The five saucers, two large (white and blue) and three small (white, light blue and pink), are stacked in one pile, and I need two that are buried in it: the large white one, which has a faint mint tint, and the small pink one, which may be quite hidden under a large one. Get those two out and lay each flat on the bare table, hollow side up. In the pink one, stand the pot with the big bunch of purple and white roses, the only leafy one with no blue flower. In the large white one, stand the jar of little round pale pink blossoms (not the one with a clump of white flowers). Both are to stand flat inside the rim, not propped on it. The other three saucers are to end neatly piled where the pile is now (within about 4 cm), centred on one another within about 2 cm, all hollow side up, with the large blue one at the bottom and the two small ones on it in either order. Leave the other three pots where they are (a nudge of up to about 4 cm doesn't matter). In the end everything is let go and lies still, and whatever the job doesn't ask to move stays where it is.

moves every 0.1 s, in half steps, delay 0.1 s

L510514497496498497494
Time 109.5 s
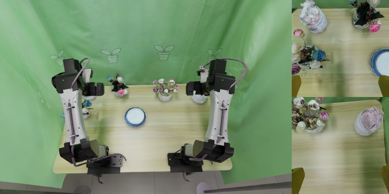C556 R570660367503586551600496501094 L433657365495588547600502507094

L521528496493496495494
L537548493488494490489
L547554492489490487489
L543548492492488488489
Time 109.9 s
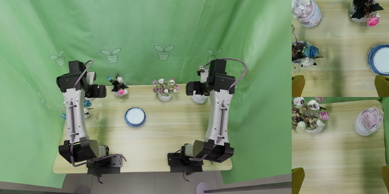C556 R570660367503586551600496501094 L437664365499592540600498506082

L544546489492486488489
L545550491492484488489
L549556491491484487489
L551558490488484486489
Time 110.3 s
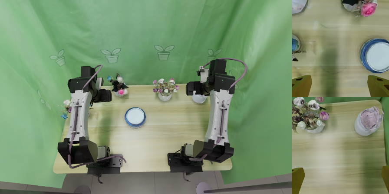C556 R570660367503586551600496501094 L445675363504595532599493510065

L550558488488484486489
L551556490488484486489
L553558489488484484489
L555558490488482484489
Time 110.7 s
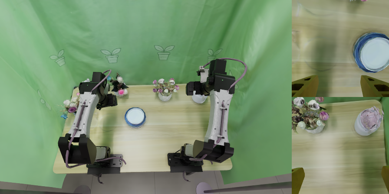C556 R570660367503586551600496501094 L452686362507597524598489516048

L558562491487484482489
L560564490484484481489
L560568490481484480489
L557564489481484480490
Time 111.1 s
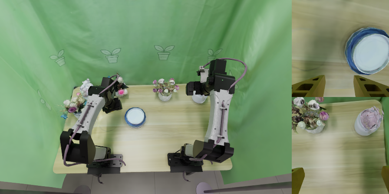C556 R570660367503586551600496501094 L460697360512598518596484523031

L543542492488488484494
L535534494490490485500
L533532499491492487500
L534536496489492487500
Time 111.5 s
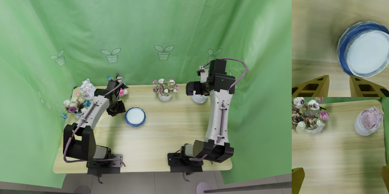C556 R570660367503586551600496501094 L465705360517598512594480529023

L531532496490494489500
L525520496493494490500
L521516498496496491500
L520516499496496493500
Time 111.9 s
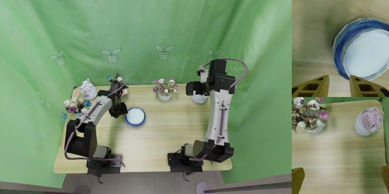C556 R570660367503586551600496501094 L468710359520598508592478532023

L517518498496498493500
L517518498495498494500
L517516498495498494500
L518514500496498493500
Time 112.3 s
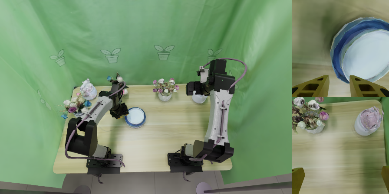C556 R570660367503586551600496501094 L469712359521597507591478534023

L515510499497498495500
L513506498
L511502499
L511502499
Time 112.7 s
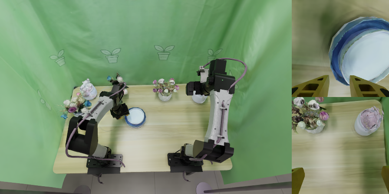C556 R570660367503586551600496501094 L470714359522597506591477535023

L511502499
L509502500
L504500500
hold
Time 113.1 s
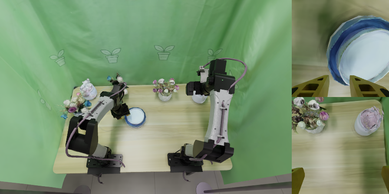C556 R570660367503586551600496501094 L471714359523597506591476535023

hold
hold
hold
L504510491504500498500
L507518483504500496500
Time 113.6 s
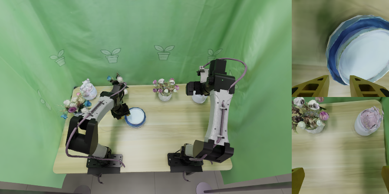C556 R570660367503586551600496501094 L471714359524597506590476535023

L507522479
L507514487
L509512500505500497500
L510512506
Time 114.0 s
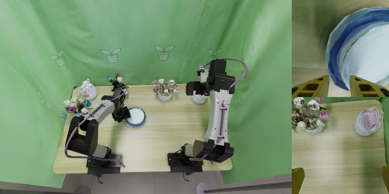C556 R570660367503586551600496501094 L473719357525597506590474535023

L510510511
L508512512
L506510508
L504504507
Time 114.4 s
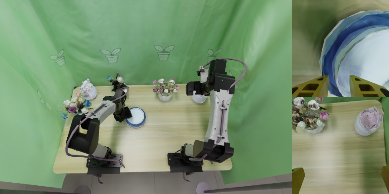C556 R570660367503586551600496501094 L474722358526596507590473534023

L503498505
L501496506
L501496506
L501496506
L501496506503500501494
L501496506503500501494
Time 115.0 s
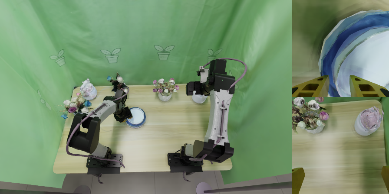C556 R570660367503586551600496501094 L474722358526596507590473535022

R485510501497496499494 L500496504503500501489
R472522503494492501494 L500496504503500501491
R451538504489486501489 L500496504503500501493
R440548505487486500489 L500496504503500501495
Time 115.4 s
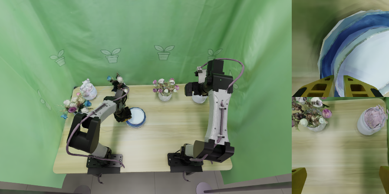C556 R567662367501588548600496506086 L475722359526596507590473534008

R450540507489490501489 L499498503501500502495
R451542509489492501489 L497498504
R445544510489490501489 L497498504
R444546508488488499489 L499498503
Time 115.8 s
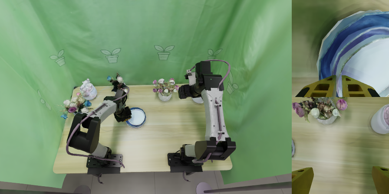C556 R557669368496591542599497516069 L475722359526596507590473534004

R444548508487488500489 L500492504500500500504
R442550509487488500489 L500488504
R437552509487488500489 L501484506
R435554508487488500489 L501478506
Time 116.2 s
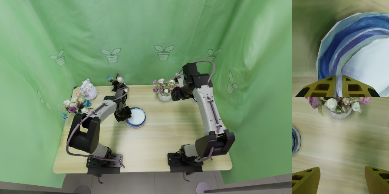C556 R545678369492594533596499528049 L475721359526596508590473534004

R433554509487488500489 L502468508498500501500
R432556507485486501489 L503462510
R432556507485486501489 L502462508500506500500
R429556506485484501489 L502466504500512500500
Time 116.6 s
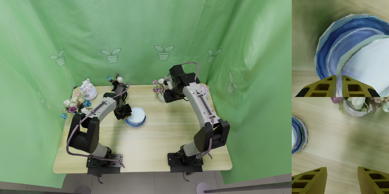C556 R536686370490596525593501536034 L475716360526596506590474535004

R428556504485484501489 L500466500500518500500
R426558503483484502489 L487474491502524499500
R423556503482484504492 L474482479502526499500
R421554503483484506500 L465486470502526499500
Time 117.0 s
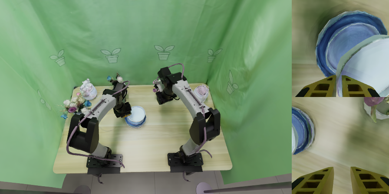C556 R525696371490598515589502546018 L475712359524597503593476528004

R420548506486484507500 L459486462504532496500
R416542511488482508500 L453490454504538494500
R422530514491484509500 L457498450502538495500
R420530515489482510500 L455512442502542495500
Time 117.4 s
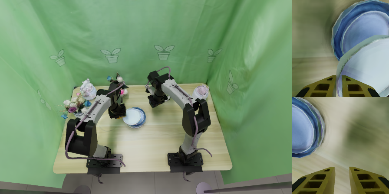C556 R515706370490599503584507554016 L467709355524597500596476516004

R418534514489482510500 L454518438501544493500
R429528511491482509500 L461518444499538494500
R436530505491482509500 L464528446501542493500
R442524509494484510500 L465534448501540493500
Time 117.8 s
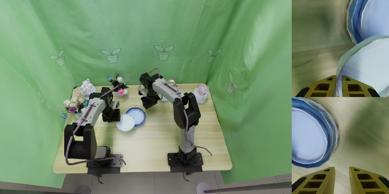C556 R505714371490599494580512559016 L460711348524597496597476500004

R445522507494484510500 L467534447499538494500
R453522505494486510500 L475532454501536493500
R460518504496488509500 L480530461502534495500
R467516505497490508500 L484528463500528496500
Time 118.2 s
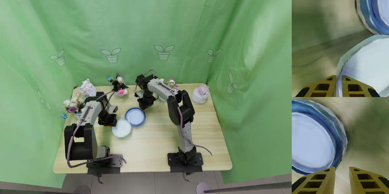C556 R500719371490599488576515564016 L455716342524597492595475484004

R467512505500492509500 L486524471500524496500
R472504507500494509500 L488524477501518497500
R476498505502496508500 L492524479501514497500
R479496506502496508500 L494526479498512496500
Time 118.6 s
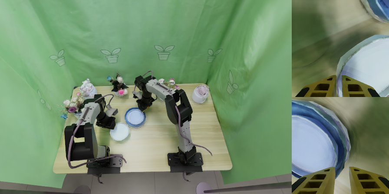C556 R499722371489599487574517565016 L453719339524597490593474472004

R479494506502496508500 L494526479496510497500
R479494506501496506500 L494528479496508497500
R480494505501498506500 L496524479495506498500
R484496504 L496518479495504498500
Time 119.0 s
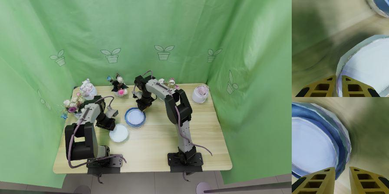C556 R498722371488598487573517566016 L452721339524597490591474469004

R489498501 L498514483495502498500
R492498502 L498512483
L498512483496500496500
L498512483
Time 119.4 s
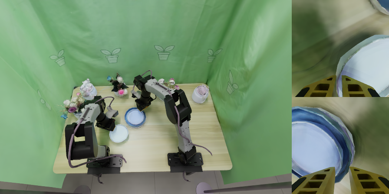C556 R496721371487598487572519566016 L452721338523597489591475468004

L500510487
L504506494
L504502498
hold
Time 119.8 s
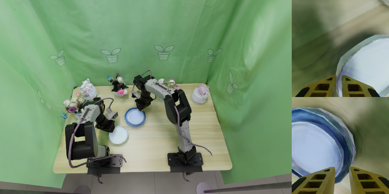C556 R496721371487598487572519566016 L451723337524596488591474468004

hold
hold
hold
hold
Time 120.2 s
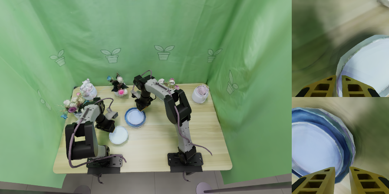C556 R496721372486598487572519566016 L452723337525596488591473468004

hold
hold
R498514492 L504508500
R494526483501500502500 L507516501
R499534476 L508522498
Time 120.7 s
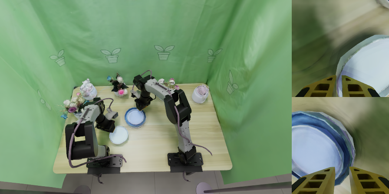C556 R494722373485598489572519567016 L452724337525596488591473468004

R509534469494502496500 L506524495
R508524480495502498500 L505524497
R508522485 L506522499
R508520485495502498500 L506518504
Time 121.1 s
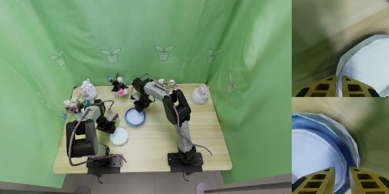C556 R493726371484598490571518568016 L452728337525596489591473468004

R512522483494502496500 L507514505
R511522481493502495500 L506508504
R510522479493502495500 L507504501
R505522478493502495500 L506500499
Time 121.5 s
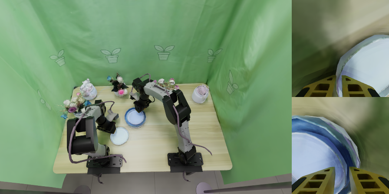C556 R493726372483598490571519568016 L452730338525596488591472468004

R502522472493502495500 L506500499
R499522471493504495500 L506500499
R498518470493504495500 L506500499
R504516476493504495500 L504500500499500503514
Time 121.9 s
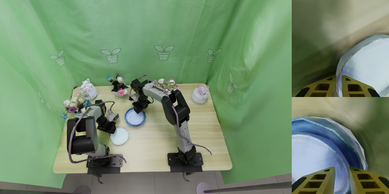C556 R490727370483598490570519568016 L452730338525596488591472468004

R508516480493504495500 L503500501499498503514
R513516485493504495500 L497494504499498503509
R515516486493504495500 L495488507
R515514486494502496494 L490470516
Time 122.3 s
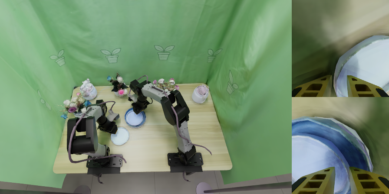C556 R490728369484598490571519568016 L453730337525596488591472469017

R513514487494502496494 L486454525
R513512489496502496493 L487450533505494502500
R511510490496502497494 L491454531508486503500
R511510490496502497495 L496462524508478503500
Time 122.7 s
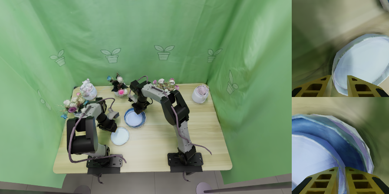C556 R490728369484598489571519568004 L453726338525596485591471470017

R512508492 L502460526508474503500
R508500494493502499500 L506462530507472501500
R505494497490502503500 L511466530507470501500
R498474501487500509504 L515468530507470501500
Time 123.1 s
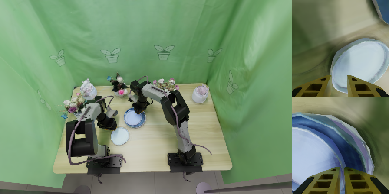C556 R490728368484598488571520567002 L453723340526596489594472482017

R493456508486500512500 L520468530507470501500
R500440509492500511500 L521468532506470499513
R507430505500498509500 L522468536509470500513
R531444487502498508500 L522468540509470500506
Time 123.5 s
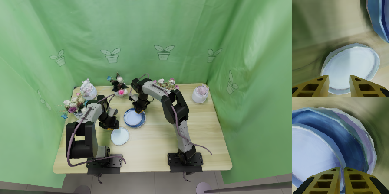C556 R491724367483596479572526564002 L456721341527596490596473495026

R548448476507498510500 L524466539509470500500
R567454464509498509500 L521468538509470500500
R570460461509498509500 L521468538509470500500
R547470474508496507500 L514470533509476500500
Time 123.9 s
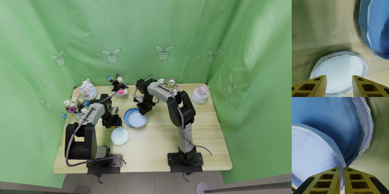C556 R499721361483596478572528563002 L460720344527596494596474508029

R549476473508496507500 L514470533509478500500
R557480467508496507500 L515470535512478501500
R553478471505498506500 L512470534512482501500
R552480474508496507500 L512472532512480501500
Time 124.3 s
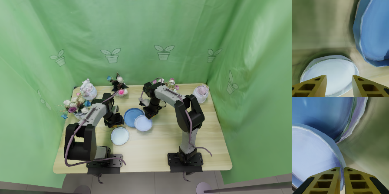C556 R509720355482596478572528563002 L462719346527596496595474518029

R556490468508496507500 L512472532512478501500
R555494466507496505500 L511472530510480502500
R549500473507496505500 L507474528510480502500
R543508479509496504500 L506476530511480504500
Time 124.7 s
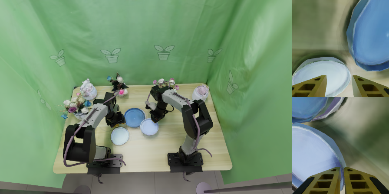C556 R517721349481596478572529563002 L465718347528596499593473527029

R540512478507496505500 L506476530511482504500
R530512485507496505500 L505478529509478504500
R520512495509496504500 L506478530509478504500
R513510498508496503500 L505478529510480506500
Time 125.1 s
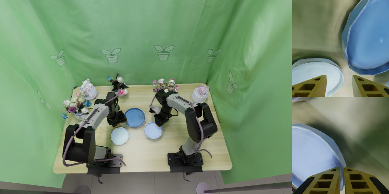C556 R523725345480596478572529563002 L467718349528596501590473535029

R509500500506496504500 L505482529512480505500
R508492503506498504500 L504484531512480505500
R505490506508498503500 L505488529509480504500
R504490504508498503500 L502490521507484505500
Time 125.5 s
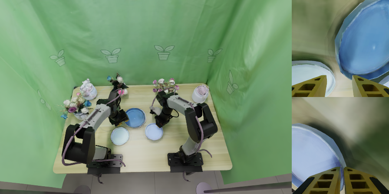C556 R524727344480596478571529564002 L469718351528596505587472542029

R504488504505498502500 L498496519507484505500
R504488504505498502500 L497502517505484506500
R503490505505498502500 L495504512504486507500
R502492504 L491504504501490506500
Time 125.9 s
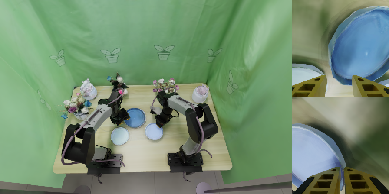C556 R524727345479596480571529565002 L471717353528596510583471547029

R503496501 L490504503501494506500
L490502503503496505500
L490502503503498505500
L490502503504498507500
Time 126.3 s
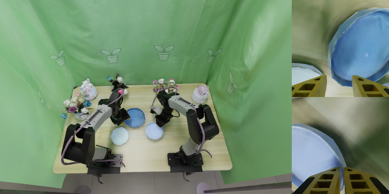C556 R524726345479596481570529565002 L471718353527596510582472550029

L491500504503498505500
L493498504
L496498502
hold
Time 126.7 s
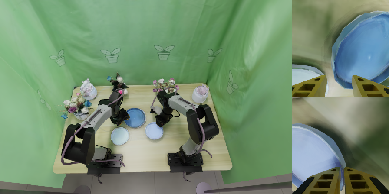C556 R524726345479596481570528565002 L470718354525596510582473550029

hold
hold
hold
hold
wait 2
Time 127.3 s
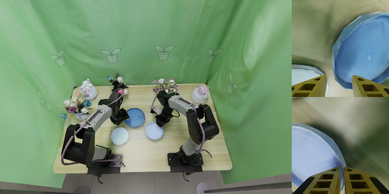C556 R524726345479596481570528566002 L469718354525596511582473550029

hold
R501512497503502501500 L495508494501500502500
R503526492507502501500 L490516485
R504532491 L490524485
R503530492 L495524489
R497522499 L500524500
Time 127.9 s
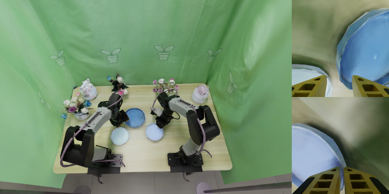C556 R524729345478596484570527566002 L469720352524596512582473550029

R497522499 L505526506
R498520496494502496500 L507526510
R500518491494502496500 L508528507
R500516491494502496500 L506522504495502503500
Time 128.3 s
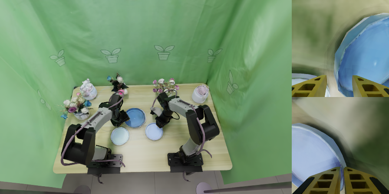C556 R524730346478596486570526567002 L470723354525596514582472549029

R501514493494502496500 L503514501
R501514493495502498500 L502510499
R501514493495502498500 L502508499
R499510494495500498514 L502508499496500502494
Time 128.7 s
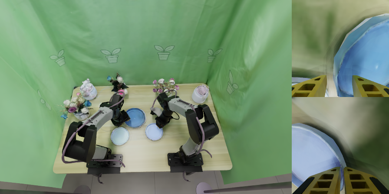C556 R524731346478596485570526566002 L470724354525596513582472550029

R499506494496500497514 L502508499496500502494
R498498501497500499509 L503506501499500503489
R498488505 L501502502501500502489
R500470513 L501502502500500500489
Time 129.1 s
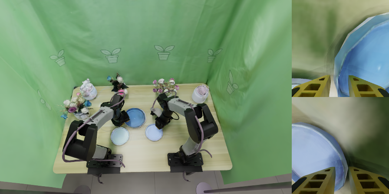C556 R524732345479596484571527565015 L470725354524596512583474549018

R498452523 L500502500500500500492
R495458530506498504500 L500502500500500500494
R494472528509498504500 L500500500500500500495
R497482517506498504500
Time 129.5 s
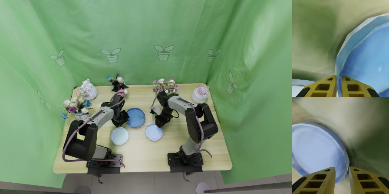C556 R524729346480596482571527565015 L470725354523596512583474549003

R496484515505498502500
R496484515505498502500 L501494502
R496484515505498502500 L502486504497500499504
R493474517505498502500 L504468507
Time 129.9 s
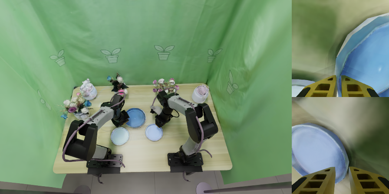C556 R524728347479596482571527565015 L470725354523597512583474549003

R488464517 L505448515
R472468529506498499500 L504428513502508499500
R459476538505498497500 L501416506505514497500
R453488537 L490416485509522496500
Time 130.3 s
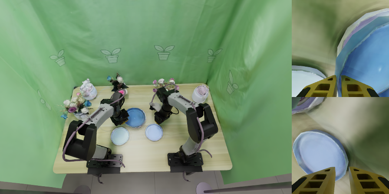C556 R522722351479597485571526566015 L470720353522597506584479550003

R454500529497502495500 L483418470513526494500
R463504521497504495500 L482430473514524493500
R463502521499504494500 L482434469513526491500
R462502521499502494500 L480434461512526492500
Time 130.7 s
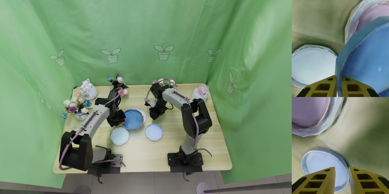C556 R514721357480597486570524567015 L466710345521598503589479541003

R462502523 L481434458512526492500
R461504524 L482432460513528491500
R459504525499502494500 L480432456513530491500
R462504521 L483438462513528491500
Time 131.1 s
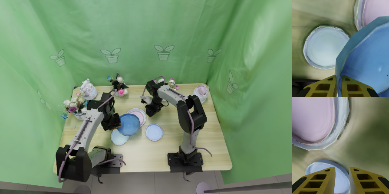C556 R509721362481597487570523567015 L461703335522598499592480533003

R456504524499504494500 L488444470515526490500
R455504527499504494500 L490452476513522491500
R463506521 L497462486512518492500
R468510516 L504470498513514494500
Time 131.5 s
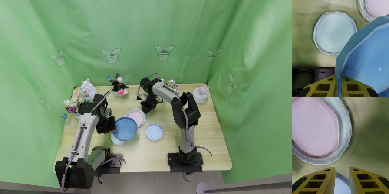C556 R502720367482598488571521567015 L458698328523597498595478524003

R469512513 L507476505510508493500
R467514514499502494500 L507478505510504493500
R471514510499500494500 L506478504508504494500
R479512504 L506478504508502494500
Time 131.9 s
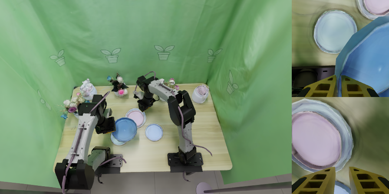C556 R498721370484598488571520567015 L458696328524597499595477519003

R485516501 L506484504506502495500
R486520498 L505492502
R484524499 L503496501
R484524499
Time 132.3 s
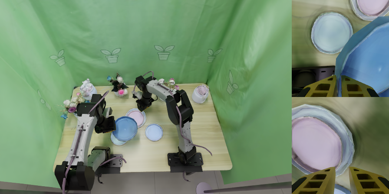C556 R497722371485598488572520567015 L459694328526597501595475518003

R482524500
R483518502
R485514501
R487510500
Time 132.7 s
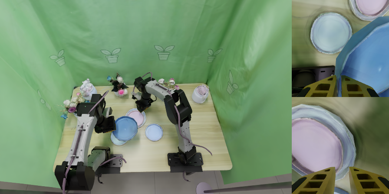C556 R496724371485598486572520567015 L459694329526597502595474518003

R487510502
R487510502
R487510502
R491508500
R496504500
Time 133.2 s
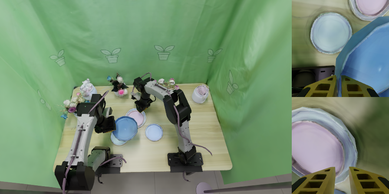C556 R495725371486598487572519567015 L459694329526597502595474518003

hold
hold
hold
hold
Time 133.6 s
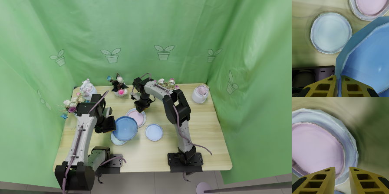C556 R495725371486598487572519567015 L459694329526597502595474518003

hold
R502508495502500499500
R504516491
R507524483
R514528475495500494500
R512528479496500496500
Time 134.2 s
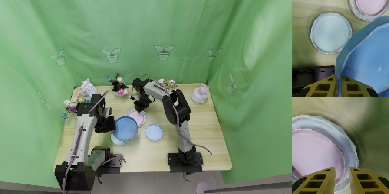C556 R493727372485598490572518567015 L459694329526597502595474518003

R511530481
R511530481496502496500
R513530480495502494500
R512528483493500495500
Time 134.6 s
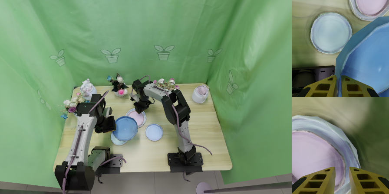C556 R493730371484598491572517567015 L459694329526597502595474518003

R513528482493500495500
R513526482493500495500
R511522481494500496500
R507522479493500495500
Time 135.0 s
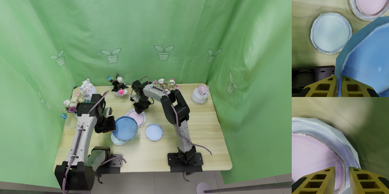C556 R492731371485598491572517567015 L459694329526597502595474518003

R505522473493500495500
R501522470493500495500
R501518470493502495500
R505518475493502495500
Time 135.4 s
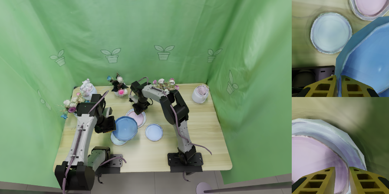C556 R491732370485598491572517568015 L459694329526597502595474518003

R510518479493502495500
R514516484493502495500
R515516486494500496500
R515514486494500496494
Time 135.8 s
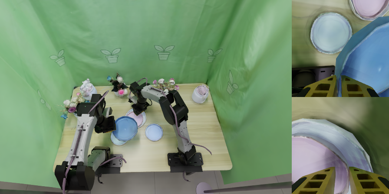C556 R490732369485598491572517567015 L459694329526597502595474518003

R515514486494500496494
R515514486494500496493
R515514486494500496494
R515514486494500496495
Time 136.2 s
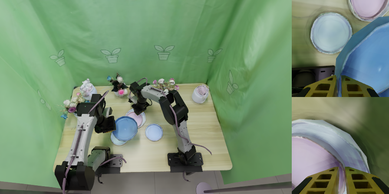C556 R490732369485598491572517567004 L459694329526597502595474518003

R513514487496500496500
R513514487496500496500
R513514487496500496500
R513514487496500496504
R513514487496500496500
R513514487496500496500
R513514487496500496500
R513514487496500496500
R511506490491500500500
R507500492487500504500
R502480495484500508500
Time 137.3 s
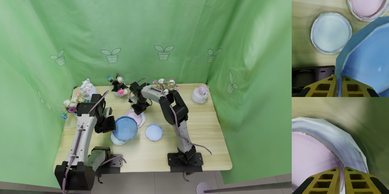C556 R490732369485598490572518567003 L459694329526597502595474518003

R496460500480498514500
R500444496487506513500
R503432492496516513500
R518440469499522512500
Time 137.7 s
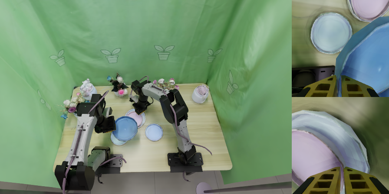C556 R491730368484597482573524564002 L459694329526597502595474518003

R534444452503526510500
R545454442503528510500
R549466442502530508500
R558474442499530507500
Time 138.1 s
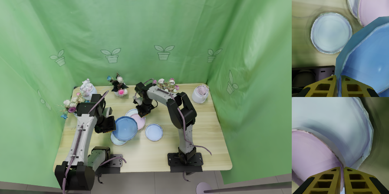C556 R497725360481597484579525556002 L459694329526597502595474518003

R563476446499532507500
R568478457502532508500
R573478466502532508500
R558480478502526508500
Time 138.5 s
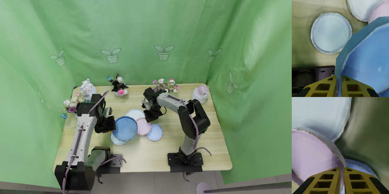C556 R509725351479597487587525543002 L459694329526597502595474518003

R560484486502524508500
R565486492504524507500
R562486494503522505500
R563486500504520507500
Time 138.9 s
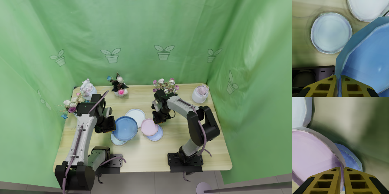C556 R521724349477597490592525530002 L459694329526597502595474518003

R570488501503520505500
R577490506503520505500
R575488512505520506500
R573488522504518504500
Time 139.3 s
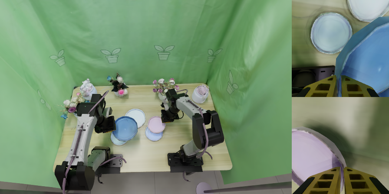C556 R533724352475597495595526516002 L459694329526597502595474518003

R570490528503518505500
R545488522503510505500
R537488539504510504500
R539486556504512504500
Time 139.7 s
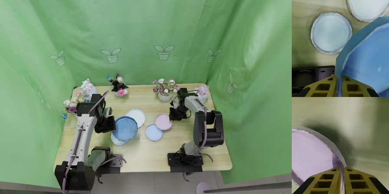C556 R544725355474597497597526504002 L459694329526597502595474518003

R545484567506516504500
R540488563504516504500
R531488554506516504500
R526488547506514504500
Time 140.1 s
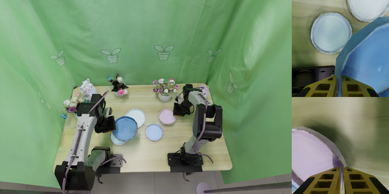C556 R551725364474597500596526495002 L459694329526597502595474518003

R520488539504512504500
R517486538504512504500
R511486530504510504500
R508490525506508504500
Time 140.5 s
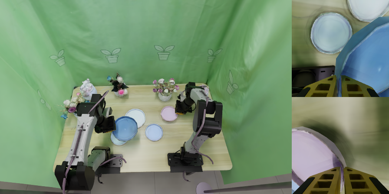C556 R554726368474597500596526490002 L459694329526597502595474518003

R507494523506508504500
R507496523506508504500
R507498523504508504500
R507500523504508504500
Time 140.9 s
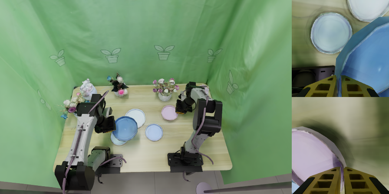C556 R555727370474597501596526488002 L459694329526597502595474518003

R506496521504508504500
R505488520506506504500
R503484519506506504500
R503484519508504503500
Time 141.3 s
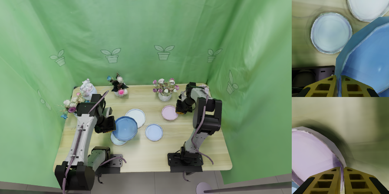C556 R556728370474597501596526485002 L459694329526597502595474518003

R503484519508504503500
R502484517506504504500
R500486513506502504500
R500490509
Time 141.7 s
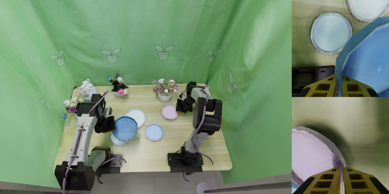C556 R556727372474596503595526485002 L459694329526597502595474518003

R499494503
R499494503
R499494503
R501496502
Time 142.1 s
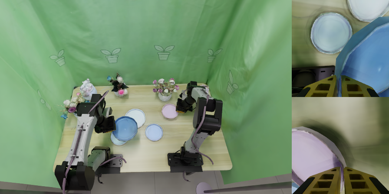C556 R556727372473596504595528484002 L459694329526597502595474518003

R501496502
hold
hold
hold
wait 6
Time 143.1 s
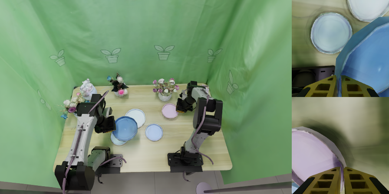C556 R556727373473596504595528484002 L459694329526597502595474518003

hold
R504502503504500504500
R506504504511500508500
R504512498508500507500
R496522484
R490536476494498505500
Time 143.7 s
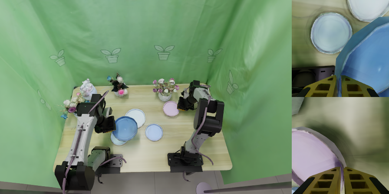C556 R558726376471595512594530486002 L459694329526597502595474518003

R491542478491498504500
R493542481490500503500
R493542481488500504500
R493542477487500504500
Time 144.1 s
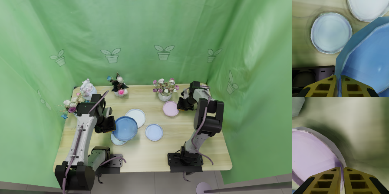C556 R558727377471595515594531488002 L459694329526597502595474518003

R490540471484500504500
R490538471484500504500
R490536471484500504500
R490536471484500504500
R490536471484500504500
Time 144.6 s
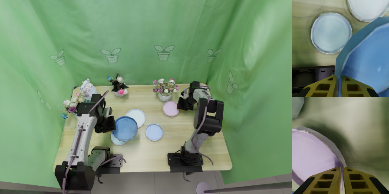C556 R558728377471595514594531487002 L459694329526597502595474518003

R493530477488500504514
R496516487492500502514
R497506495496500502509
hold
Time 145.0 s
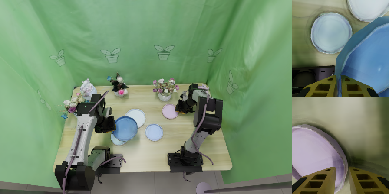C556 R557732374470595509594531486015 L459694329526597502595474518003

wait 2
R503494501
R504488504
R509470509
R515454517
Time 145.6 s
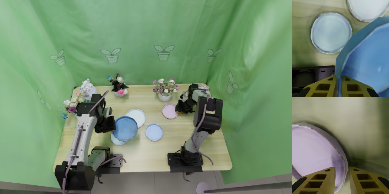C556 R557732373469595507594532485015 L459694329526597502595474518003

R508442512508490498500
R495438498510480497500
R475448472510472497500
R462454465516468496500
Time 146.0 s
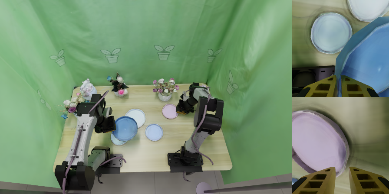C556 R557727370468595502594532487015 L459694329526597502595474518003

R454466453514468497500
R446480440507468496500
R441486440505468497500
R447486448505472497500
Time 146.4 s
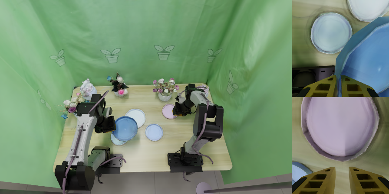C556 R547724361468595500595532506015 L459694329526597502595474518003

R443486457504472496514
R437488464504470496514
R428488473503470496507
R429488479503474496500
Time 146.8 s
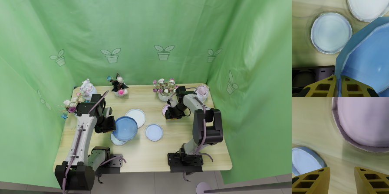C556 R536723355469595495592532523029 L459694329526597502595474518003

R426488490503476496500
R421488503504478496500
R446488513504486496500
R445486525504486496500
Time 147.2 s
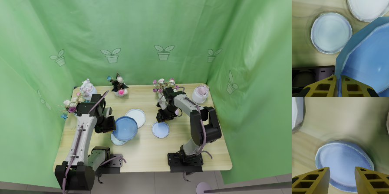C556 R525723351470595489588532535029 L459694329526597502595474518003

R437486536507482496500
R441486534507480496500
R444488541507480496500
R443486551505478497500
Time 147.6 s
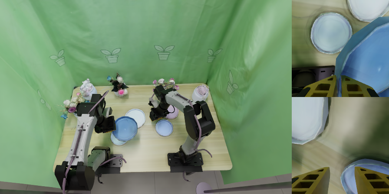C556 R515723355472595486584532544029 L459694329526597502595474518003

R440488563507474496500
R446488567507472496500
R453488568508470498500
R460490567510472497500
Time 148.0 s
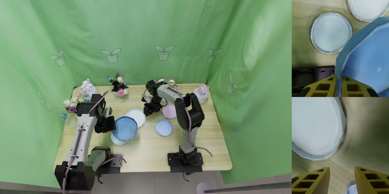C556 R506723363474595481579532552029 L459694329526597502595474518003

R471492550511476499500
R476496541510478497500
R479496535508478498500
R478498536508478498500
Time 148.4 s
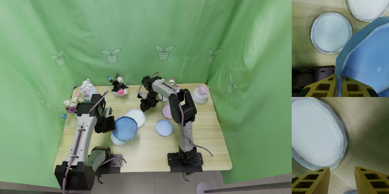C556 R501723370476595479574531560029 L459694329526597502595474518003

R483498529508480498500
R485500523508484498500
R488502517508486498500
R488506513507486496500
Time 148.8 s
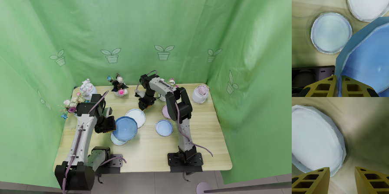C556 R498724373477595478569531565029 L459694329526597502595474518003

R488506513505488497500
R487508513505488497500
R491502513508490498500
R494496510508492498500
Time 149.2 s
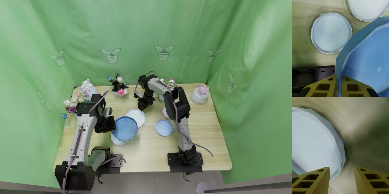C556 R497727374479595477567532567029 L459694329526597502595474518003

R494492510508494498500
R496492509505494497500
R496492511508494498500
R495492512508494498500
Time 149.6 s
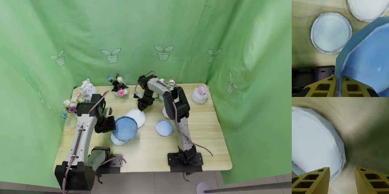C556 R497727374479595477566531568029 L459694329526597502595474518003

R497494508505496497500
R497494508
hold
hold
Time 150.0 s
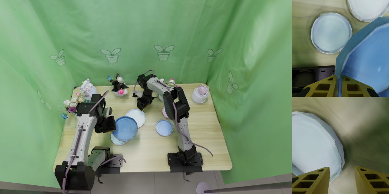C556 R496726375480596480565529571029 L459694329526597502595474518003

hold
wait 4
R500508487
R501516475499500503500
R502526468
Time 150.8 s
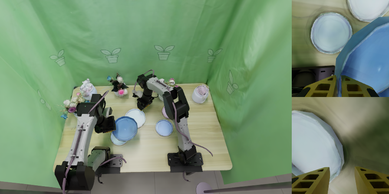C556 R497727375481596479565528571029 L459694329526597502595474518003

R503524470
R496512484
R493508490
R489506496
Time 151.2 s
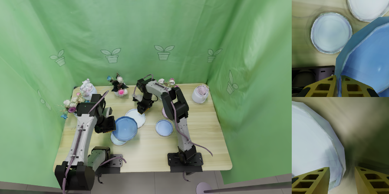C556 R497732372482596478564529571029 L459694329526597502595474518003

R489510496
R493508495
R494508496496504502500
R496508496496504502500
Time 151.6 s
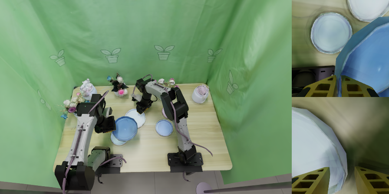C556 R495733372481596479563528572029 L459694329526597502595474518003

R496506497
R495504498496504502494
R495504498496504502494
R495502498497504504489
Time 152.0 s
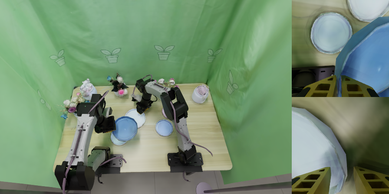C556 R495733372481596479564529572024 L459694329526597502595474518003

R496502497499504503489
R496502497498502501489
R500502496498502501492
R502502495497500499494
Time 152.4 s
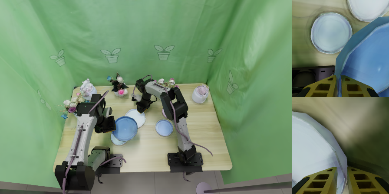C556 R494733372480596479565529571008 L459694329526597502595474518003

R502500495500500500495
R503500496
R503500496
R503500496
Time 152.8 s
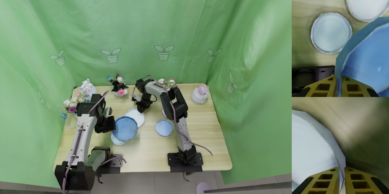C556 R494734372479595478565530570004 L459694329526597502595474518003

R503500496499500498504
R503500496
R503500496
R503500496
R503500496
R503502496
R503502496
R503502496
R503502496
R500494500
R497488504
R494468510504498498500
R489450514
R495434518507508501500
R506424517510520502500
R533434499510528502500
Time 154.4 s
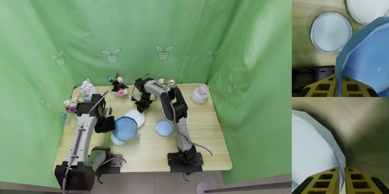C556 R494730370482595475566531568004 L459694329526597502595474518003

R552440488513532503500
R570456479510534502500
R576470478508534503500
R554476491507524501500
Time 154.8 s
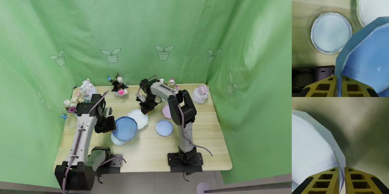C556 R503725364479595479575530559004 L459694329526597502595474518003

R552476492507524501500
R558478491510526502500
R556478492508524503500
R561476497510526502500
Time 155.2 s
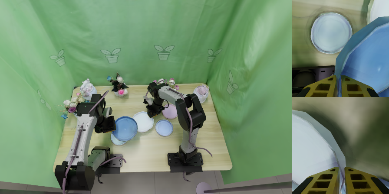C556 R512725359477596481582529549004 L459694329526597502595474518003

R567480496510526502500
R568480493510526502500
R572480497510528502500 L502506508
R576482500510528502500 L506514517
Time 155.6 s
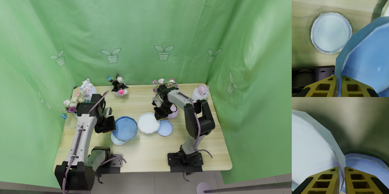C556 R523724355475596485588529537004 L459694329526597501595474518003

R571484503509524500500 L508516521
R569484504509522500500 L512530534
R573484504509522500500 L519544547
R562484503509516500500 L518544536493498499500
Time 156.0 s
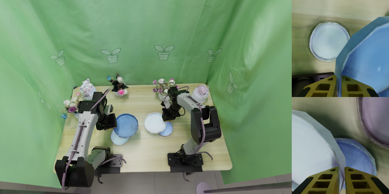C556 R536724353472596490593529521004 L460697336526596505595473517003

R560484504511514499500 L519548533491498500500
R564486499509514500500 L521550541
R558486500508512498500 L519546533494498501500
R562486498508512498500 L519550533493498499500
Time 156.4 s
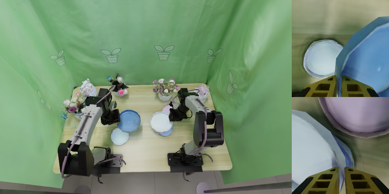C556 R544723352471596494595529512004 L463702344526596504595473517003

R567486496508514498500 L521552543
R555486497505512497500 L517544530494498501500
R557488498505510497500 L518546527491498500500
R565488497505514497500 L521548538
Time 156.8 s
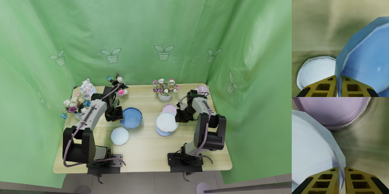C556 R553723351471596497596530503004 L465709352527596504595473518003

R581488496507518496500 L522556545
R582488495507518496500 L521554543
R586488497506518495500 L519546533
R587488499504518496500 L514540524
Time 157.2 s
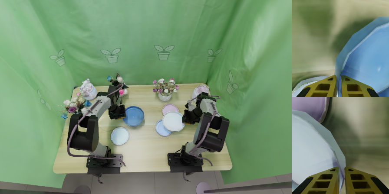C556 R564723350470595502595530490004 L468718359527596502595474519003

R593488507504520494500 L511522513
R599488515504520494500 L507512501
R581484520505512493500 L507508496
R582484522505512493500 L507506496
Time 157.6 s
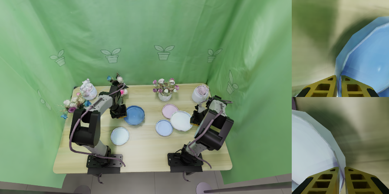C556 R576724349470595505592530476004 L468721362527596502595473519003

R588484523505516493500 L507506496
R596486526505520493500 L507506496
R572486520504512494500 L504506496
R563488518504512494500 L502506495
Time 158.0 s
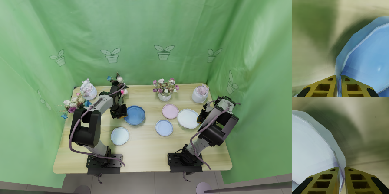C556 R587724351471595509589530466004 L469721362527596503595473519003

R560488517504512494500 L500506496
R563490518504514494500 L500506496
R558490518504514494500 L500504496
R553488516504514494500
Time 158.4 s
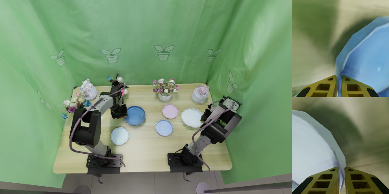C556 R593724352472595511587530460004 L469722362527596502595473519003

R546492515504512494500
R543494514504510494500
R541498515504508494500
R542498517505508493500
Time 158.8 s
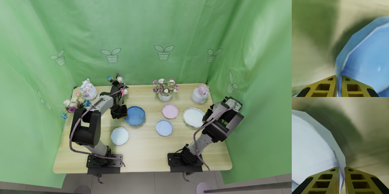C556 R596725352471595511585530457004 L469722361527596502595474519003

R542498517505510493500
R538494514505508493500
R533492513504506494500
R529488514504504494500
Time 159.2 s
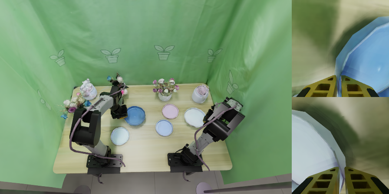C556 R597727353472595512584530455004 L469722361527596502595474519003

R529488514505504493500
R529488514505504493500
R529488514505502493500
R523490511504502494500
R515494504
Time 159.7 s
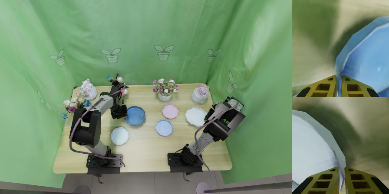C556 R600726354474596513584529454004 L469722361527596502595474519003

R507498501
R504500500
hold
hold
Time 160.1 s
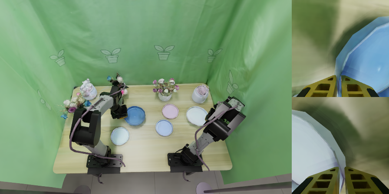C556 R601725354475596514584529454004 L469722361527596502595474519003

hold
hold
R500508496 L496514497
R497518490 L495528494
R494526487 L495532494
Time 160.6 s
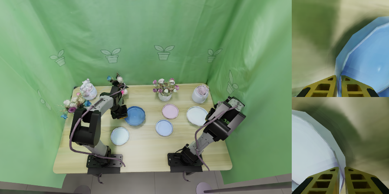C556 R602726355477596516584528454004 L469724361527596503595473519003

R484534481496498504500 L497530499
R479538481494498505500 L498524505
R483540484494498505500 L499520507
R485534487494498505500 L499512503
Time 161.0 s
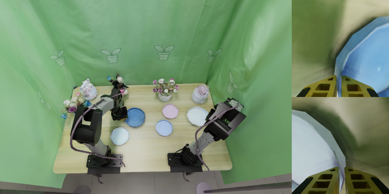C556 R603729355478596516584527454004 L469727361527596502595473519003

R484530490495498507500 L498508501
R483522488495498507500 L498504501
R482516487496498506500
R482512487496498506500
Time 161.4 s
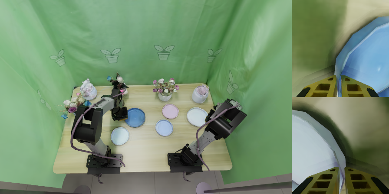C556 R604732356478596515584527453004 L469728361527596502595474519003

R482512487496498504500
R482512487496498504500 L498502501501500502514
R482512487496498506500 L498500501501500502514
R484508490 L498500501501500502509
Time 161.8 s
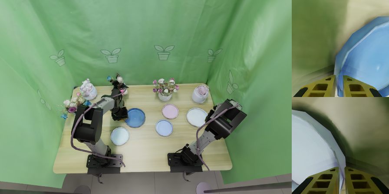C556 R603732355477596515584527453004 L469729362526596502595474519011

R490504494
R492502497
R495502498
R495502498500498500514 L499494503
R495502498500500500514 L498486505
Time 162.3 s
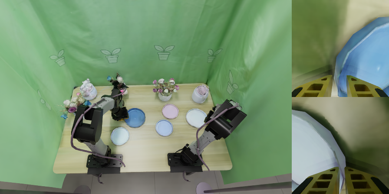C556 R602733354476596514584528453006 L469729362526597502595474519016

R503494501500500500509 L496470509
R511486504 L492452515
R519468506 L490436521506508499500
R527452509 L489430519511516499500
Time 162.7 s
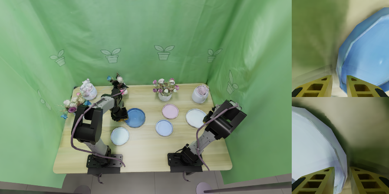C556 R601733353474596513584529453017 L469727360525597497595476520016

R517442516505490493500 L470444495513526498500
R498440514507480492500 L456458475514534497500
R467452510507472492500 L447470461514538497500
R447456515510466488500 L450484449510540497500
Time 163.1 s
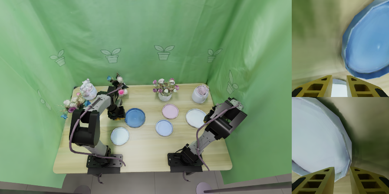C556 R598727352470595509586531458017 L463720356524597497597476507016

R437464513510466488500 L455490446506538499500
R424478500504468491500 L455492446506538499514
R421484494501468493500 L452492444506538499514
R434484497503474492500 L455492451506534499507
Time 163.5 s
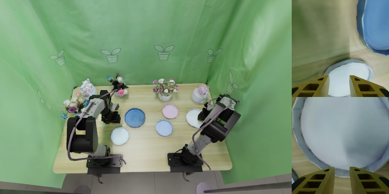C556 R588725354471596507592530474017 L456720348524597493597475493026

R435482499504474494512 L463500458506534499500
R429484497504474494512 L470508461506534499500
R445484498504480494506 L478506469504526500500
R443484497504480494500 L488512477504524500500
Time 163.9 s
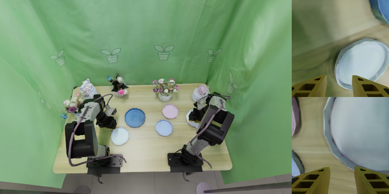C556 R575724353471596502595529491028 L451721341523597490594475478029

R436486498504480494500 L496518484504520500500
R423486498504476494500 L497514486502514499500
R423486498504476494500 L498504496504508498500
R427486501504478496500 L498498501504504498500
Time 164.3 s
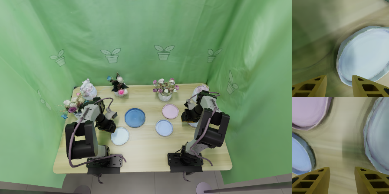C556 R561723352472596497596528509029 L450723337522597488592475469029

R436488501504480496500
R455490500504488496500
R465492502504490496500
R468496503504492496500
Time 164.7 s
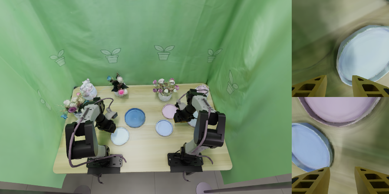C556 R552723351473596493594528519029 L450723337522597488592475468029

R470496506507490496500
R476498505505492497500
R482500504505494497500
R487504504504496496500
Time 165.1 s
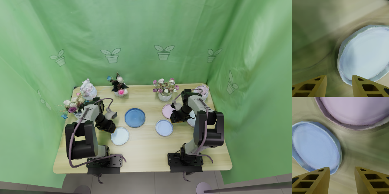C556 R547724350474596491592528526029 L450723337522597488592475468029

R488508504
R489508505503498496500
R490510503503498496500
R493510504
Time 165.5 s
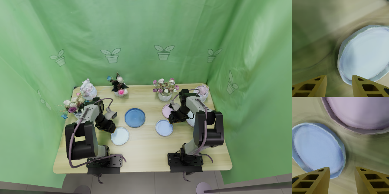C556 R545725351474596492592527530029 L450723337522597488592476468029

R496506502
R499502503
R500500504
R500500504
R500500504
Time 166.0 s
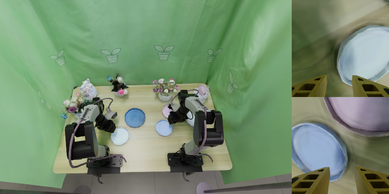C556 R545726350474596492591527531029 L450723337522597489591475468029

R500500504
hold
hold
hold
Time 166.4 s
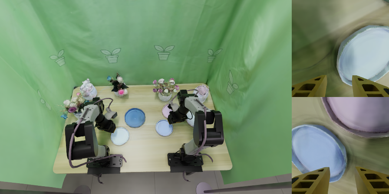C556 R545726351476597492592526530029 L450723337522597489591475468029

hold
R502508490 L502510490502500499500
R505516479 L503518483504500498500
R504522476 L505524479
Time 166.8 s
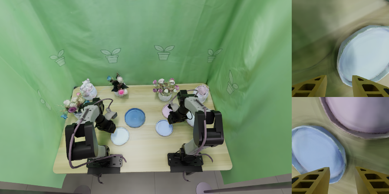C556 R545727350476597492592525530029 L450724336522597490592475468029

R501518484 L506524486
R496516497 L508524494
R495516503 L510522502
R492512506 L510520506
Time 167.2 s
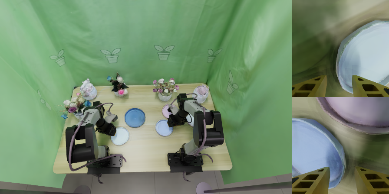C556 R545732348476597492592525530029 L450728335523597492592476468029

R492512506 L512518505
R495510503 L510514502493502499500
R496506502 L509508500
L509506500
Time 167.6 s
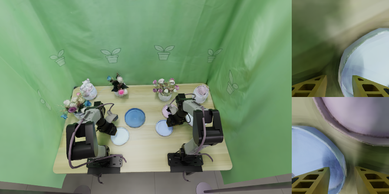C556 R543733349476597493592525530029 L451730336523597493592476468029

L509506500
R499502503498498501494 L508506498496502500494
R499502503498498501494 L506506499496502500494
R499502503498498501489 L506506499496500500489
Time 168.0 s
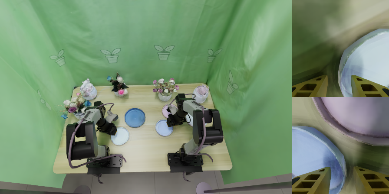C556 R544733349476597493592525530025 L451730336523597492592476468026

R499502503498498501489 L505506497496500500489
R498500501499498503490 L505504497496500500489
R498498501501498502492 L504502498497500499492
R499498503501498502494 L502502499498500501494
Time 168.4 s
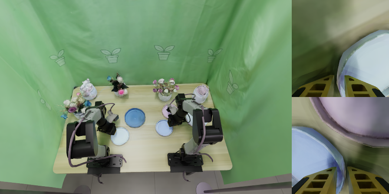C556 R544734349476597492592525530009 L452731336523597491591475468009

R499498503501498502495 L500502500498500501495
R499498503500498500495 L497502499
R501498502500500500495 L496502500
R502498504502500499495 L496502500
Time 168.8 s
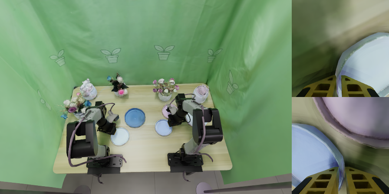C556 R543734349475597492592526530006 L452730336524597491591474469003

R502498504502500499495 L496502500
R501498502502500499504 L496502500499502503504
L496502500
L496502500
R501500502 L496502500
L496502500
L495502498
L496502500
L496502500
R500492504 L495496503
R498486510499500503500 L496488506496502502500
R496466515 L497470513
R494450519498500505500 L497452521498502501500
R482442518501494506500 L495444527503494501500
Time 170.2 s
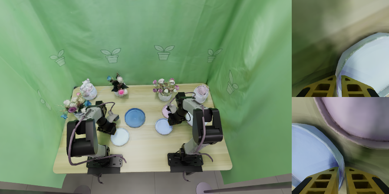C556 R543730351476597491592526530006 L453728336525596486591472470003

R470436520501488506500 L495444527505484502500
R444450526503482505500 L500446522506476504500
R426468535504480507500 L502444526510472502500
R434486524498486505500 L502452526510476502500
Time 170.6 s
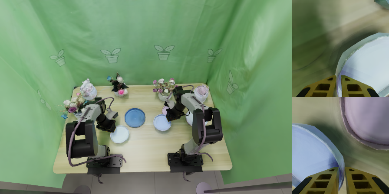C556 R538722355476597491589525538006 L453723337525596487593472476003

R434496520494490505500 L508450525509474500500
R428494525496490504500 L512446525507470501500
R424494527496490504500 L516442528509468500500
R419494527494490505500 L515442530509466500500
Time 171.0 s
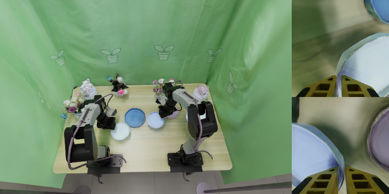C556 R525722360478597489584525549006 L454716340525596491596474489003

R419494527494490505500 L516442528508466498500
R421494526494490505500 L515444526508468498500
R420494524494488505500 L513450522508472498500
R420494524493488504500 L512456519506478499500
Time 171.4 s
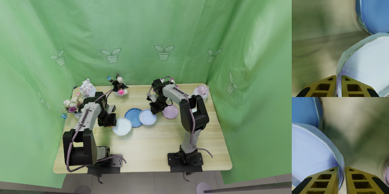C556 R515721365478597488580525555006 L456712342525597495597475502003

R428496520493490504500 L508460516506482499500
R436498516494490505500 L505466515508488498500
R448500512494492505500 L502472513508492498500
R453500510493492504500 L504474512508496498500
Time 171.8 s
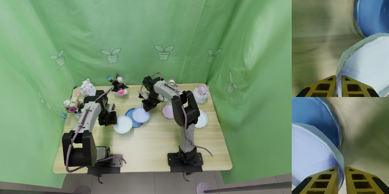C556 R504721370480597486576525561006 L457709343525597496596475510003

R461502506493492504500 L504476512508498498500
R466502504493494504500 L503476510508498498500
R478502500494496505500 L501476511508498498500
R481504498494496505500 L503480510508500498500
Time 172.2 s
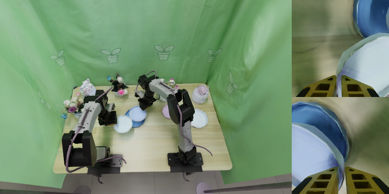C556 R498722372480597485573525563006 L457708343526597497596475511003

R481508498494496505500 L501488506
R479512497493494504500 L501494502
R479514497493494504500
R479514497494494505500
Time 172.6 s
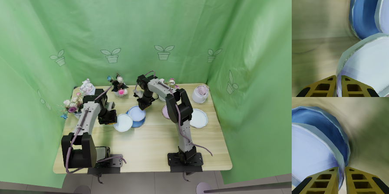C556 R497723373481597484573525564006 L457706344526596500596474510003

R485508496496496504500
R488504495496496504500
R488500495496496504500
R488500495496498504500
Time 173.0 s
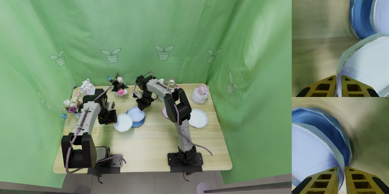C556 R496724373481597483572525565006 L457706344526596500596474510003

R489500496496498504500
R491500496496498504500
R491500496496498504500
R493500495496498504500
R496500496
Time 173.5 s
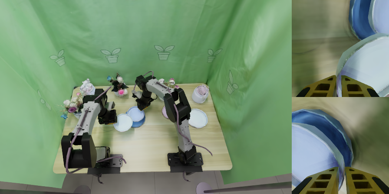C556 R495724373480597483571526565006 L457706344526596500596474510003

hold
hold
hold
hold
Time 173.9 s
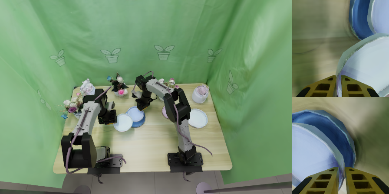C556 R494724372479596482571528565006 L457706344526596500596474510003

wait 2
R499512489
R496524478
R500536473
R505538475
R505530488
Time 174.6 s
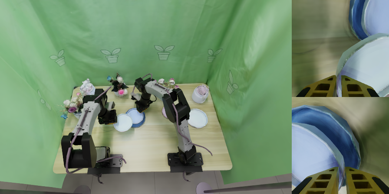C556 R494729370479596481569528567006 L457706344526596500596474510003

R504528494
R503526496
R504530494496504497500
R505526493496504496500
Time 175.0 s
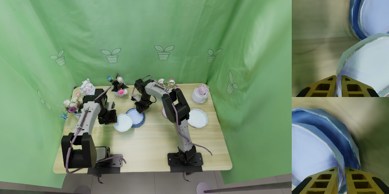C556 R493730371478596482569528567006 L457706344526596500596474510003

R506520490496504496500
R506516490496504497500
R507514492496504497500
R507514492496504497500
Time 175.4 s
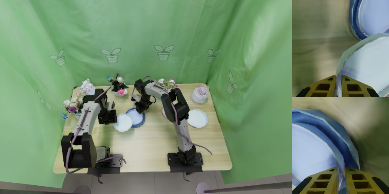C556 R493732371478596482569528567006 L457706344526596500596474510003

R507514492498504496500
R508512494498504496514
R509510496499502494508
R513510498499502494500
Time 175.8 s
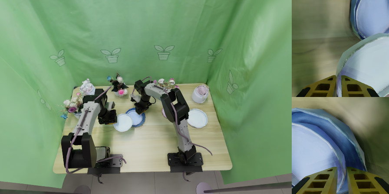C556 R491732369476595480569531565013 L457706344526596500596474510003

R517512503503502492500
R517510503503500492500
R517510503501500493500
R517510503501500493500
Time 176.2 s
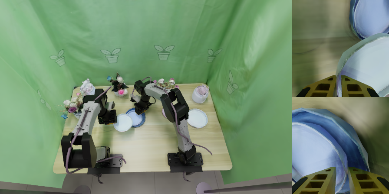C556 R491732369476595480569531565013 L457706344526596500596474510003

R517504507501500493500
R514498511501500493500
R513480518503500492500
R512464525504500494500
R514440529510506497500
R519422529515514499500
R535408521520520499500 L506506508
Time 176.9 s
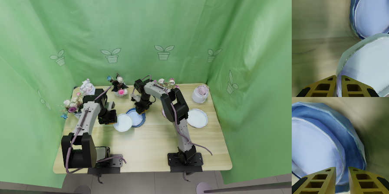C556 R494730369482596477572529563013 L457706344526596500596474510003

R545388518525524501500 L513510518
R539404512523520502500 L514510515
R548416503520522499500 L523518533
R558426496516524496500 L534524546
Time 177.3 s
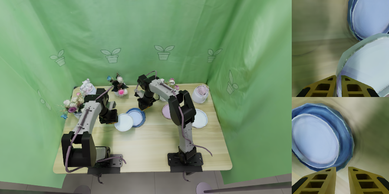C556 R498718370480597488577524559013 L459707346527596500596474509003

R555430497513522496500 L532524542
R556420501517522498540 L533526539496494502500
R560418499519524497540 L534528546496494502500
R563422496516522496540 L534528546496494502500
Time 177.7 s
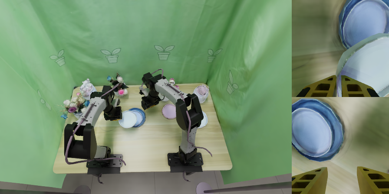C556 R506711369481598494583519552044 L464710353527596501596473508003

R569422499519524497540 L528530538495494503500
R576428500521526496529 L526530534496496502500
R580432500520528495509 L524530535
R587440504520528495500 L517532525
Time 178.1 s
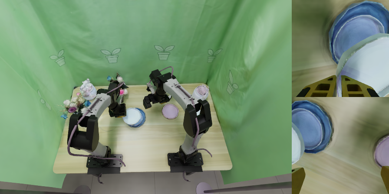C556 R516701369482598503589515542093 L469713359527596500596473509003

R592448506520528495500 L513534518
R594456505517526494500 L508532512
R595464506519524493500 L505528506496498504500
R596470508519524493500 L502522499496498504500
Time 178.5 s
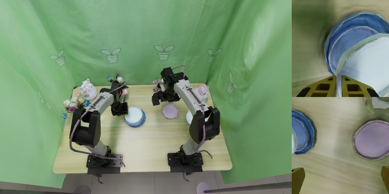C556 R529696370485598512595511529093 L471716363527596501596473509003

R585476509517518494500 L501518497
R583476514519518493500 L499516498
R586478515521516492500 L499516498
R578478513519514493500 L499516498
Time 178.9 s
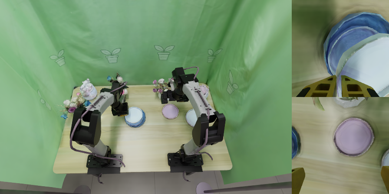C556 R542696372490598518598507516093 L471717363527596501596473509003

R580476514519514493500 L498516496
R583476514521516492500 L497514495
R575476512519514493500 L497510495
R578476513518514491500 L499508494
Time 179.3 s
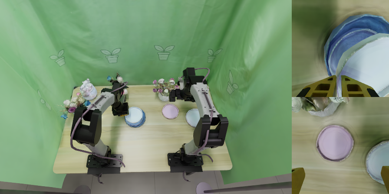C556 R555696375494597525600505506093 L471718363526597501596474510003

R581476520520516490500 L499508494
R581478520520518490500 L499506494
R582480522518518491500 L500504496
R582480526516518492500
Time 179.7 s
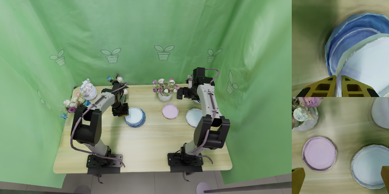C556 R568695380500594533600502493093 L471719363525597500596475510003

R582482531513518491500
R582486539513518491500
R580480549517518489500
R577470551519518488500
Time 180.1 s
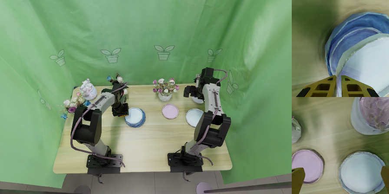C556 R579697384505593536599501484093 L471719363525597500596475510003

R557466539515514490500
R551470535513514491500
R548474534516514492500
R548474534516516492500
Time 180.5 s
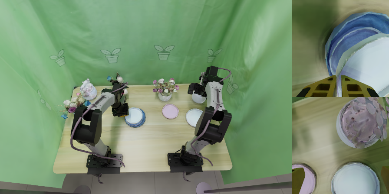C556 R586697390510591540597499477093 L471719363525597500596475510003

R542476526513514494500
R532474520511512495500
R530474521513510494500
R529474522513510494500
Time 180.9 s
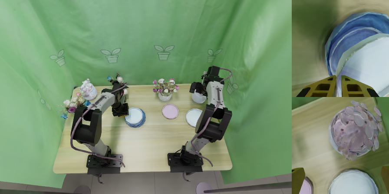C556 R590699393513590542596499473093 L471719363525597500596475510003

R528480520510510493500
R527486518508510494500
R526486516508510494500
R522484513508508494500
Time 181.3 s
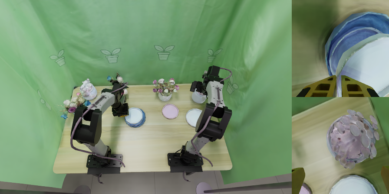C556 R592699395515589544595499470093 L471719363525597500596475510003

R520482508506508495500
R518482505504506496500
R517482503504506496500
R515482504504504496500
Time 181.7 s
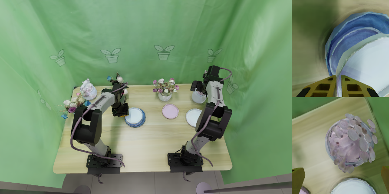C556 R592699396516588545595499469093 L471719363525597500596475510003

R515482504504504496500
R513482504505504497500
R511482504505504497500
R507482505
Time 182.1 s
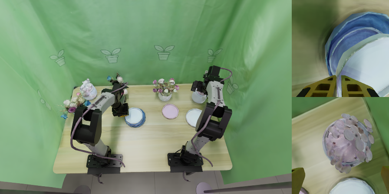C556 R594699396517588544595498468093 L471719363525597500596475510003

R503484505
R502486504
R501490502
R500492500
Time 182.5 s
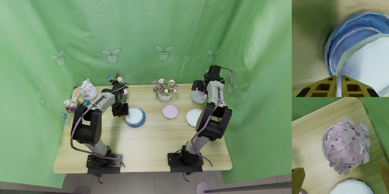C556 R594698396518587545594498467093 L471719363525597500596475510003

R500494500
R500494500
R500494500
R500494500
R500496500
R499496498
R499496498
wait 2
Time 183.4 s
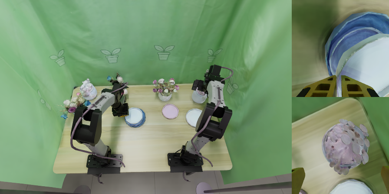C556 R594697396518587546594498467093 L471719363525597500596475510003

hold
hold
R502512504 L499508498
R505522506 L498518496
R507542510 L497524495
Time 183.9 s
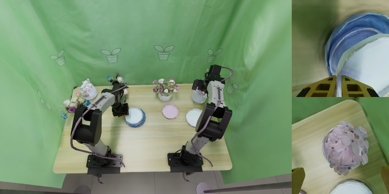C556 R595696397519586547594498466093 L471719363526597500596475510003

R509564509493498504500 L496526493
R506584504487498504500 L497524499
R504602500483496506500 L499524503
R499594498483496506500 L500520504
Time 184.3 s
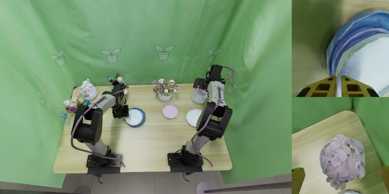C556 R598698401521583552594498465093 L471724362525597500596475510003

R496580497483496506500 L500516504
R494572496485496505500 L500508504
R494572496487494504500 L501504502
R495574498487494504500
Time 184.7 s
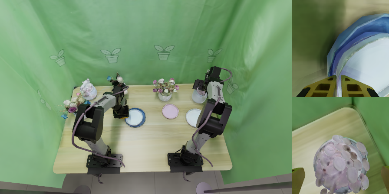C556 R599703403521583551593498465093 L471726363526597500596475510003

R495578498485494505500
R495578498483496506500
R495572498483496506500
R494562496485496505500
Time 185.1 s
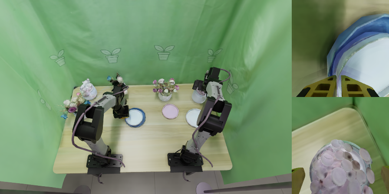C556 R600707405521584550594498465093 L471726363526597500596474510003

R494550496488496504500
R494540496491496504500 L497502499497500499514
R493538495491496504500 L497502499497500499514
R493540495490496503500 L500500500500500500509
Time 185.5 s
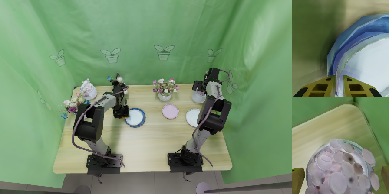C556 R600709405521585549594498465093 L472726363526597499596474510011

R493540495490496503500
R493536495491496504500 L496500502
R492526493493496504500
R495518494495498503500 L496494504
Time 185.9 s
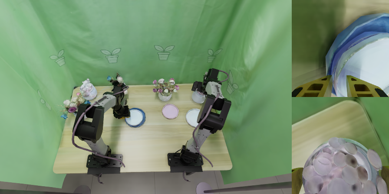C556 R600711405519586547594498466093 L472726363526596499596474510015

R496514493 L494488505
R496512493496498502494 L492470511
R497508495497500499494 L491452518
R497508495497500499494 L500442527515500499500
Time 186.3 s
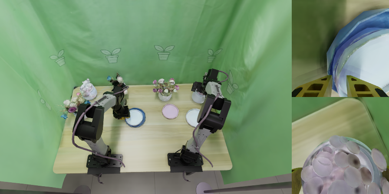C556 R599712405519586547594498466093 L471726361525597496596475511016

R497510495498500501504 L508438534530502498500
R499502498 L522442531543504501500
R501496502 L538444532552504501500
R501478506 L555462520548504503500
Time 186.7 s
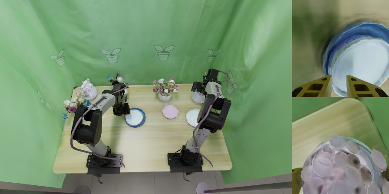C556 R599712405519586547594498466093 L473719366526596509596474505016

R503460510 L561474514545500505500
R504432513 L564478517547498505540
R506408517 L563476518549496505540
R503398501511502495500 L562476521549496505540
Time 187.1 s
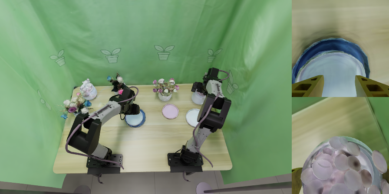C556 R598712402516590540594498467093 L487716369527590533596474492046

R497390486519504493500 L560478522549494505539
R491402460521506492500 L554478522548494507527
R486404440524506490500 L544484521546494508509
R490418453521506492500 L521494516531492509500
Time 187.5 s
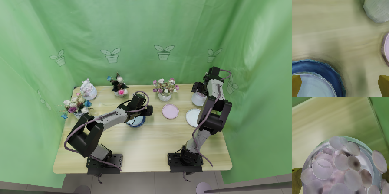C556 R595706395515591538594498467092 L502713372529575559596478481093

R492434453519506493500 L518500513529492510500
R490444445517508494500 L529494519537494506500
R492448453517508494500 L524494513530496505500
R493440454519508493500 L521498510527496509500
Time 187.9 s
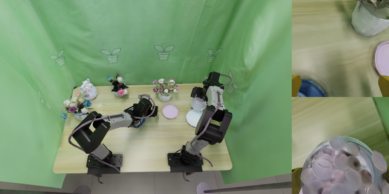C556 R592705386516591538594498467092 L507713374528566570596482479093

R491442446519508493500 L528494515533498508500
R496446455517508494500 L526492512529500508500
R494448452517508494500 L520500508527500513500
R492454444515508495500 L523494511532498511500
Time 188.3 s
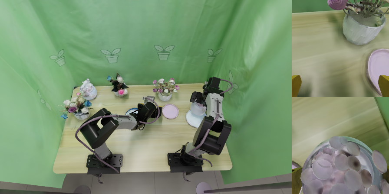C556 R590703376517590540594498466092 L514714376528555579596486476093

R493458454515508495500 L517494507525500510500
R494468461515508495500 L512500505524500513500
R495482462515508495500 L516494510529500510500
R496496470515508495500 L531494509532500511500
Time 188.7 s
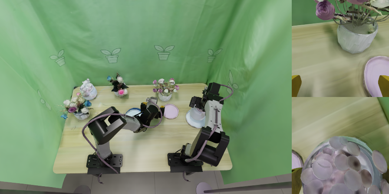C556 R587704367517590539593498464092 L519713378528542586596490474093

R504496489517508494500 L535502507529500514500
R510482506517508494500 L539502521526500512500
R509470509515508495500 L546494538524500508500
R511462513517508494500 L544490552518498505500
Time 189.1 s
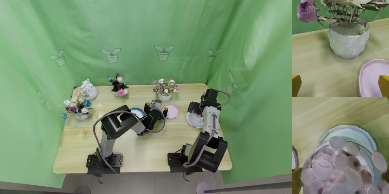C556 R586709362517591539593498464092 L524717379528532590596498471093

R512460514516508492500 L535488552513498503500
R511460513516506492500 L524486548509498500500
R511458513516506492500 L518482545510498497500
R510464511514504493500 L512478538509498496500
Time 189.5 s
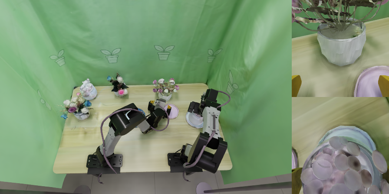C556 R586708363518590540593498462092 L530721384527529592596502471093

R507474510509504496500 L512480534507500496500
R504482509505502497500 L513480531506502495500
R504486509 L514480533506502495500
R504486509 L513480531504502496500
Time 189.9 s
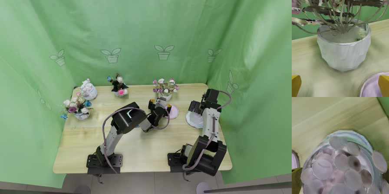C556 R587706363521588543592498460092 L530722388526528592596502472093

R504486507 L515480530504502496500
R501490506 L515480530504502496500
R502496504 L512482525505502497500
L508482521
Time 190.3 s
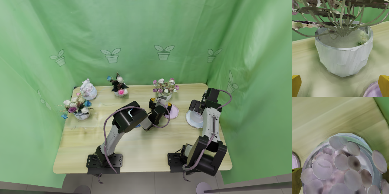C556 R587705364521587544592498460092 L531722390526528592596502472093

L509478518
L509474518504502496500
L509474518504502496500
L508474516504502496500
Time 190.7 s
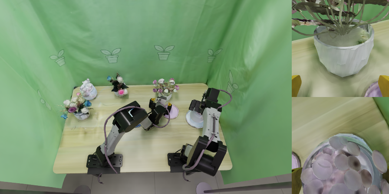C556 R587704364521587544592498460092 L532723391527528592596502472093

L506480513
L504486507
L502488504
L501490502
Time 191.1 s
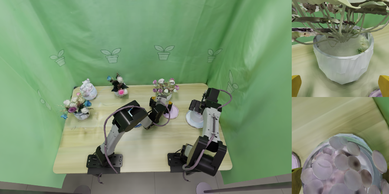C556 R587704364521587544592498460092 L532721392527527592596501471093

L501492502
L501492502
L501492502
L500492500
L500494500
L500494500
L500494500
L500494500
L500494500
L500494500
L500494500
L500496500
hold
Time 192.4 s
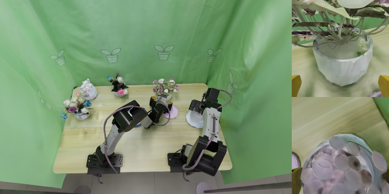C556 R587704364521587544592498460092 L532720392528526592596501471093

hold
hold
R497510495 L505502506
R496518491 L510502515
R494528487 L516502528
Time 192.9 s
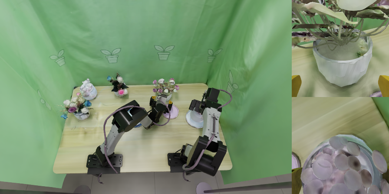C556 R588704365522586545592498460092 L533720393528526592596501471093

R490540480 L518510536501498502500
R488548477493500504500 L518520536501500502500
R488546477493500504500 L514538533500500504500
R491540482 L510550533499502507500
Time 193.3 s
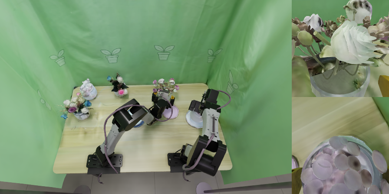C556 R588706365522586546592498460092 L536714399528521594596498472093

R492540484495500503500 L511548535499502507500
R493540486495500503500 L512540532501502506500
R493540486493500504500 L512536528
R492538484491500504500 L507534519
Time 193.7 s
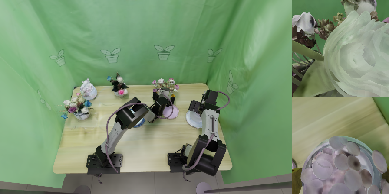C556 R588708366523585548592498460092 L538716405528520594596499472093

R492536484489500505500 L503534510
R491534482491500504500 L500534504
R491530482491500504500 L499536503
R491528482493500504500 L499536503497500504494
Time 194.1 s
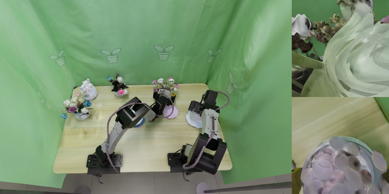C556 R588709366523585547592498460092 L539716406528519594596500471094

R491528482493500504500 L499536503497500504494
R492524484493500504514 L498532501497500504489
R495514489 L498530496496500504489
R495500489 L498530496495500503494
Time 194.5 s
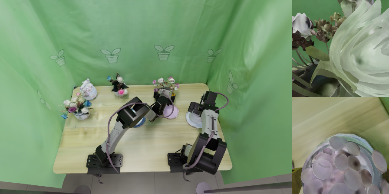C556 R588711365522586546592498460093 L539717407528518594596500471090

R492490484 L496528496495500503494
R491478482 L496522496495500503494
R492464484 L496516496495500503504
R493442486 L496498496495500503500
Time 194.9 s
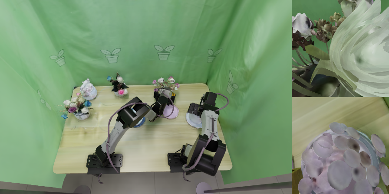C556 R586711362521588543592497460093 L539717407528518594596500471089

R493424486505500497500 L496480496495500503500
R491408482507500496500 L496456493495504503500
R488404477507500496500 L496430493498508501500
R490414480508500498500 L500420473499514498500
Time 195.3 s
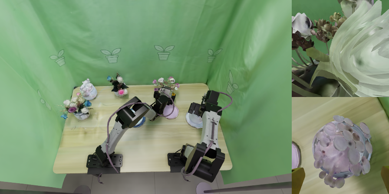C556 R585702357521588542592497460093 L539716407528522593596502471089

R491428487508500498500 L505408451504518496500
R495454494 L511410428507518492500
R497472499 L519412412511518490500
R497482499 L524416419513516489500
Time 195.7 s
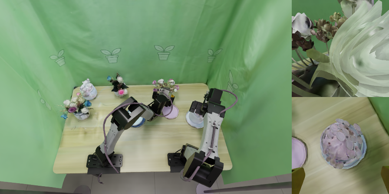C556 R584693355522587544592497460093 L537715401533529590593504465089

R497484499 L529416414513516487500
R497484499 L523416412513516487500
R497484499 L517418422513514487500
R498486501 L517420422513514487500
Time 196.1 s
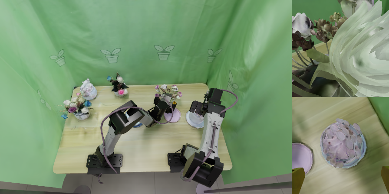C556 R584692355522587544592497460093 L540714388541529586590504456089

R498490501 L515424428513512485500
R498496501 L514430430512512487500
L511432450512508487500
L507440461512506487500
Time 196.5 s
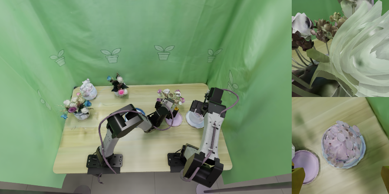C556 R584691355522587545592497460093 L542713378547528583586503450089

L503448465511506486500
L505452464510506488500
L506456463508506489500
L506456468508506489500
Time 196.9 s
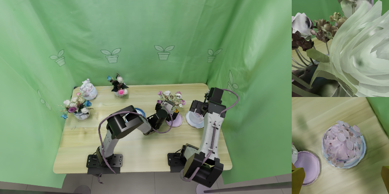C556 R584691355522587545592498461093 L543713374550526583585503448089

L505462473509506491500
L504468476507506492500
L505474479507506492500
L505480479505506493500
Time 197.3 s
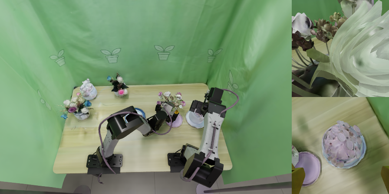C556 R583691355521587545592498461093 L542713373551525582585502447089

L506482481506506495500
L506482481504506496500
L506480481504506496500
L505478482504504496500
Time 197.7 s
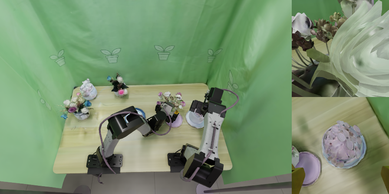C556 R583691355521587545592498460093 L543713373552524582585501447089

L505480482504504496500
L505480482504504496500
L504480487505504497500
L504480491
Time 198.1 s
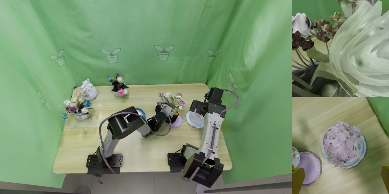C556 R583691355521587545592498460093 L543713371553523582584501446089

L502480495
L501480497
L500482500
L501482502
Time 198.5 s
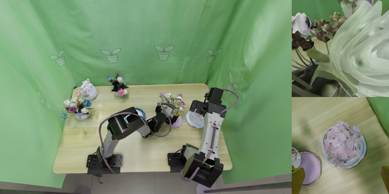C556 R583691355521587545592498460093 L543713370554523581583502444089

L501484502
L501488502
L499494503
hold
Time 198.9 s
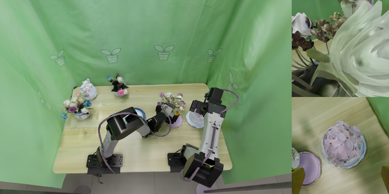C556 R583691355521587545592498460093 L543711370554522581583502444089

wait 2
R507482496 L504500494499502498500
R514466493 L508500485
R524448495 L513500473499506498500
R527450496 L515500468500508500500
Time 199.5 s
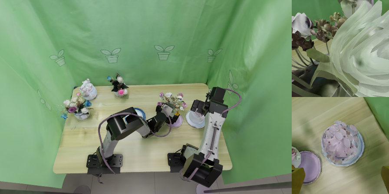C556 R585687353522587545591499459093 L544711369555521581582502444089

R523460497 L513500471499508498500
R515474499497494499500 L508498480499506498500
R512482501497494499500 L510500479500506500500
R512486501497494499500 L511500477500508500500
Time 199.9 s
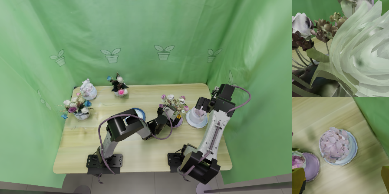C556 R588680352523586546591499458093 L546711365558521579580501441089

R512488501497494499500 L512502474500508500500
R510490502497494499500 L511502477499506498500
R508494503 L507500483
R506500504 L505500484500504500500
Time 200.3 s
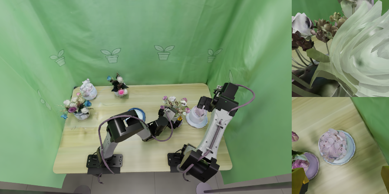C556 R589677352523586546591498459093 L548711362561521577578501438089

R504504503 L505502484500506500500
R504506503 L506502481
R504506503 L505502484
R504506503 L504500489
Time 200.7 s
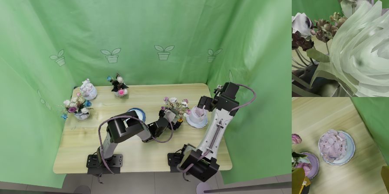C556 R589676352522586546591498459093 L548711359562521575577501436089

R502504504 L502500495
hold
hold
hold
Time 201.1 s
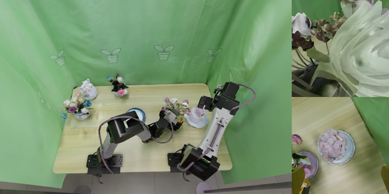C556 R590677352522587545592498460093 L549710359563521575577501436089

hold
L495516494
L490532489
L493542490
L496556496495502507500
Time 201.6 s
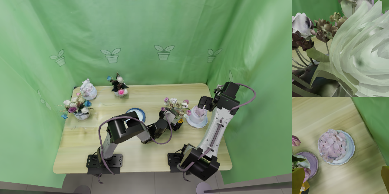C556 R590677352522587545592498460093 L548709357564517575576499435089

L497564499495500512500
L499562503494500510500
L501554506496498509500
L504550507496500509500
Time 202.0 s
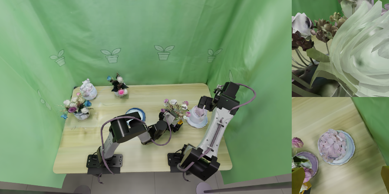C556 R590677352522587545592498460093 L548712357564518574576500435089

L504540507496500506500
L506532508
L504528509
L504528509
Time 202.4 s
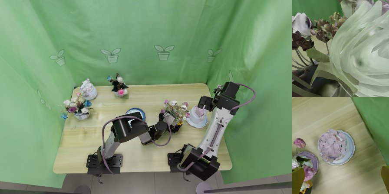C556 R590677352522587545592498460093 L548715357564519574576500434089

L504526509
L504526509
L506518508497498504514
L503518505497498504505
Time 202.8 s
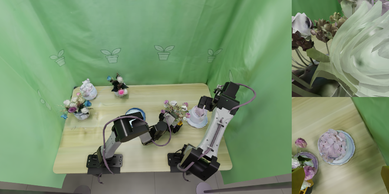C556 R590677352522587545592498460093 L549716357564519574575500434090

L499518503
L496518500496498506500
L496514500
L496508502
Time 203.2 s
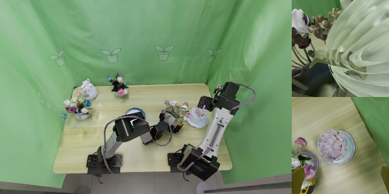C556 R590677352522587545592498460093 L550717357564520574575500434093

L489504492
L482502482
L471500474497500504500
L462498468496500504500
L459484462
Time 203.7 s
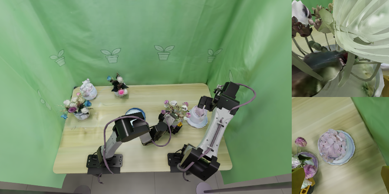C556 R590677352522587545592498460093 L548719356564523573575501434093

L460472460498498501500
L454468452
L446468446498496501500
L456474461
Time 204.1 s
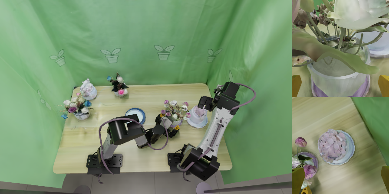C556 R590677352522587545592498460093 L541716348564526572574501433093

L456478466
L457484468
L455486464
L460484469
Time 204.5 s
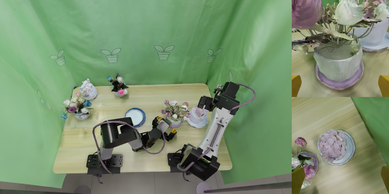C556 R590677352522587545592498460093 L537714343564526572575501434093

L464486478
L468490480
L471492481
L471492481
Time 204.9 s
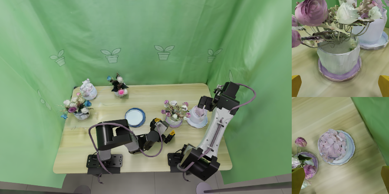C556 R590677352522587545592498460093 L534713340564526573575501434093

L471492483
L471492483
L472494485
L476494487
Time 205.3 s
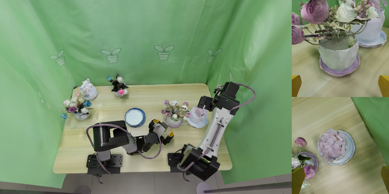C556 R590677352522587545592498460093 L532712338564526573575501434093

L480496492
L481496494
L482498495
L482498495
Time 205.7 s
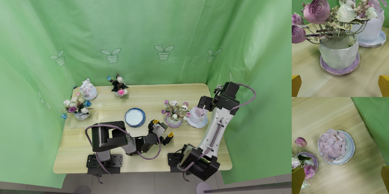C556 R590677352522587545592498460093 L532712337563526573575501434093

L484498495
L488496495
L492498497
L495500498
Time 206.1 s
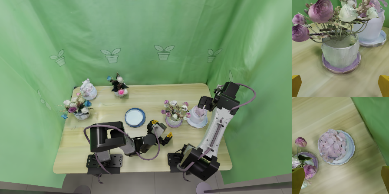C556 R590677352522587545592498460093 L530711337563525574576501435093

hold
hold
hold
hold
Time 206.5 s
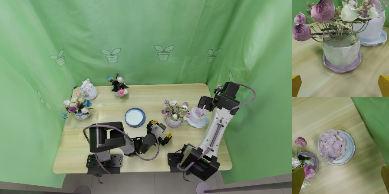C556 R590677352522587545592498460093 L530711337563525574576501435093

hold
hold
hold
hold
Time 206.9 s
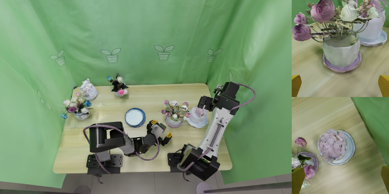C556 R590677352522587545592498460093 L530711337563525574576501435093

hold
hold
hold
hold
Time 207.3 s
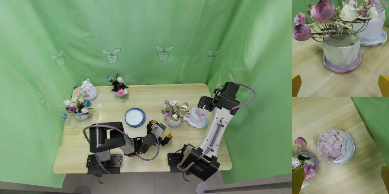C556 R590677352522587545592498460093 L530711337563525574576501435093

hold
hold
hold
hold
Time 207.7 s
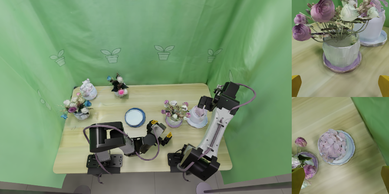C556 R590677352522587545592498460093 L530711337563525574576501435093

done
